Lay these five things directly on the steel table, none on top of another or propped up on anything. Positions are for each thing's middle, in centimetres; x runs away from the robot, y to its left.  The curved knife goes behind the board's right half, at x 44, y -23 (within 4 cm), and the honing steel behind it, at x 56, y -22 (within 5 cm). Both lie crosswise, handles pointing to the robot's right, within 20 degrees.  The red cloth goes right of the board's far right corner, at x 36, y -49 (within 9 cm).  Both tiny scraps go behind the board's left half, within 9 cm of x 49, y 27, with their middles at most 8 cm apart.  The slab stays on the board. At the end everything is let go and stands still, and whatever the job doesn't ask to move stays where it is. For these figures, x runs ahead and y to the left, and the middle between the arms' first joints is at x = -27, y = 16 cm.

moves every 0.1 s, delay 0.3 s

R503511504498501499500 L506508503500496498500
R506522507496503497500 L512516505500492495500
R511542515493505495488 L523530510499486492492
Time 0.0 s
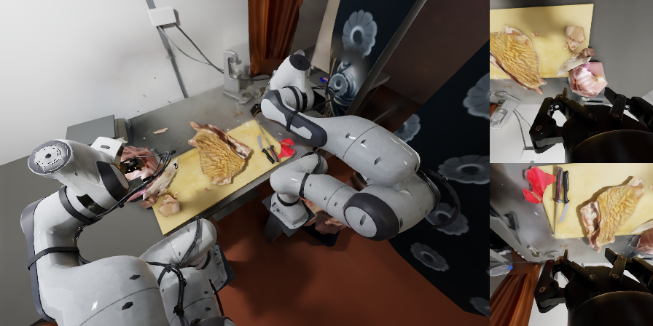C556 R522635417474588540417500445088e588590282 L390637328475589539416501445088e481592209

R513552520492507493488 L528537513498481489492
R515561524491508492482 L533544516497478489487
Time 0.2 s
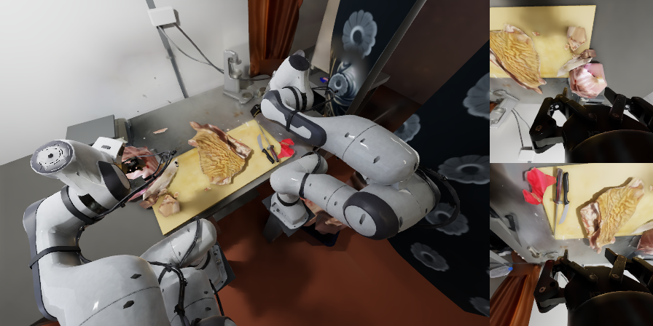C556 R522638417475589538416500446088e587588283 L392639329476589538419503442088e482592210

R515561524491508492492 L534545517498477489494
R516561523491508491484 L535547517498476489488
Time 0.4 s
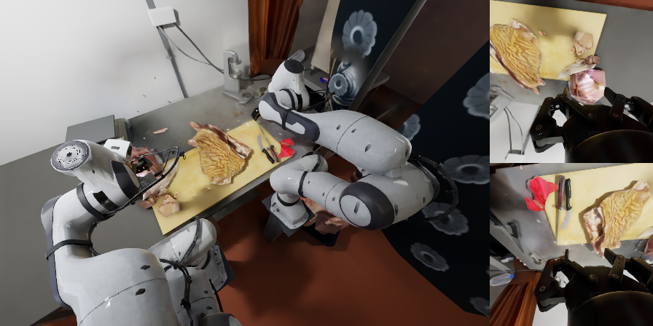C556 R525648420481592533414500449081e583583287 L397646331478591535427509432083e483591211

R516560524492508491492 L536547517497475489493
R515560525492508491485 L536546518496475490488
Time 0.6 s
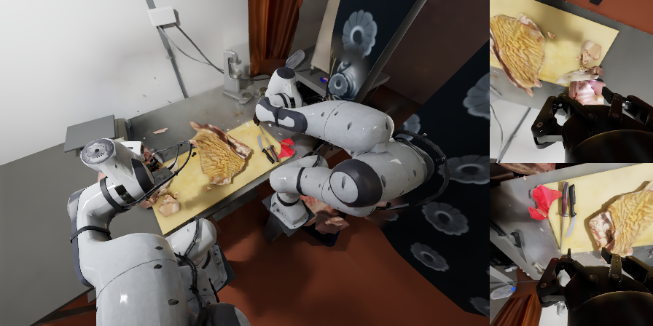C556 R528661424488595527411502454071e576575297 L404656334481594529441513421076e483588215

R515561524492508490492 L536546518496476491494
R515557523493508490486 L536547517496475492489
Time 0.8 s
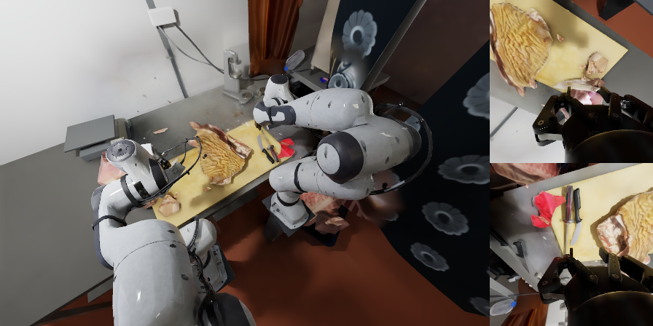C556 R532675429496598521409505460062e569568310 L412666337485596524458516411069e483584220

R513553522494507491492 L536547517496475492493
R510537517496505494491 L537546518495475493488
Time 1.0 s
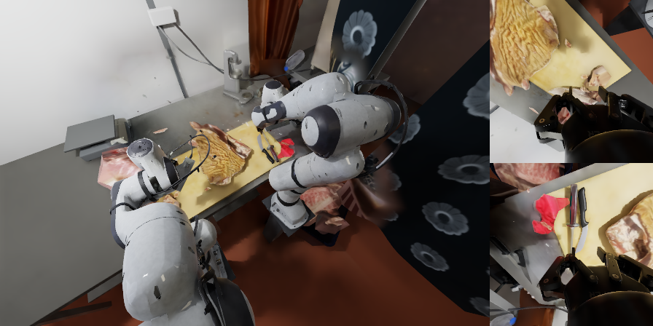C556 R535688433504599515407509465054e562565326 L420676340488598519477515404063e481579226

R506525512497504495500 L536546519494475493493
R502508505499502498500 L532543518494477494490
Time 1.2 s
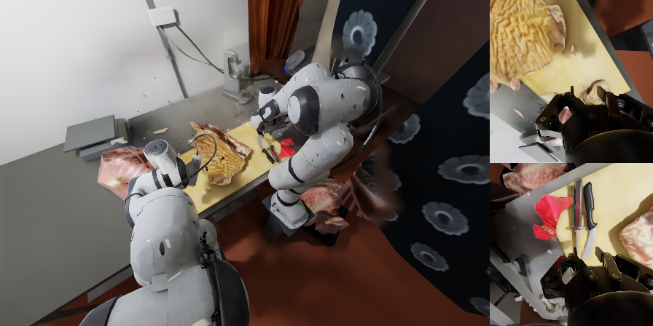C556 R539700437511599509406513470046e557564342 L428686343491599513497513401056e478574235

R500502501 L529539516495479495495
L520527511496485498494
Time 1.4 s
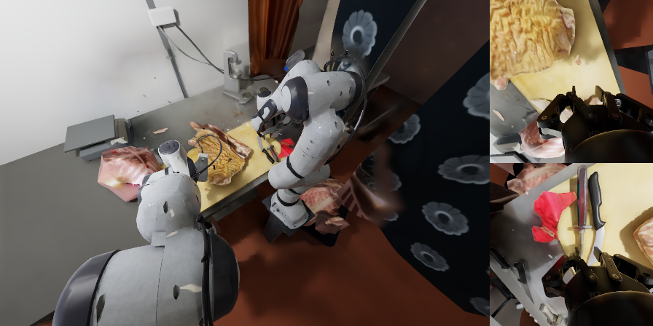C556 R541708441515599505405516472041e555566353 L436696346495600508517509402049e473569247

L514518507497491499500
L504506504499495500500
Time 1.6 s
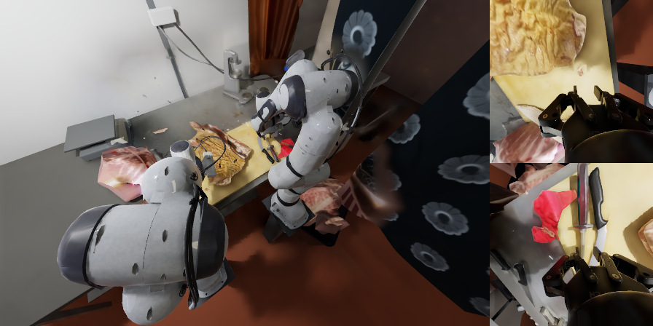C556 R541709441517598504405517473040e554567355 L442705350499600503534503406044e469566260

L501502501
hold
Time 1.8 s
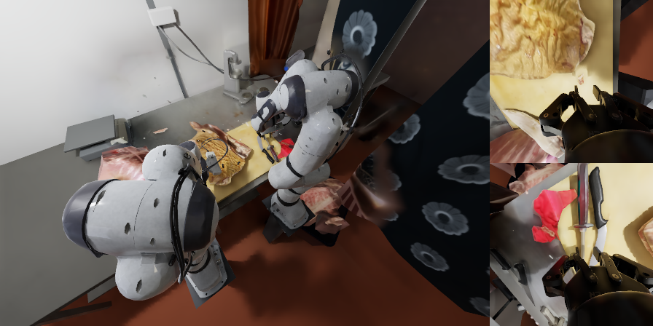C556 R541709441517598504405517473040e554566355 L447710352500600500543500410040e465565268

hold
hold
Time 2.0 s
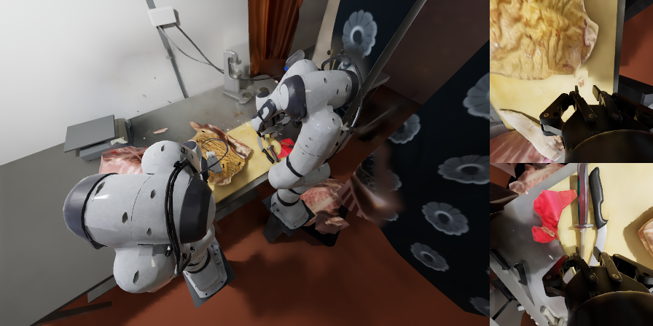C556 R541709441517599504405517473040e554566355 L447711352501600500545499411040e463565270

hold
R501510501500497500500 L499510500500498500500
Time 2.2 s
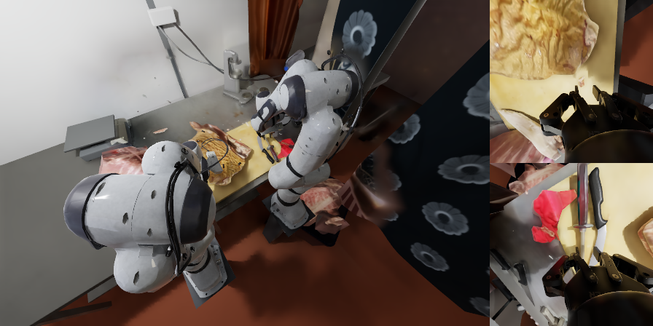C556 R541709441517599504405517473040e554566355 L447711352500600500545500411040e463565270

R502519502500494500500 L499520501500496500500
R504529503500496500500 L499529503500497500500
R505530504 L499531503
R504521504 L499522503
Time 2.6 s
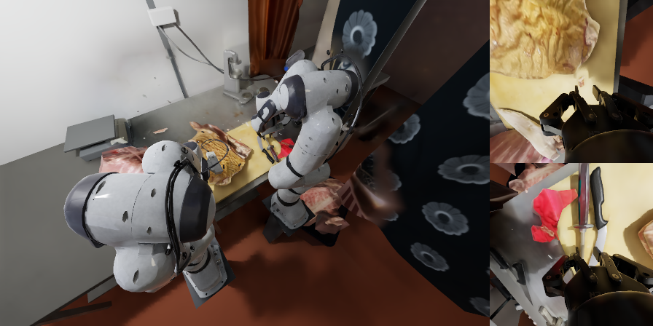C556 R541711441516599505406517470040e554567357 L447713352500600499547500412040e462565273

R502514503 L500515503
R502504502501499499460 L499504502500499500461
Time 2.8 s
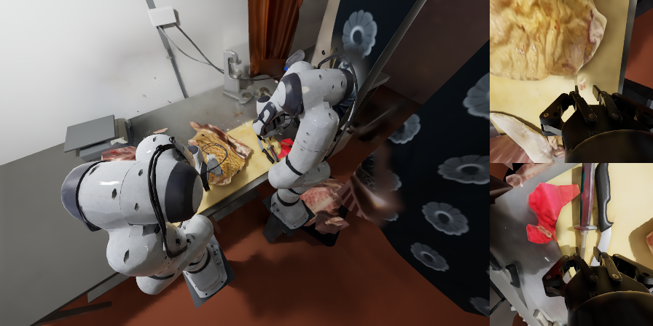C556 R542718441516599505407517468040e554569362 L447720352500600499549499413040e454566280

R501502501501499499460 L501501501500499500461
R500500501500500500463 L501499500500500500464
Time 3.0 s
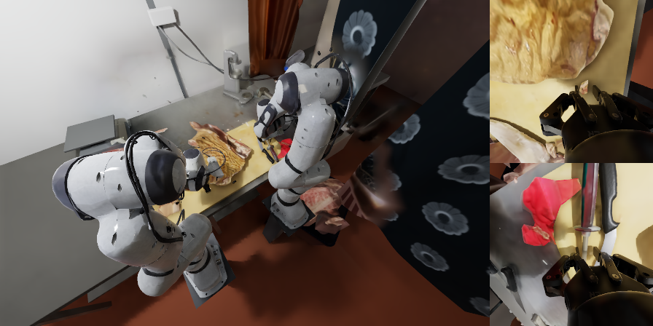C556 R542722442516599505407517468040e553570366 L447724352500600499549499413040e446567285

R500500500500501500473 L500500500500500500474
R500500501500500500483 L500500500500500500481
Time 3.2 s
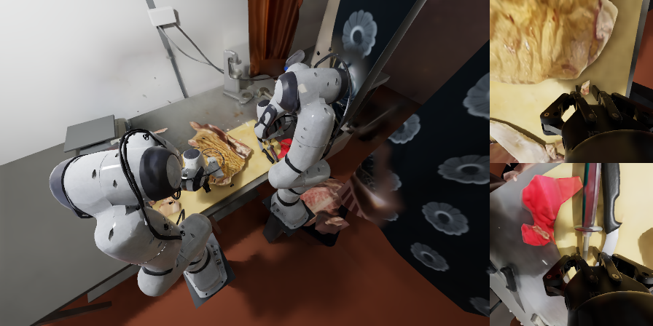C556 R543722442516599506407517467032e553571367 L447725353500600499549499413032e444567286

R500500500500500499487 L500500500500500500481
R500500500500500499487 L500500500500500500481
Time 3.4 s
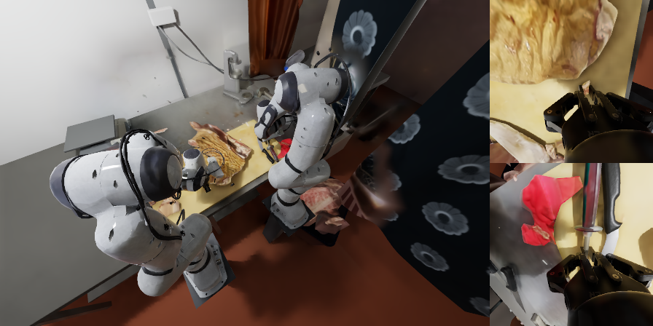C556 R543722442516599506407517468015e553571367 L447725353500600499549499413020e444567286

R500500500500500500487
R501500501
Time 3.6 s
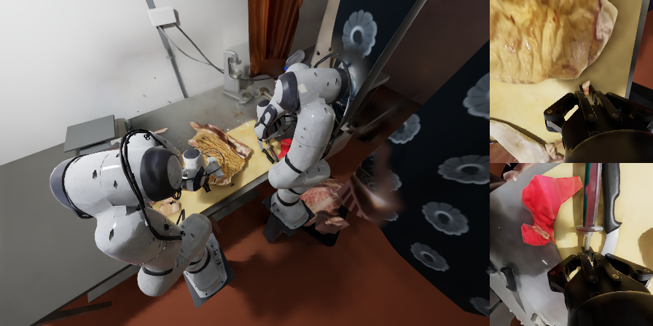C556 R542722442516599506407517467013e553571367 L447725353500600499549499413019e445567286

hold
hold
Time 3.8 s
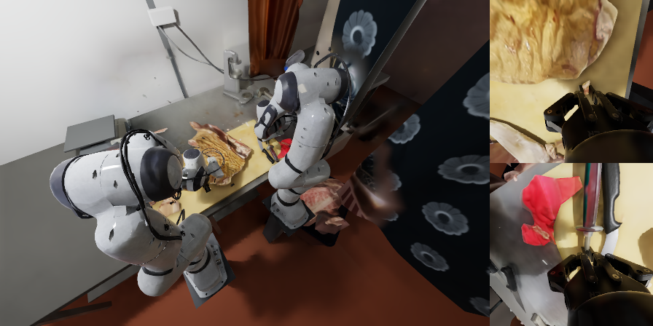C556 R542722442517598506407518468013e553571367 L447725353500600499549499413019e445567286

hold
hold
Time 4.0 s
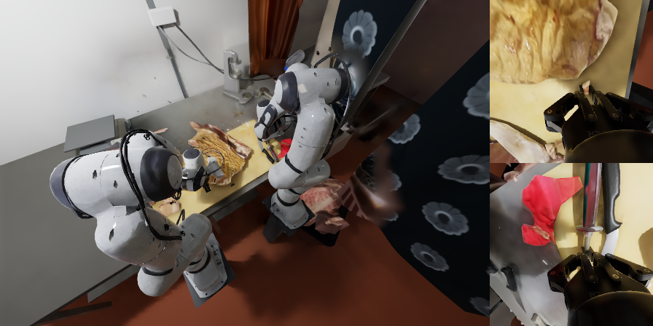C556 R543722442516598506407517468013e553571367 L447725353500600499549499413019e445567286

R499489500 L500489501
R499478500 L499478501
R493461509499494500490 L487470515501506501490
R486453518498488500490 L477472528501511501490
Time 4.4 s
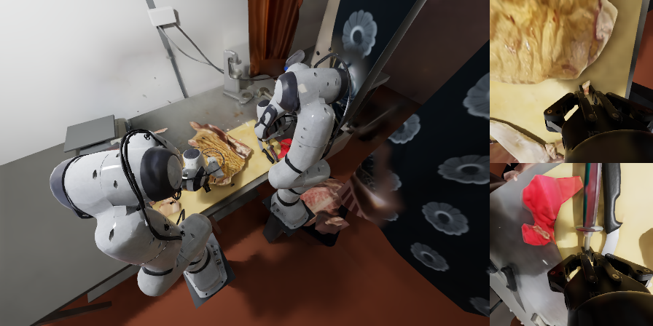C556 R543722442516599506407517467013e553570366 L447724353500600499550499413019e446567285

R473469537497480501490 L463487544500513499490
R465489547496473502490 L457498550500516499490
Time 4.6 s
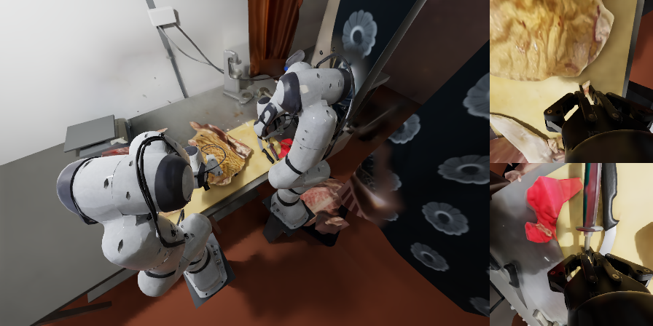C556 R542716443516599506408517466013e554569362 L446719354499600500548500412019e453566281

R460505554497471503490 L458504553500516500490
R462502555498471502490 L458502552500516501490
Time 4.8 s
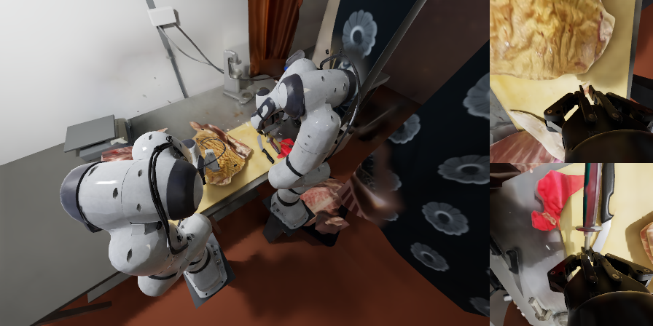C556 R538707449515599507413517454013e553568359 L440713361499600501539502408019e453566280

R462496554499470502490 L459498552501516502490
R462498552498470501490 L460500552501516501490
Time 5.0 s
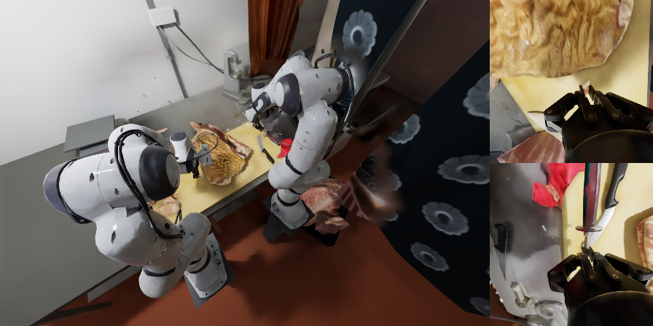C556 R530706459511599508424514436013e551570365 L431713372500600502528502404019e441568286

R463500554499471501490 L458501551500516501490
R463500554499471501490 L457501552500516502490
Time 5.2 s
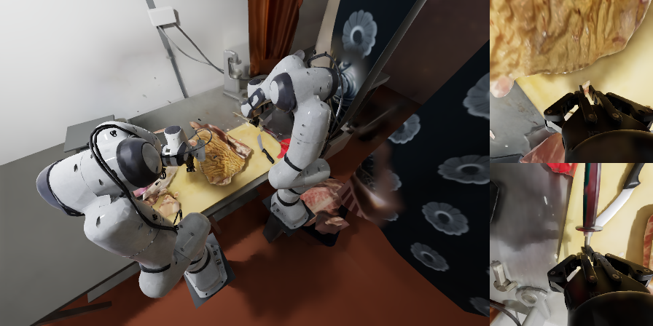C556 R521706471508599510441513420013e549574373 L422713383499600503516503401019e429572292

R462498554500470501490 L458500553500516502490
R462499554501470501490 L458500552500516502490
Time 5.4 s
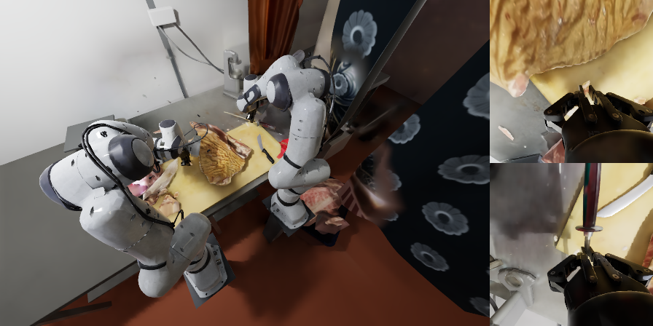C556 R513706482505599510461512409013e547580381 L414713393499600504503504400019e422577297

R462499554502471501490 L457501552500516501490
R462499554502471500490 L456501552501516501490
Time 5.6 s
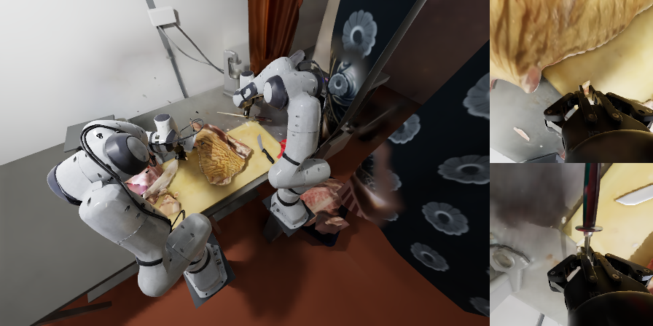C556 R505706493502599511483511402013e546586389 L405713404498600505491504401019e415584303

R463502553502472499490 L457501553501516502490
R466506549502475499490 L457500553500516502490
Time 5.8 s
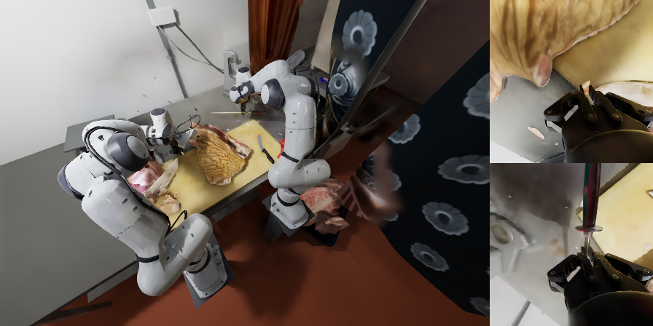C556 R497707504498599513505513401013e544595396 L396713415498600505478505402019e411591308

R479505530501485500490 L475500532499508501490
R487517520501491500490 L478509526500506501490
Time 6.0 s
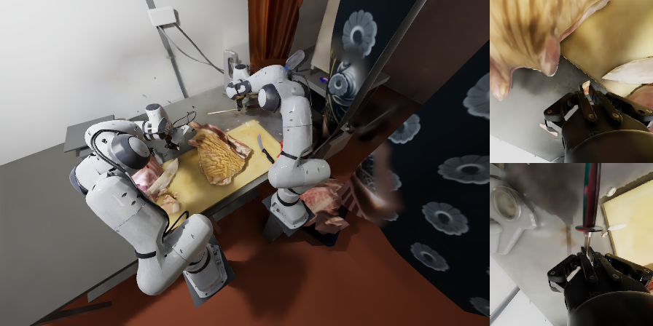C556 R489707515495599514527515405013e542606403 L387714425497600507466505406019e407599314

R490528517501490499490 L475518529501511502490
R490541513501493500490 L476531525501507501490
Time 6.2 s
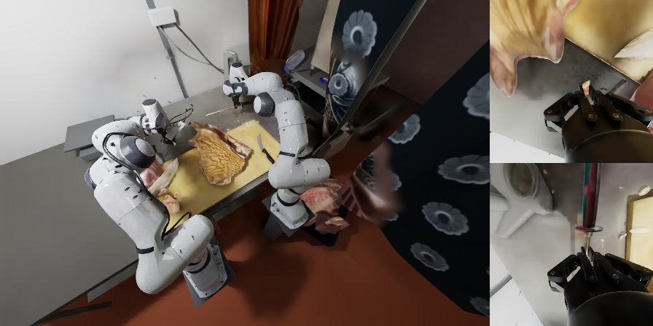C556 R482709524492599514542516411013e538618408 L379714435497600507457505410019e406608320

R495540507 L489540512
R501521502 L498527502
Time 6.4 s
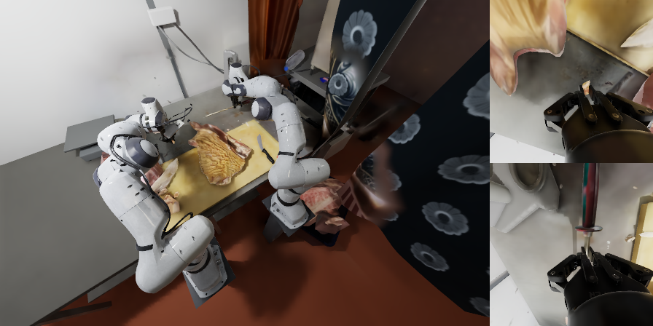C556 R481713527491599514549517414013e536627410 L376716440496600508451505413019e406615324

R501510502 L495513500
R499504501501500499525 L495505500500500500516
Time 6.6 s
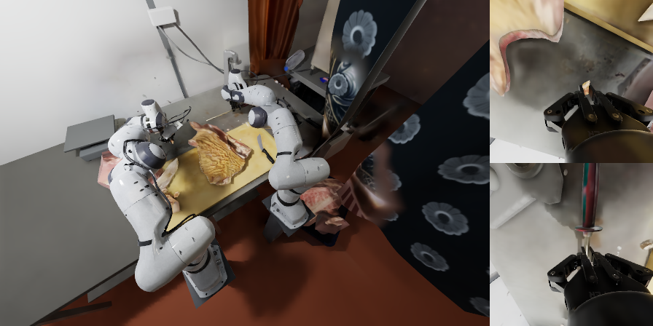C556 R478724529491599514552517416013e533639411 L372724444497600508448505415019e406625328

R499501501501500499525 L497503500500500500516
R499501500500500500524 L498501500500500500516
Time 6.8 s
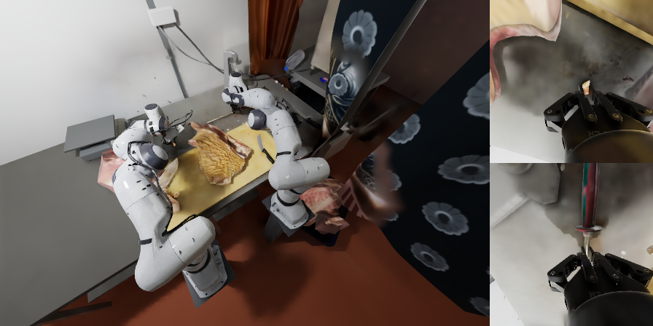C556 R479727529491599514552517416013e533642412 L372729445497600508448505415019e406628329

R500501500500500500515 L498501499500499500508
R500501500500500500506 L497501500
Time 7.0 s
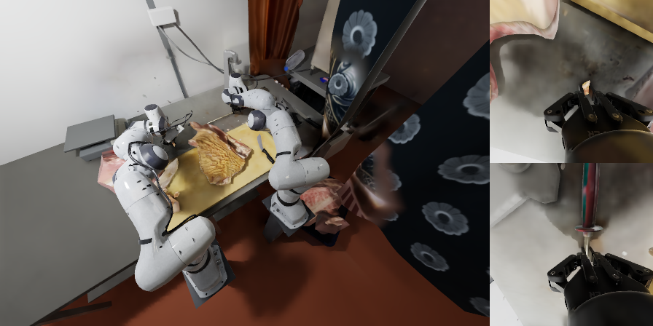C556 R479728530491599514552517416018e532643411 L372730445497600508447505415023e406629329

L498501500
L498501500
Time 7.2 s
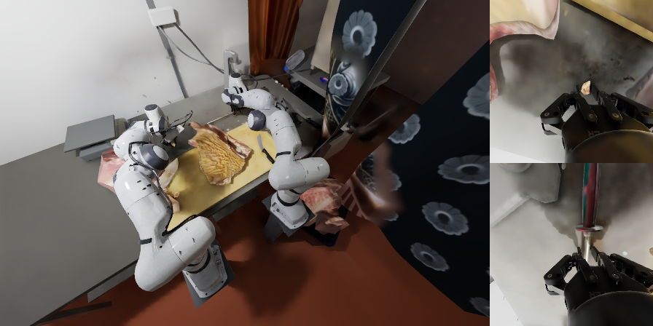C556 R479728530491598515552517416035e532643411 L372730445497600508447505415035e406629329

hold
hold
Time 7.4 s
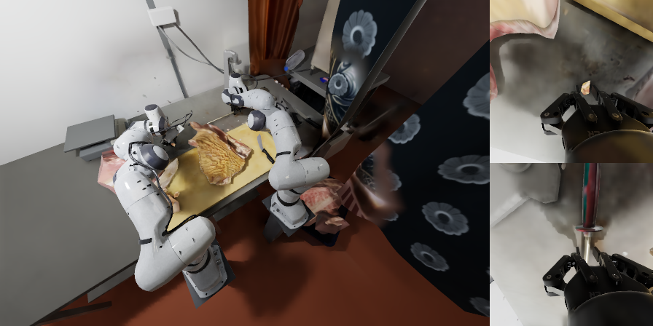C556 R479728530491598515552517416038e532643411 L372730445497600508448505415035e406629329

hold
hold
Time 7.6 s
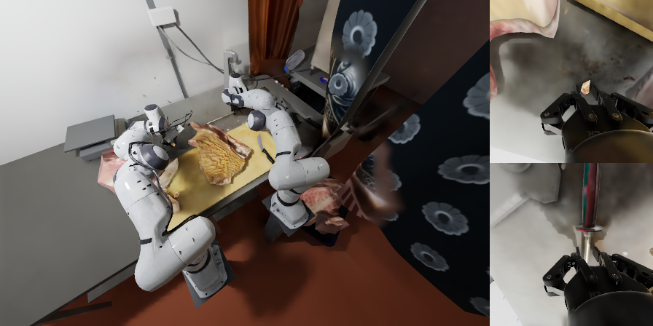C556 R479728530491598515552517416038e532643411 L372730445497600508448505415035e406629329

hold
R501489498 L501489499
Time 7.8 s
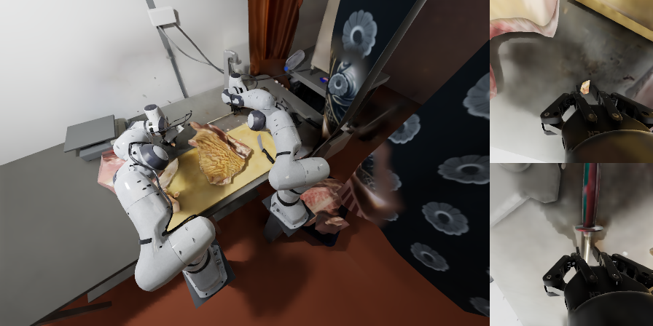C556 R479728530491598515552517416038e532643411 L371730445497600508448505415035e406629329

R502477497 L501477498
R508458487499503500500 L503453492500498500500
R513450478498506500500 L506439486499497500500
R520462463497511501500 L511442468499488499500
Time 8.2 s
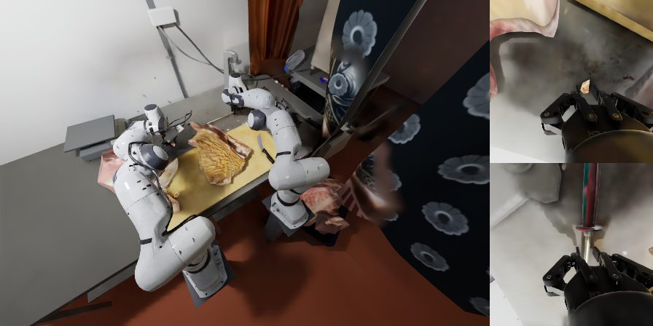C556 R479726530491598515552518417038e533640411 L371728445496600508448505415035e406628329

R515485470498510501500 L510471474499490498500
R520495463498513502500 L511478467500488498500
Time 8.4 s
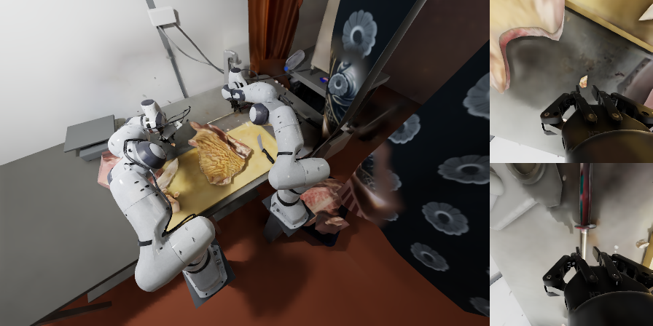C556 R480716527492599515550517415038e536629410 L371718443496600508449505414035e406620326

R525496453497521502500 L515484457500476497500
R535493437496524501500 L521480435499470498500
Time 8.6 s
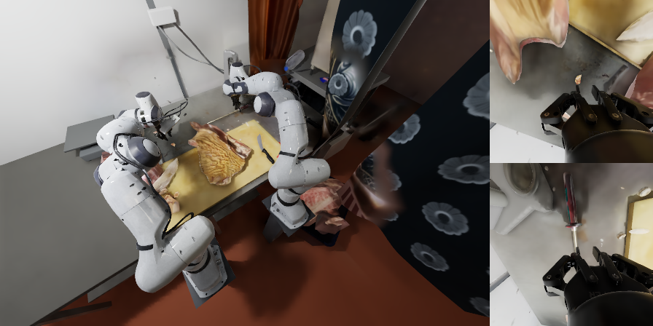C556 R484708520492599513542515411038e540614407 L373706438496600507457504410035e407610322

R534498436497525501500 L522490430500469498504
R531504440497525502500 L521500435500469498500
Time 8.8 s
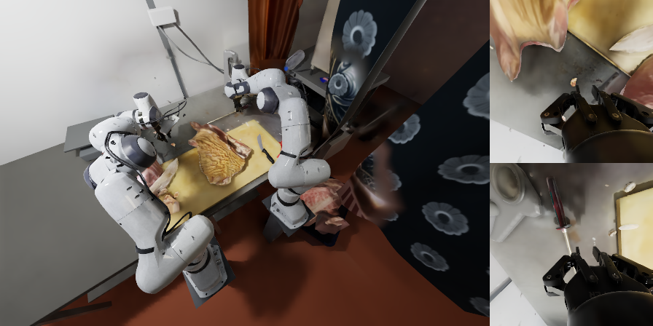C556 R488708513492599512531514406038e543605403 L375704432497600507469505405035e408602317

R532502441497525501500 L520502437500469498506
R533499440496525501500 L521497437500468498500
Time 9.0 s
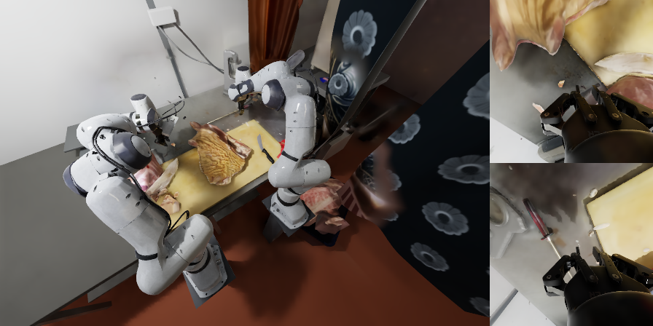C556 R495706500494599510513511401038e546593395 L380700418497600505492505400036e412590308

R531500440497524501505 L520497436500468498500
R532501441497524501505 L519498436499469499500
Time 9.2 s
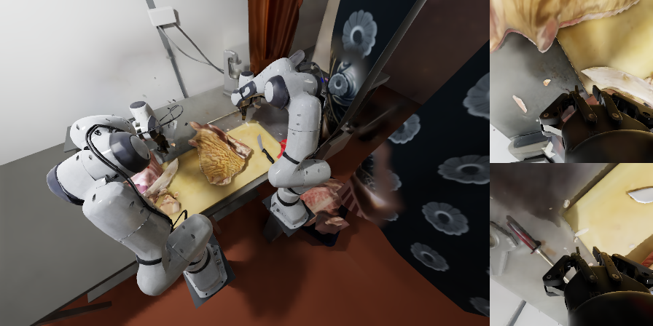C556 R502708487495599509493508401038e548585387 L384701405498600504516504401040e418581301

R532501441498525500500 L520499437499469499500
R532499441498525499500 L520498437499468499500
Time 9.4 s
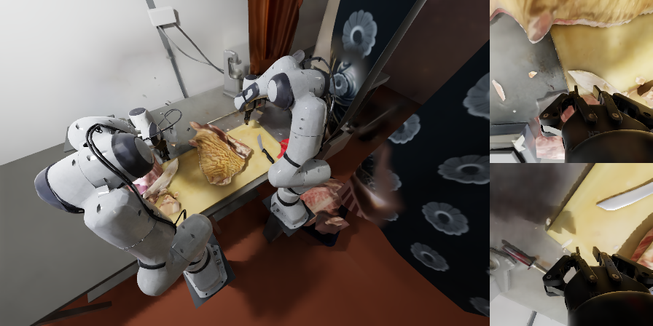C556 R508707475496600506475505403039e549578379 L388700391499600503540503408042e425574294

R531499441498525499500 L520498436500468499505
R531500441497525500500 L519498437500469500505
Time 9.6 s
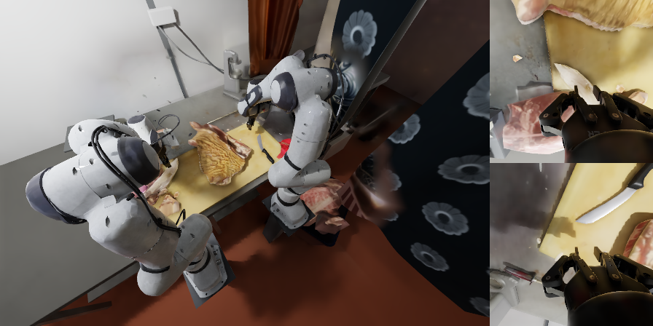C556 R515708462497600505457503410043e551573371 L392700378499600502560502420042e433570287

R529500446498523500500 L517512445500473500505
R527500449499522499500 L515525454499477500500
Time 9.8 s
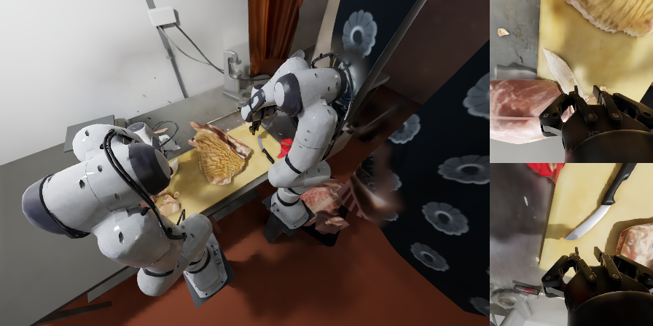C556 R522708450498600503441502419043e552569361 L396700365500600501578500437042e442566280

R520499463499516499500 L508530476500487499500
R514499476499510500500 L502524492501496500500
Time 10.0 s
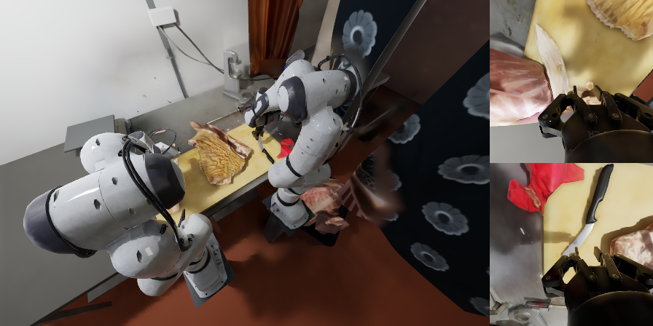C556 R529708437499600501427500432043e553566352 L400701352500600500590500456047e450564274

R505499492500505501500 L499511502
R502500497 L499503500
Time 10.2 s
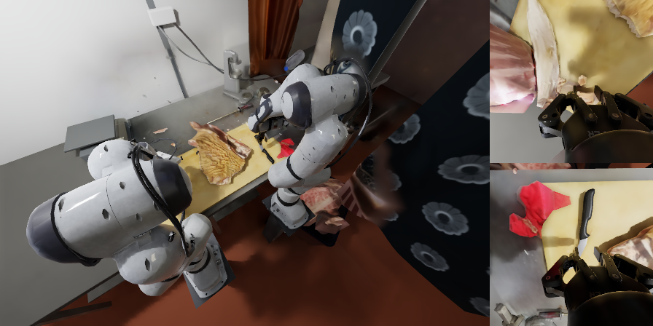C556 R534708427500600500418500443043e555564344 L403707344500600499595500469047e453564272

L499497499
L500498498
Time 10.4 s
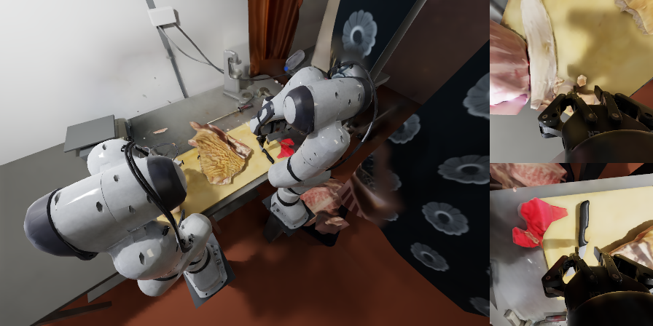C556 R536708424500600500414500448043e555564340 L403711343501600500596499471047e450564274

hold
hold
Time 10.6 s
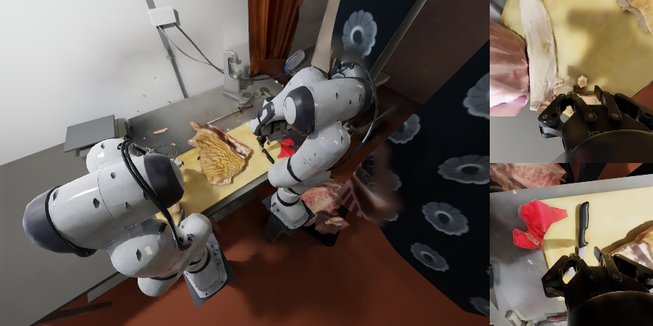C556 R536708423500600500414500449043e555564339 L403712344500600500596500471047e449565275

hold
hold
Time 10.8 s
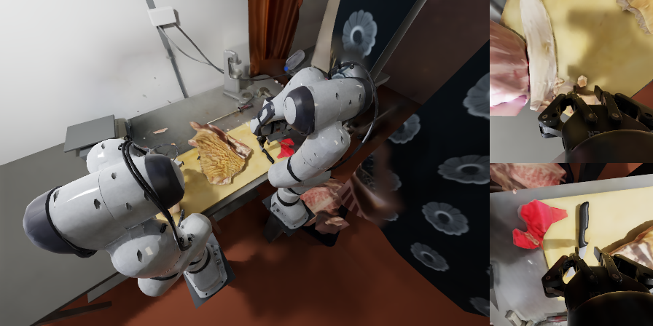C556 R536708423500600500414500449043e555564339 L403712343500600500596500471047e449565274

hold
hold
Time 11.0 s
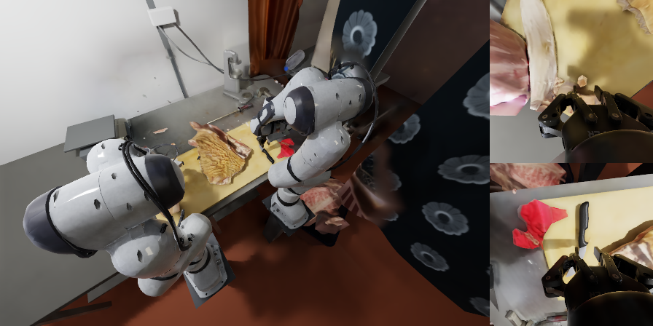C556 R536708423500600500414500449043e555564339 L403711343500600500596500471047e449565274

hold
R503506494
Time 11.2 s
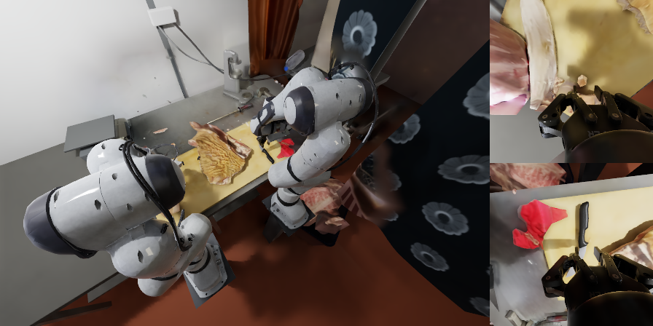C556 R536708423500600500414500449043e555564339 L403711343500600500596500471047e449565274

R507511489
R508521487 L500510501
R507527490 L501519503
R504529496 L500530504
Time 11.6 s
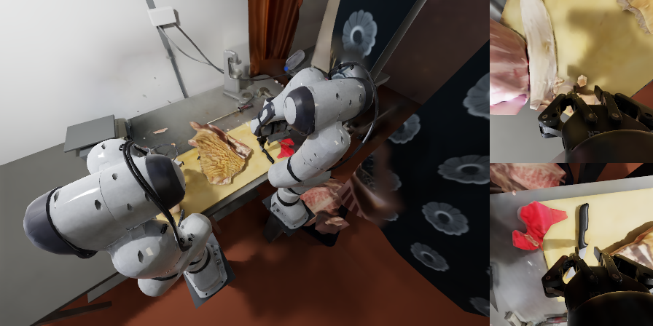C556 R537709422500600500414500449043e555564339 L403711343500600500596500472047e449565274

R502526501 L499531503500499500500
R500517502 L498523502
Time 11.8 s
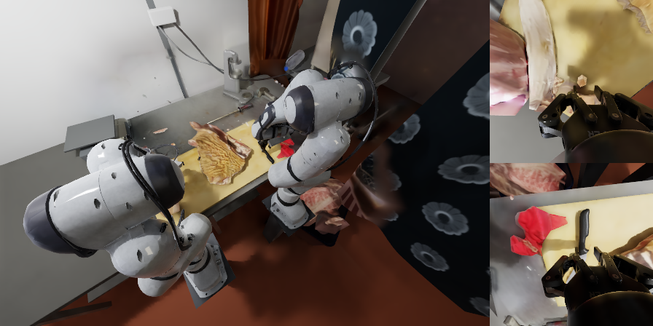C556 R539714419500600500414500449043e555564341 L403713343500600500596500472047e447565276

R499512502 L498514502
R500505502500500499460 L499505501500500501460
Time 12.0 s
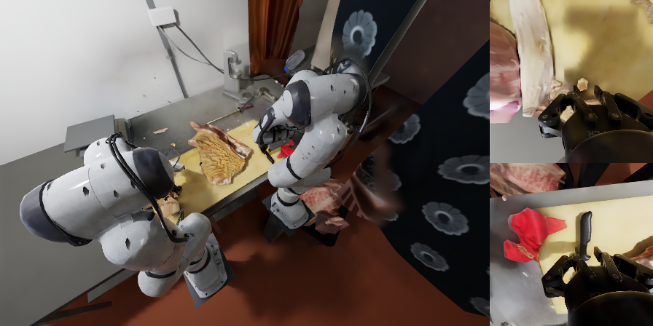C556 R539720418500600500414500449043e555565348 L404720343501600500596499472047e441566280

R500502502500500499460 L500502501500500500460
R500500502500501500460 L500501501500500500460
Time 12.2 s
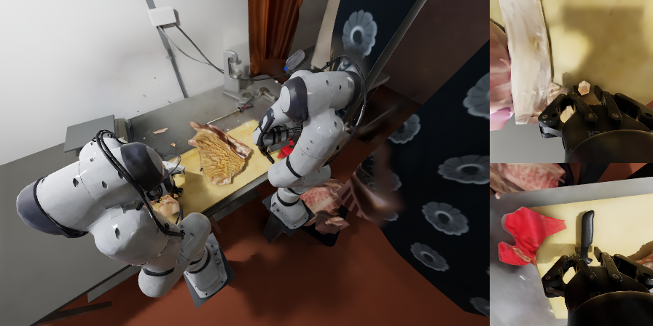C556 R539723418500600500414500449043e554566352 L403724344501600500596499472047e436568283

R500500501500501500470 L500501501500500500466
R500500501500500500475 L500501501500500500473
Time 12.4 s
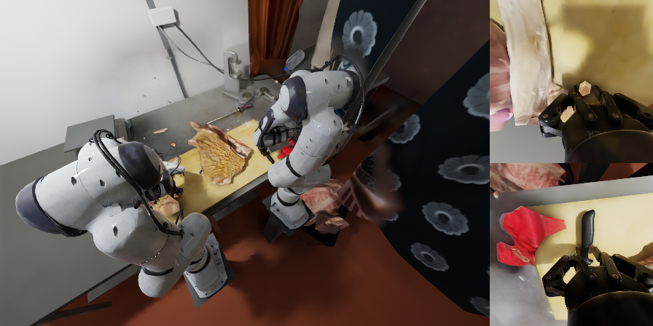C556 R539724418500600500414500449035e554566353 L403725344500600500596500472040e434568283

R500500501500500500475 L500501500500500500473
R500500501500500500475 L500501500500500500473
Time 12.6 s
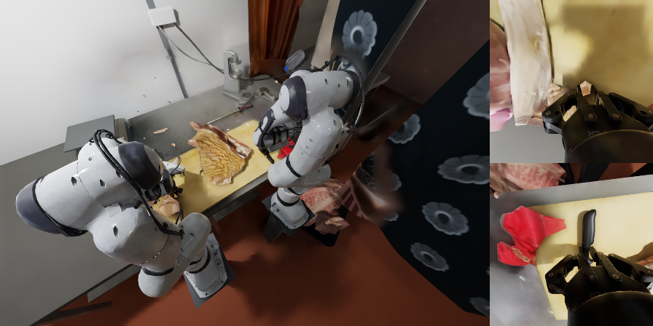C556 R539724418500600500414500449025e554566353 L403725344500600500596500473028e434568283

hold
hold
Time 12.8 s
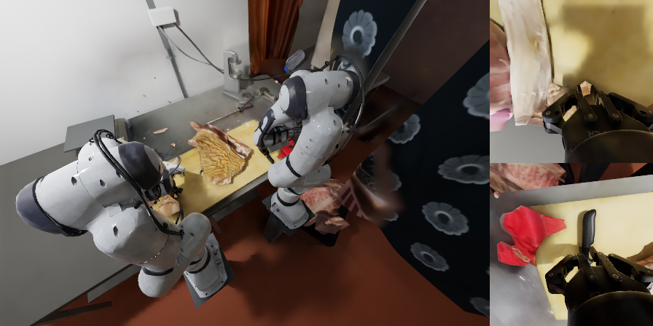C556 R539724418500600500414500449025e554566353 L403725344500600500596500473028e435568283

hold
hold
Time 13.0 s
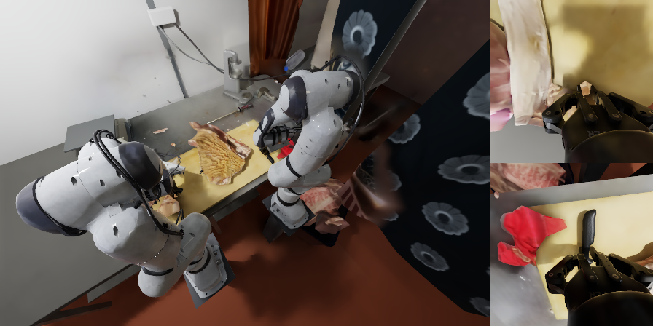C556 R539724418500600500414500449025e554566353 L403725344500600500596500473028e435568283

R500489500 L500490501
R500478500 L500479501
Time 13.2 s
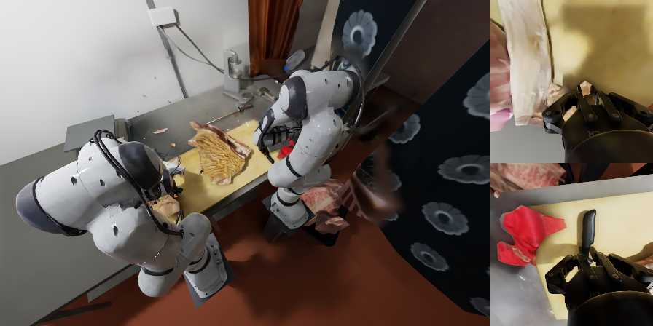C556 R539724418500600500414500449025e554566353 L403725344500600500596500472028e435568283

R495461510500494500490 L497460511500507500490
R489454519499487500490 L496452521500514500490
R481469538499478500490 L492468540499522499490
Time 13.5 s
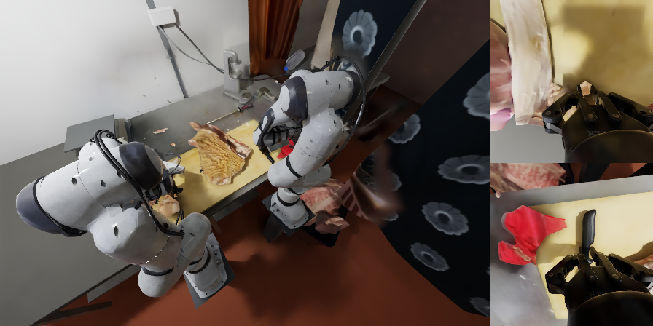C556 R539721419500600500414500449025e555566351 L403723344500600500596500473027e437567282

R478489550499472501490 L489488550499528499490
R476505556499471501490 L485503556500530499490
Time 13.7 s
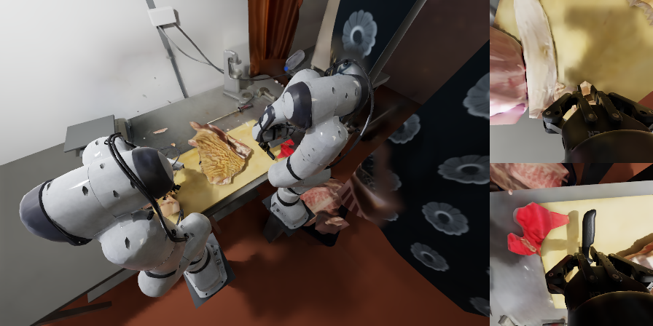C556 R538713421501600501418501443025e555564343 L402714347500600500594501465027e443566279

R476503556499470500490 L485501554500530499490
R475497555500470500490 L486497553499530500490
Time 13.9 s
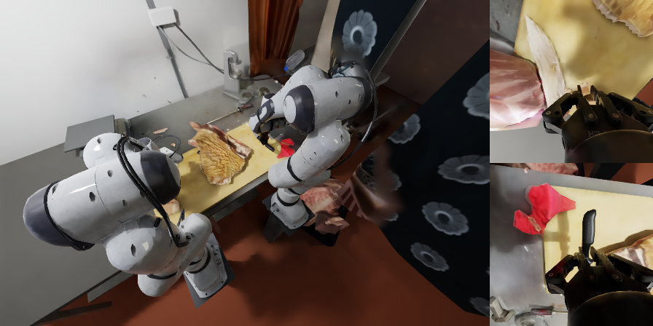C556 R534706430501600500430501428025e555565344 L401708356500600500586500448027e444566279

R475498554499470500490 L487497554499530500490
R477501554499470500490 L486499555500530500490
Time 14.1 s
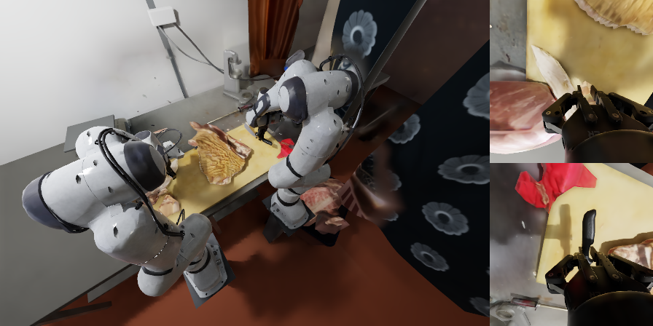C556 R529708442500600500448500414025e553567355 L397709368501600500571500430027e435569286

R476500554499470500490 L485499554500530500490
R475499554500470500490 L486498554499530500490
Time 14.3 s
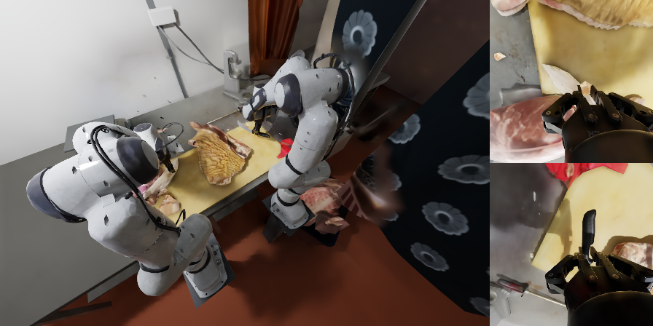C556 R523707453500600500470500405025e551570364 L395709379500600500553500415027e428572291

R476499555500470500490 L487498555499530500490
R476500555499470500490 L487497555500530500490
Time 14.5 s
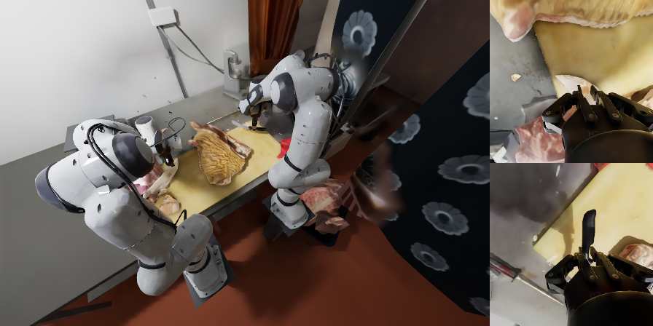C556 R518708465500600500493500400025e550574373 L392709390500600500532500405027e422577297

R476500555499470500490 L487497555500530500490
R475503554499471500490 L487501554499529500490
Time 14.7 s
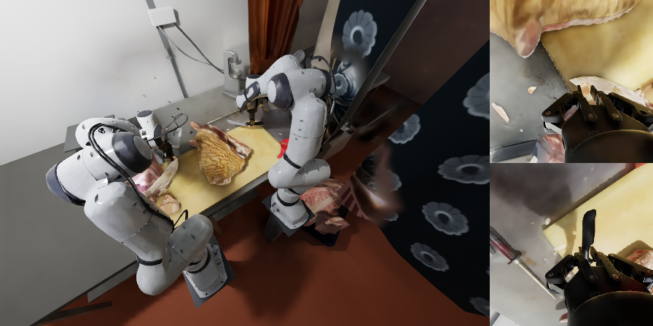C556 R513707476500600501516500401025e548579381 L389709402500600500509500400027e417583303

R475508553500472500490 L487505555499529500490
R482523540499479500490 L490520542500522499490
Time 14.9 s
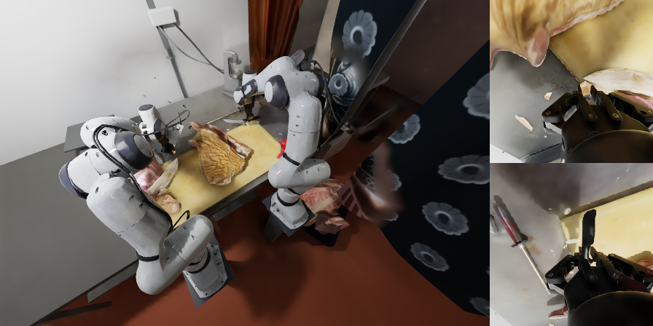C556 R508708487500600500538500408025e547586389 L386709413500600500486500401027e413590310

R487535528499486500490 L492531530500514499490
R493540512500492500490 L495536513500507500490
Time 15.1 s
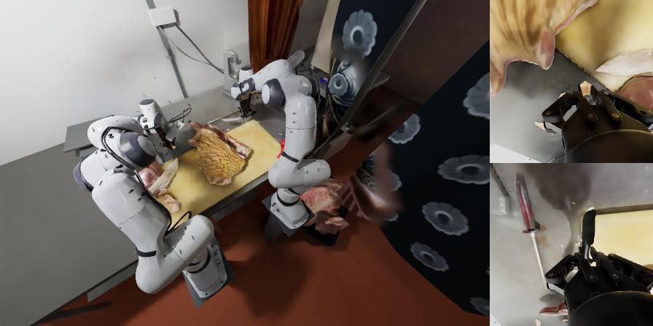C556 R503709499500600500558500418025e545595397 L383711424499600500464499407027e410599316

R496536505 L498533507
R499524500 L501520502
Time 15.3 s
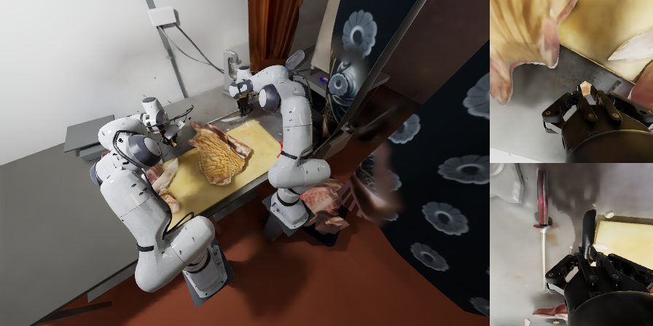C556 R500715506500600499568500427025e544605403 L381717432500600499451499413027e409609323

R499516500 L500512502
R498505501500500499516 L499501502500500500516
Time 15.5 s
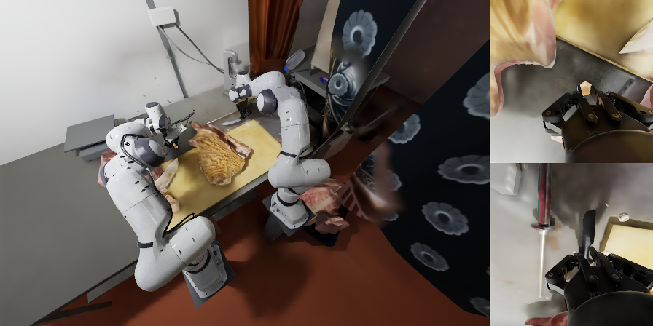C556 R499723508500600499571500430025e543612407 L380726434500600499448499415027e408616326

R499501501500500499516 L500500502500501500516
R499500500500500499516 L500500501500501500516
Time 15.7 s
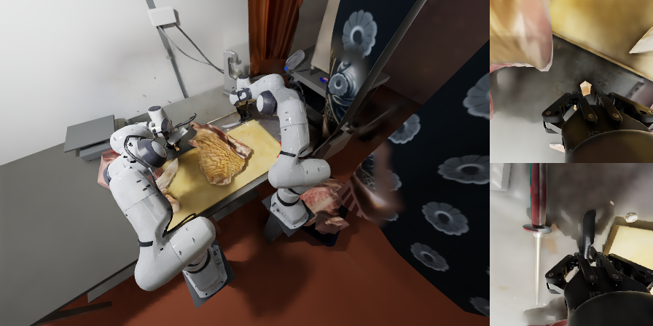C556 R499728508500600499571500430025e542614408 L381730434500600499448499415027e408618327

R499500500501500500509 L501500501501500500509
hold
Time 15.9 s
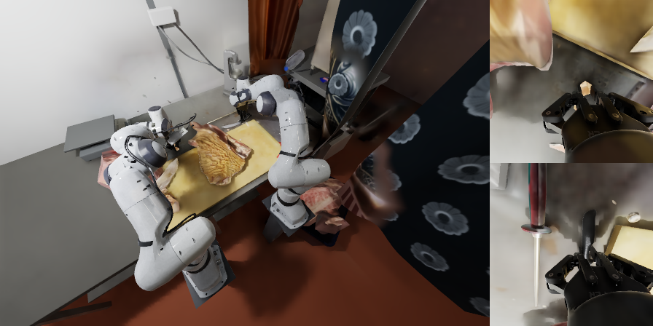C556 R499729508500600499571500430028e542615408 L380730434500600499448499415031e408619327

hold
hold
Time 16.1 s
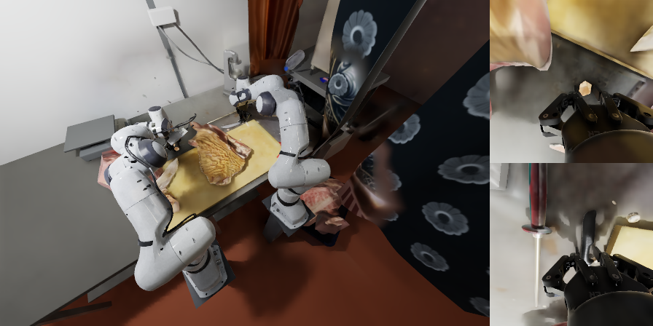C556 R499729508500600499571500430041e542615408 L380731434500600499447499415043e408619327

hold
hold
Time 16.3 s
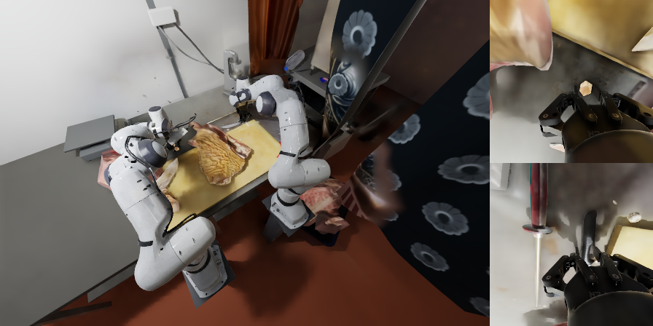C556 R498729508500600500571500430041e542615408 L380731434499600500448499415044e408619327

hold
hold
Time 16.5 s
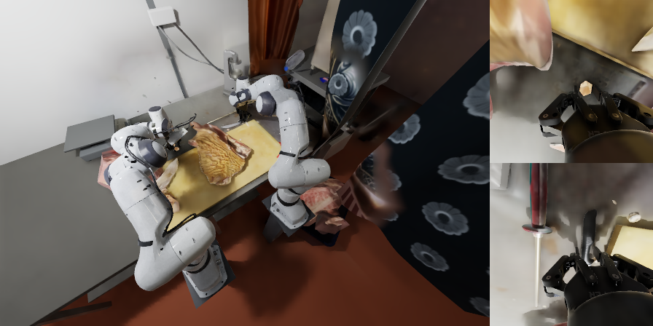C556 R498729508500600500571500430041e542615408 L380731434499600500448499415044e408619327

hold
R500489500 L500488500
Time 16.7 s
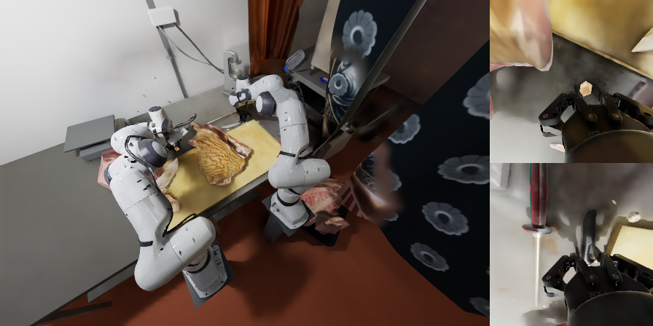C556 R498729508500600500571500430041e542614408 L380731434499600500448499415044e408619327

R500478500 L500477500
R505458494499504500500 L500458496
R510448489499508500500 L501447493
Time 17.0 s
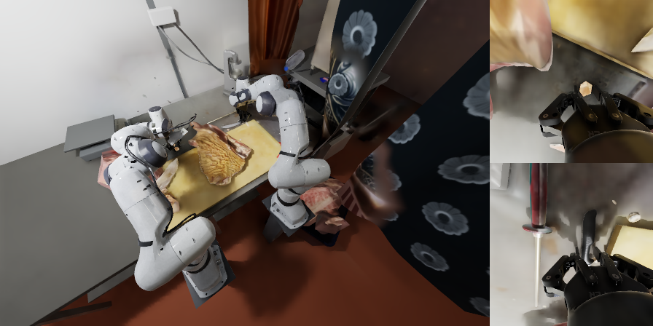C556 R498729509500600500571500430041e542614408 L380730434499600500448500415044e408618327

R524456478499518500505 L502444479502500500500
R533471468499527500505 L503448467503500501500
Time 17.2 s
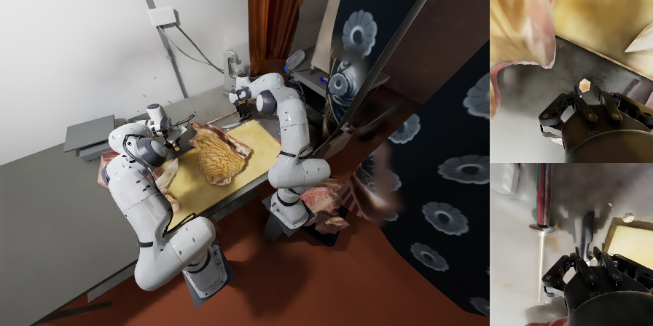C556 R499723509500600501570500429041e542610406 L380724434499600500448500415044e409615326

R539492463500530500509 L504459451505501501500
R536498465501530501505 L505464447505501502500
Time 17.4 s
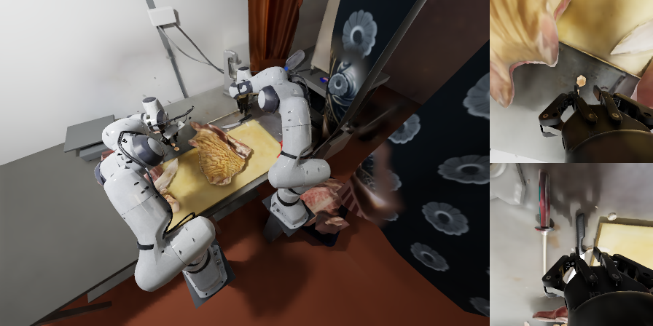C556 R502711506500600500563500422041e544602402 L380712433499600500448500415044e410607322

R535501465500530500508 L506467444506500502500
R536500467500530500505 L506466446506500502500
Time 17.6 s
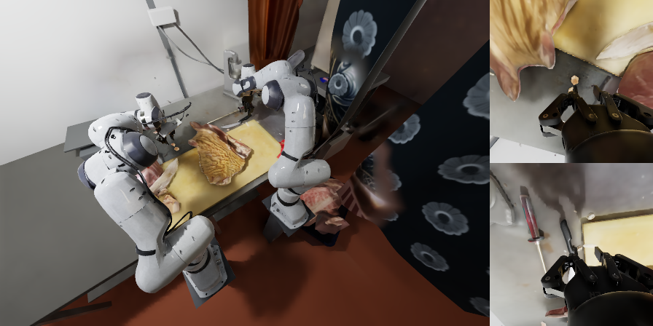C556 R510706499501600499544499410047e547594396 L381702425498600503448501415044e412595314

R535499467501530500508 L505466446506500502500
R535500466501530500505 L505466446506500502500
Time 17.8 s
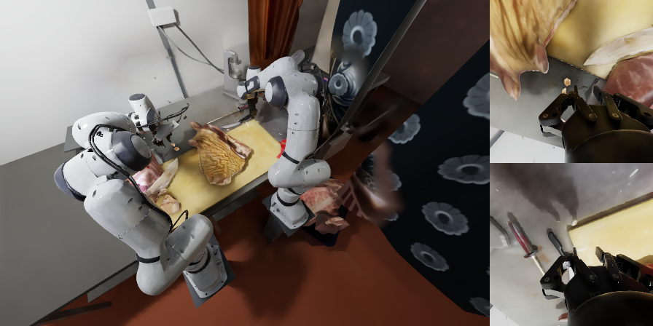C556 R518706492500600499522499402051e549587390 L381694413496600507448504415044e416584303

R536501465500529500508 L506466446506501502500
R535500467500529500505 L506465446506501502500
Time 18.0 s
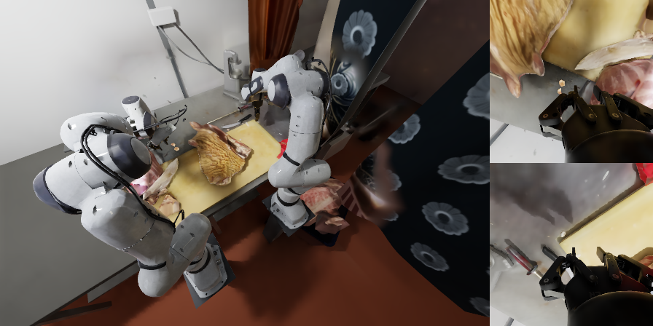C556 R526706485500600499499499400056e551582385 L382687402495599511448506415044e424574293

R535499467501530500508 L505467451506501502500
R535500466501530500500 L504470456505501502500
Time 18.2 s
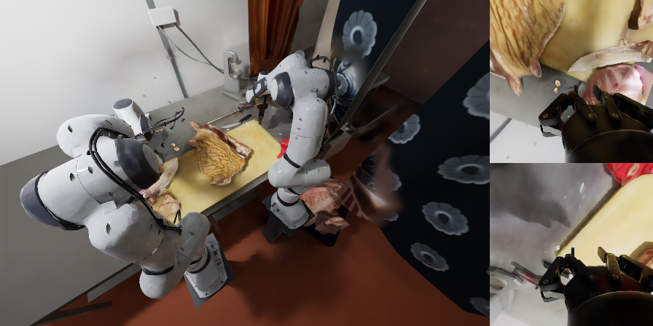C556 R533706478500600499475499403061e552577379 L383680390493599515448509415044e436568284

R536500466500530500508 L504480469503501501500
R536500468500529500500 L504486480502500500500
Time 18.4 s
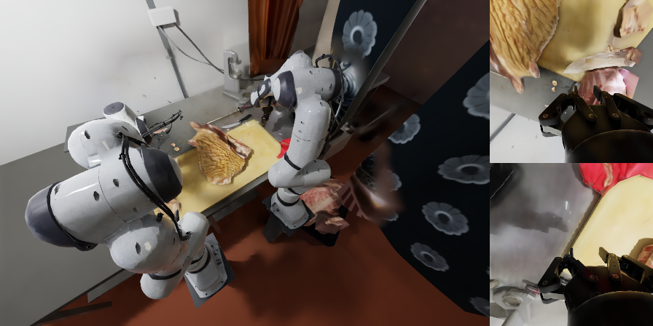C556 R541706471500600499454499411065e554574374 L384672379491598519447511416044e450565275

R535499468500529500508 L502494494
R535499467501530500500 L501497500
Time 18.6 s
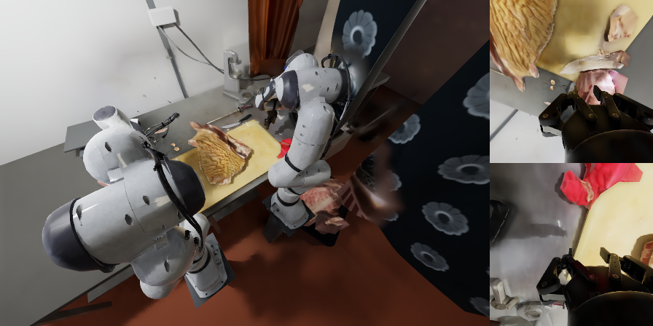C556 R549706463500600499434500425070e556571368 L384667370489597522447513416044e461565269

R534499469501528500507 L501499503
R532500472500525499500 L501499503
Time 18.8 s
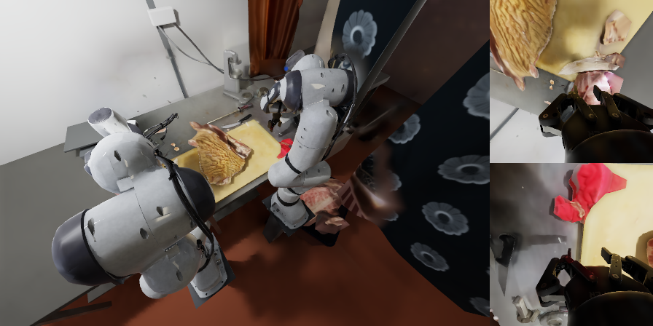C556 R557706457500600499419499442075e558569363 L385665366489597523448514416044e465565266

R522500480500518499505 L500498502
R514500488500511499500 L500498502
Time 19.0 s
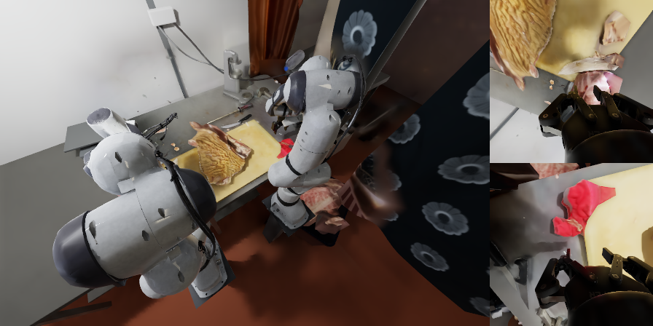C556 R565706450499600500407499462079e560567358 L385665366489597523447514416044e466565265

R505500495500505500500 L501499502
R502500499
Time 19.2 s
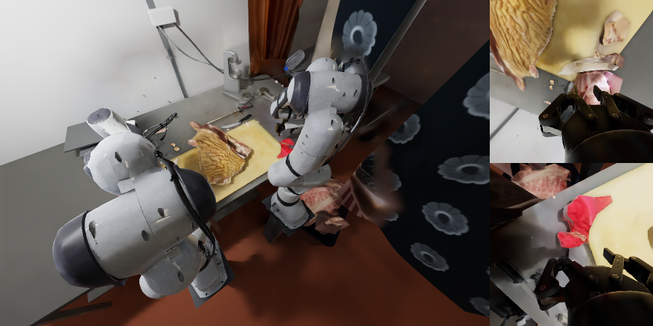C556 R571706444500600500402500479082e561566354 L385665366489597523447514416044e465565265

hold
hold
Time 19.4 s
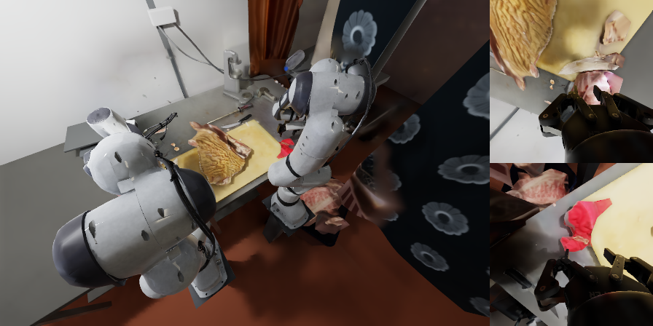C556 R573706442500600500401500486084e562566352 L385664367489597523447514416044e465565265

hold
hold
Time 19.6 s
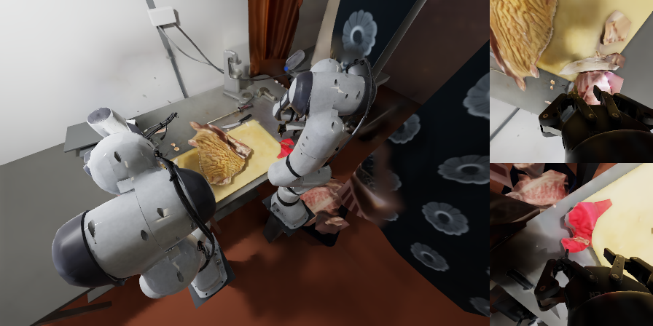C556 R574706442500600500401500486084e562566352 L385664367489597523447514416044e465565265

hold
hold
R501506491
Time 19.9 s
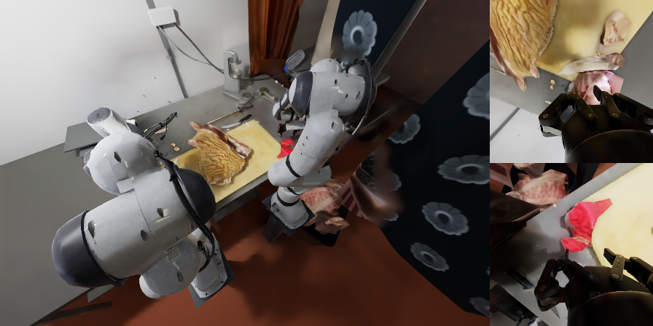C556 R574706442500600500401500486084e562566352 L385664367489597523447514416044e465565265

R502512482500499500500
R503523473
R504528470501498500500
R503532481
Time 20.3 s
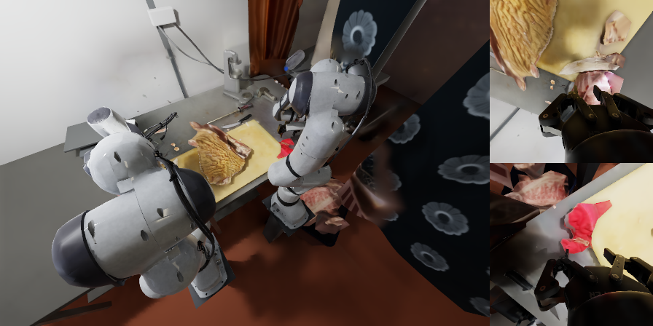C556 R574707440500600499401500486084e562566352 L385664367490597523447514416044e465565265

R502532495
R500524504
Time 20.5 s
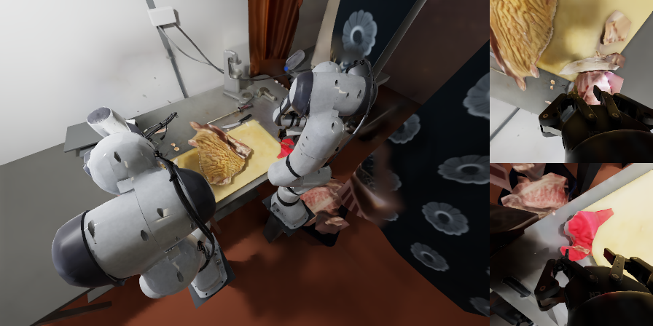C556 R574712434500600499401500485084e562566352 L385664367490597523447514416044e465565265

R499516503
R499504501501500500460
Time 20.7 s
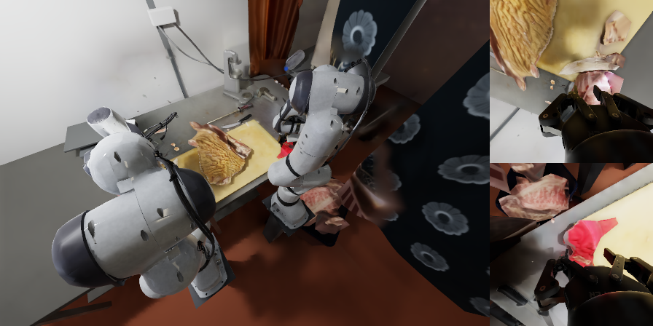C556 R575719430500600499401500484084e562567355 L385664367490597523447514416044e465565265

R500500500501500500460
R500497500500500500460
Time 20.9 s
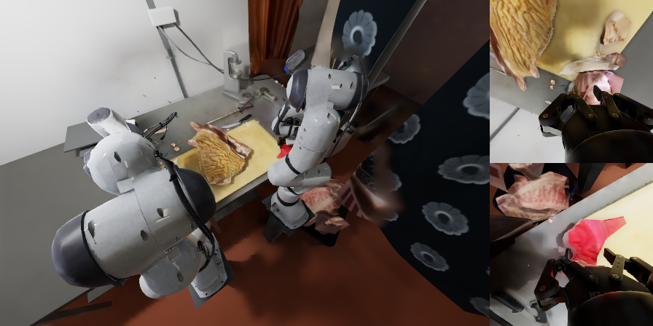C556 R575724430500600499401500484084e562568361 L385664367490597523447514416044e465565265

R500496499500500500460
R500496498500500500460
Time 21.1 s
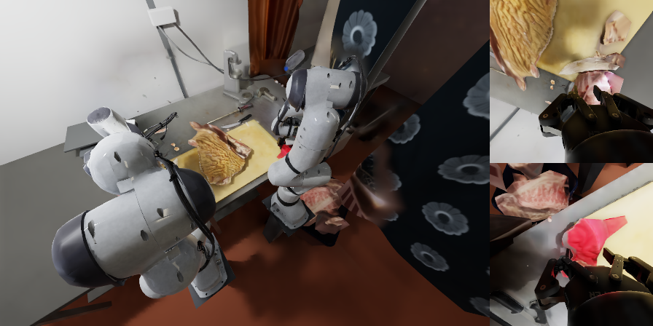C556 R575724431500600500401500484076e562569362 L385664367490597523447514416044e465565265

R501500497500500500460
R500503495499500500460
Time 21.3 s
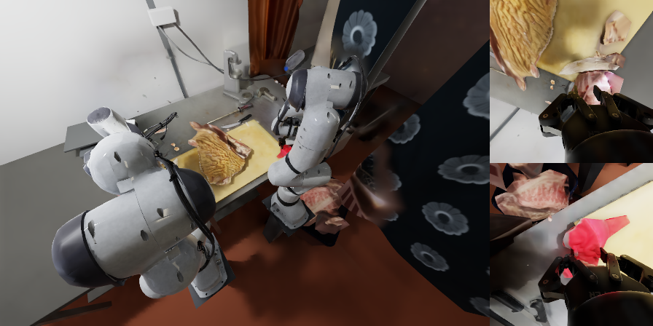C556 R575723431500600500401500484057e562568361 L385664367490597523447514416044e465565265

R498504492498500500468
R496505489497500500478
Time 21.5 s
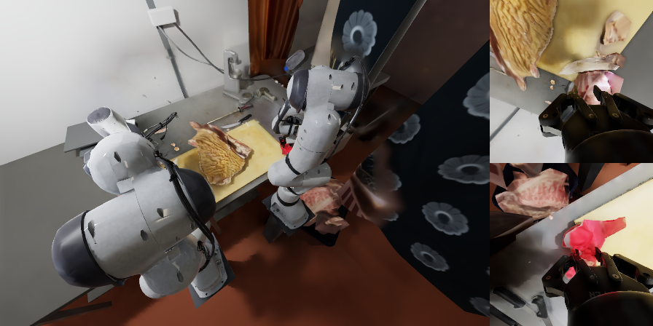C556 R575721432500600501401500484037e562568360 L385664367490597523447514416044e465565265

R494504488497500500488
R495496489497500500490
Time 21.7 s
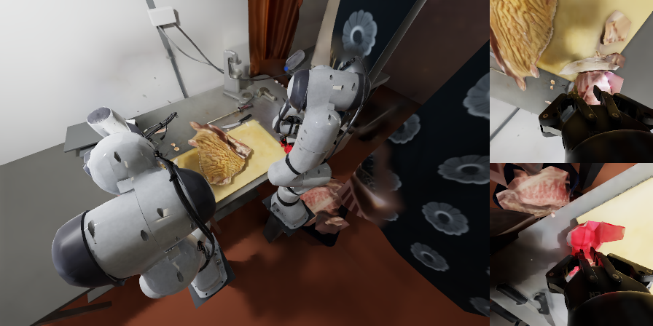C556 R576720433500600502401500484017e562568359 L385664367490597523447514416044e465565265

R495489489497501500490
R496477491498501500490
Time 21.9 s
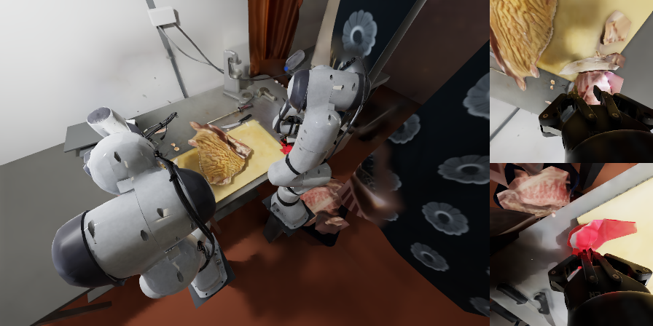C556 R576720433500600502401501483010e562568359 L385664367490597523447514416044e465565265

R499468497
R500472498
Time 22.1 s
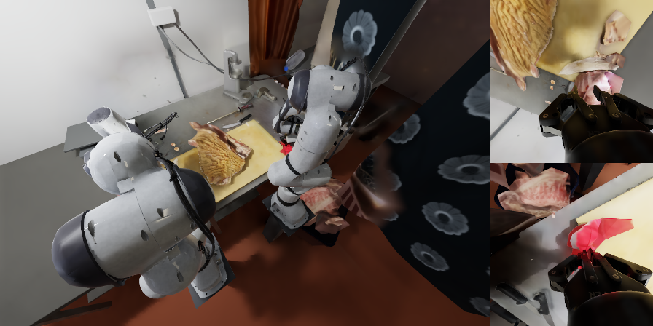C556 R575719432500600501401500484010e562567357 L385664367490597523447514416044e465565265

R501482498
R501495499
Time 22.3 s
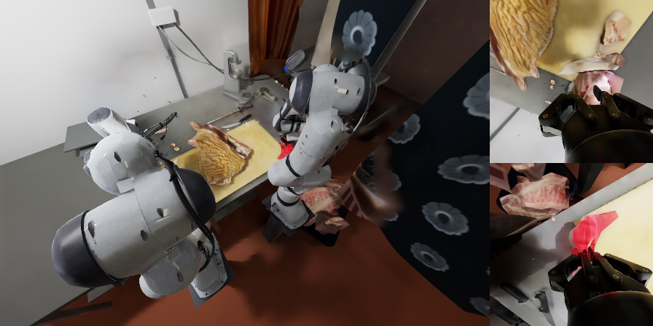C556 R575714431500600500401500484010e562566351 L385664367490597523447514416044e465565265

hold
hold
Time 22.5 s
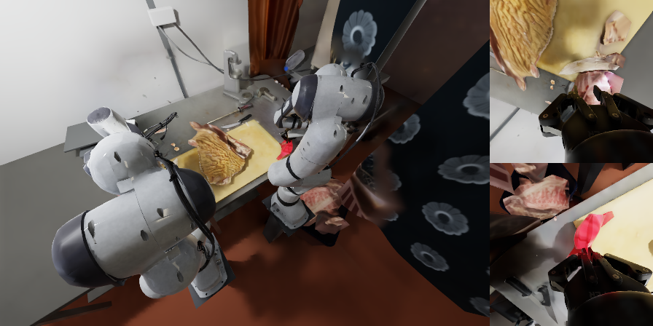C556 R574708431500600500401500484010e563564345 L385664367490597523447514416044e465565265

hold
hold
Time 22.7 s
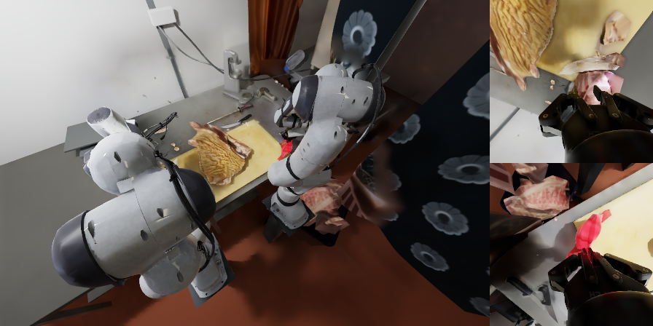C556 R575707431500600500401500484010e563564344 L385664367490597523447514416044e465565265

hold
R498499511500498500491
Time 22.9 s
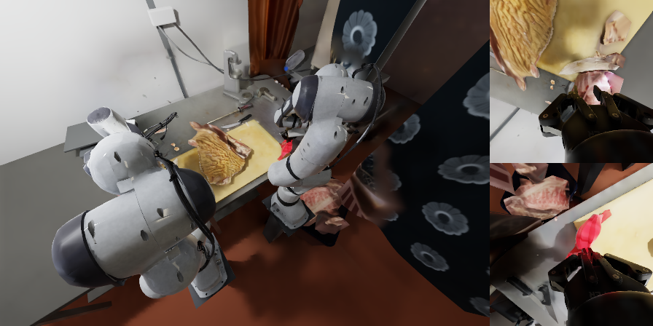C556 R575707431500600500401500484010e563564344 L385664367490597523447514416044e465565265

R496499523500496500491
R492500545500494501491
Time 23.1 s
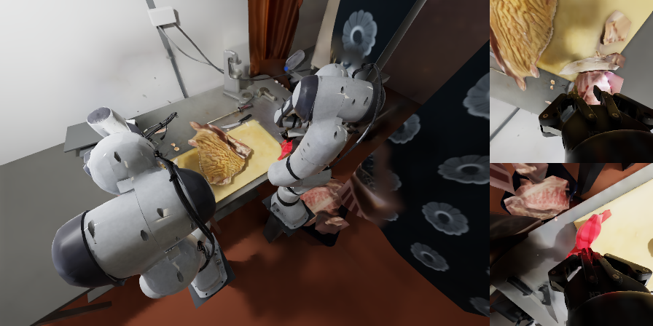C556 R575707431500600500401500484010e563564344 L385664367490597523447514416044e465565265

R490502558499493501491
R489501567499492501491
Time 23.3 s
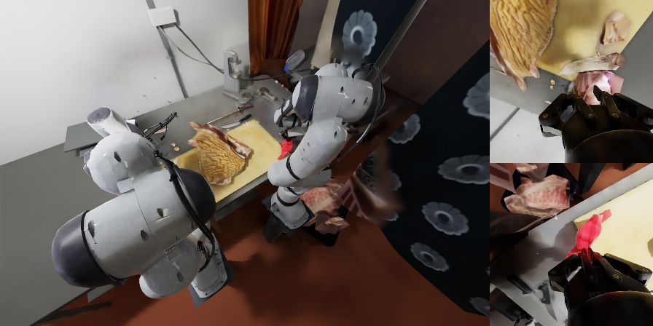C556 R574707433501600500402501482010e563565346 L385664367490597523447514416044e465565265

R489500568499491500491
R489499568500491500491
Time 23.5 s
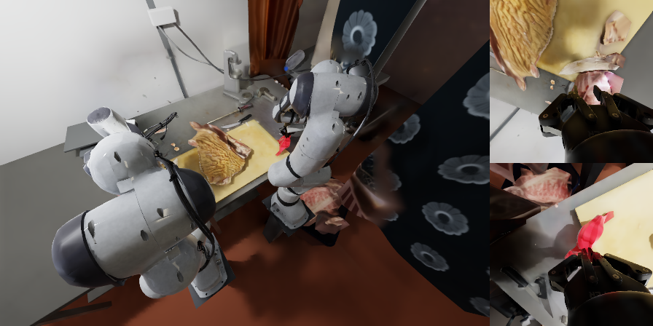C556 R573707443500600501403501477010e562566353 L385664367490597523447514416044e465565265

R488500567499491500491
R488501568499491501491
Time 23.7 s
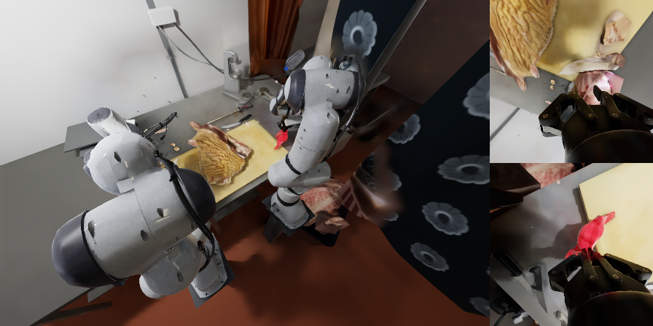C556 R570707457500600500404501471010e560569364 L385664367490597523447514416044e465565265

R488501569499491501491
R489500569499491501491
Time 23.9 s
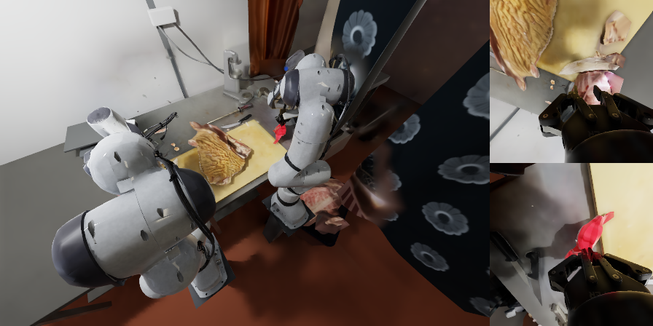C556 R568706471501600500407501464010e559574373 L385664367490597523447514416044e465565265

R488500568499491501491
R489504566499491501491
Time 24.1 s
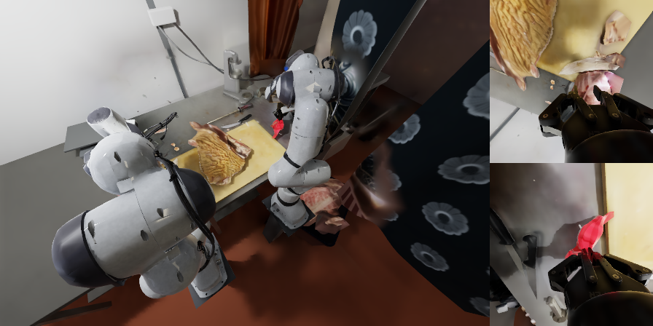C556 R565706485501600500409501458010e557580383 L385664367490597523447514416044e465565265

R489509564500492501491
R493525541500495501491
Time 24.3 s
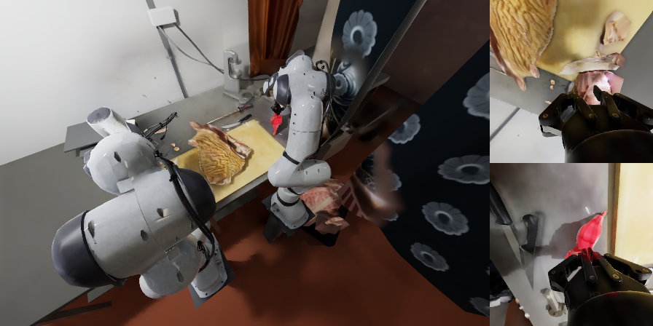C556 R563706499501600500412501452009e557588392 L385664367490597523447514416044e465565265

R496536520
R499532504
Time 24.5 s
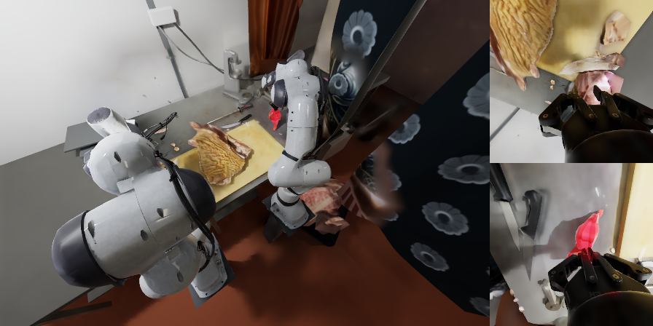C556 R561707512501600500416501446009e557597400 L385664367490597523447514416044e465565265

R498519504
R497507501500499501514
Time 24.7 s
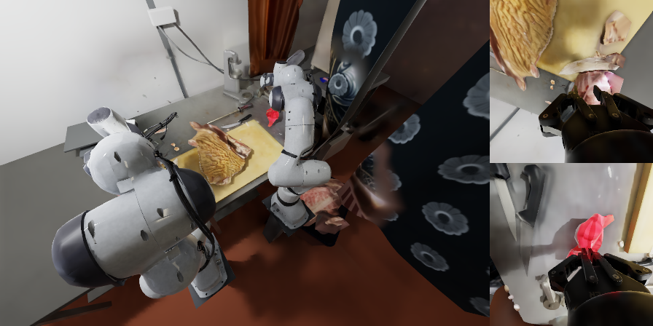C556 R560713520501600500417500444009e557607406 L385664367490597523447514416044e465565265

R498505500500499501514
R498504501500500501540
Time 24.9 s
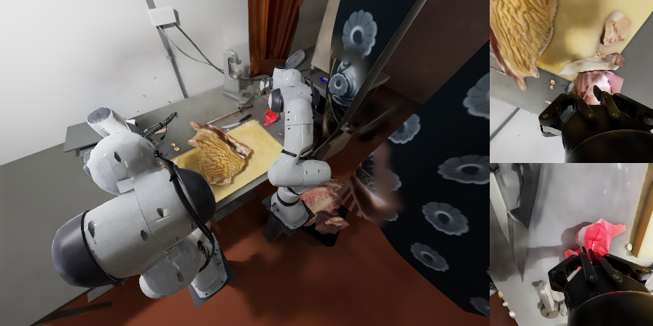C556 R560719520501600500417501444009e557610408 L385664367490597523447514416044e465565265

R499503501500500501540
R499502501500500500540
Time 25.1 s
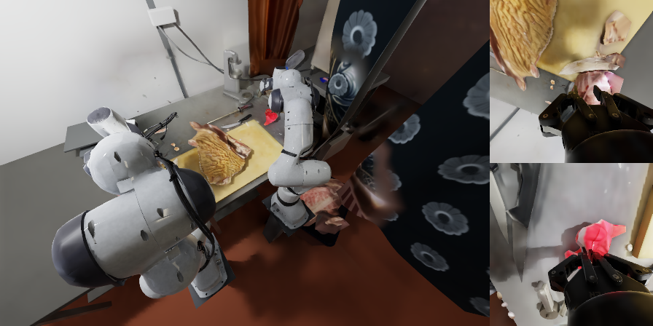C556 R560719520501600500417500444014e557611408 L385664367490597523447514416044e465565265

R498502501500500500530
R499501501500500500521
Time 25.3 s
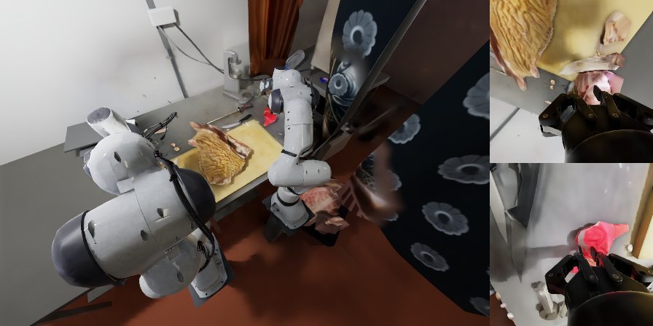C556 R560720520501600499417500444031e557611408 L385664367490597523447514416044e465565265

R500501501500500500511
hold
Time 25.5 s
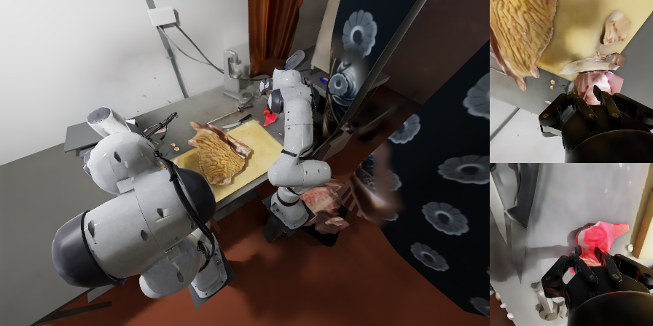C556 R560720520500600499417500444050e557611408 L385664367490597523447514416044e465565265

hold
hold
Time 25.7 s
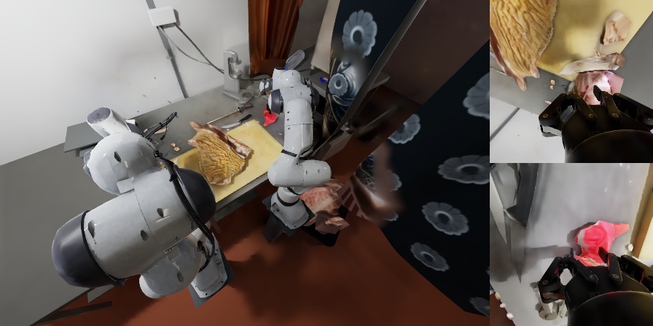C556 R559720520500600500417500444065e557611408 L385664367490597523447514416044e465565265

hold
R499489499
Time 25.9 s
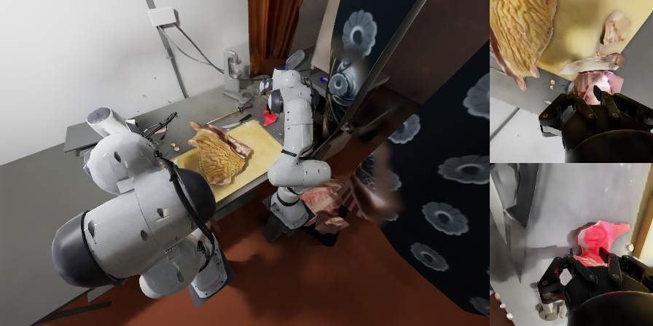C556 R560720521500600500417500444066e557611408 L385664367490597523447514416044e465565265

R500478500
R500458499
R500448498
R501444498
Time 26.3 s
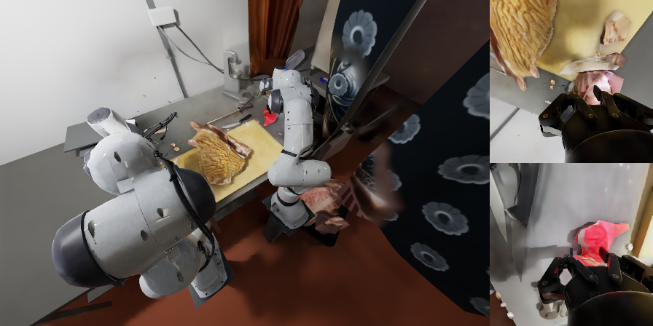C556 R559718521500600500417500444066e557610408 L385664367490597523447514416044e465565265

R501448498
R501464499
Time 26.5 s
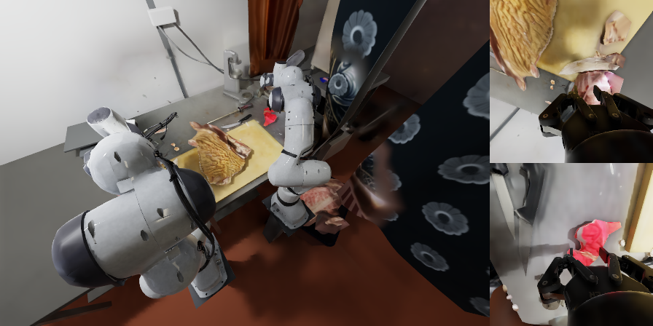C556 R559708521500600500417500444066e557606406 L385664367490597523447514416044e465565265

R501477500
R501492500
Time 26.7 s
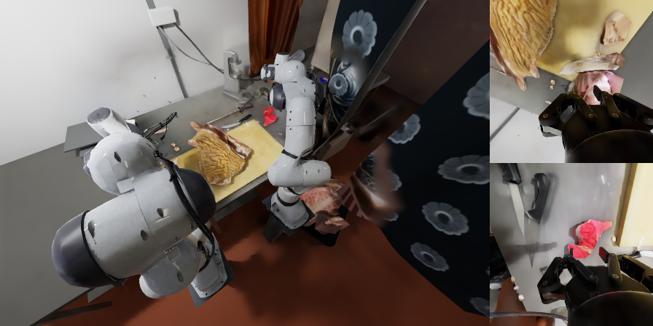C556 R559696521500600500417500444066e557602403 L385664367490597523447514416044e465565265

hold
hold
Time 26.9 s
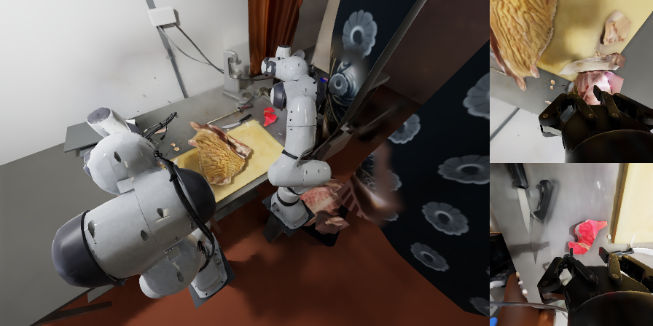C556 R559689521500600500417500444066e557600402 L385664367490597523447514416044e465565265

hold
hold
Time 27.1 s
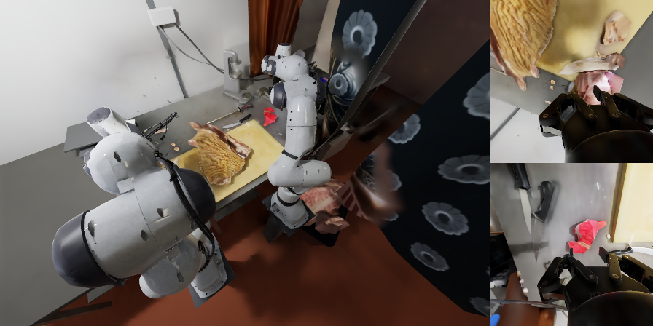C556 R559687521500600499417500444066e557600402 L385664367490597523447514416044e465565265

hold
hold
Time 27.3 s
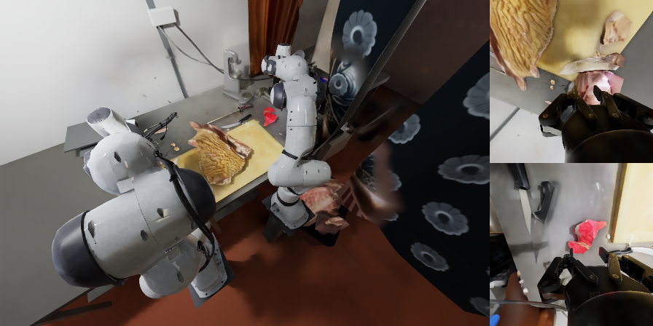C556 R559687521500600499417500444066e557600402 L385664367490597523447514416044e465565265

hold
hold
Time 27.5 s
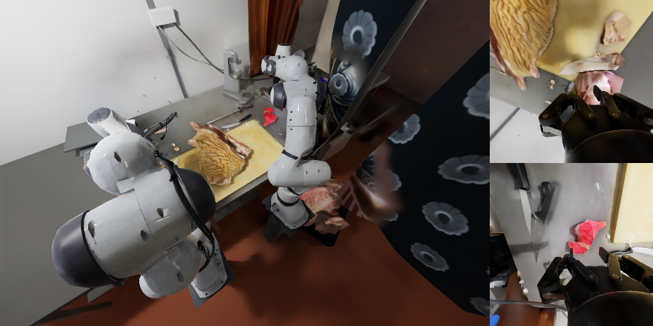C556 R559687521500600499417500444066e557600402 L385664367490597523447514416044e465565265

hold
hold
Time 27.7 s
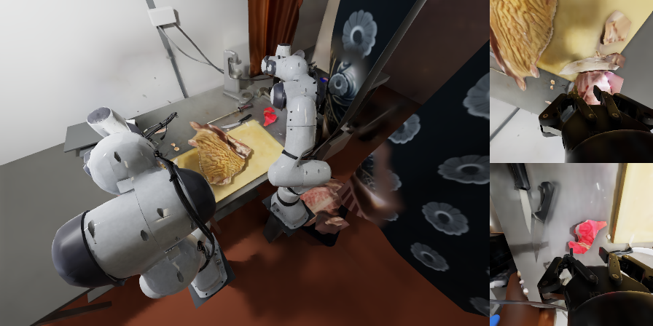C556 R559687521500600499417500444066e557600402 L385664367490597523447514416044e465565265

hold
hold
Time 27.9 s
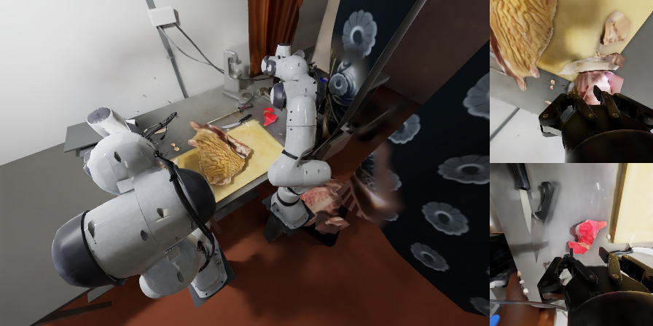C556 R559688521500600499417500444066e557600402 L385664367490597523447514416044e465565265

hold
hold
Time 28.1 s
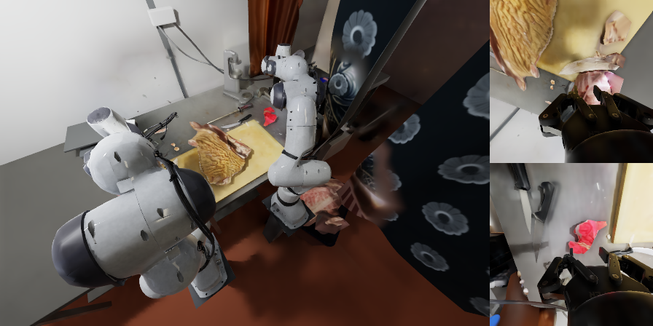C556 R559687521500600499417500444066e557600402 L385664367490597523447514416044e465565265

done
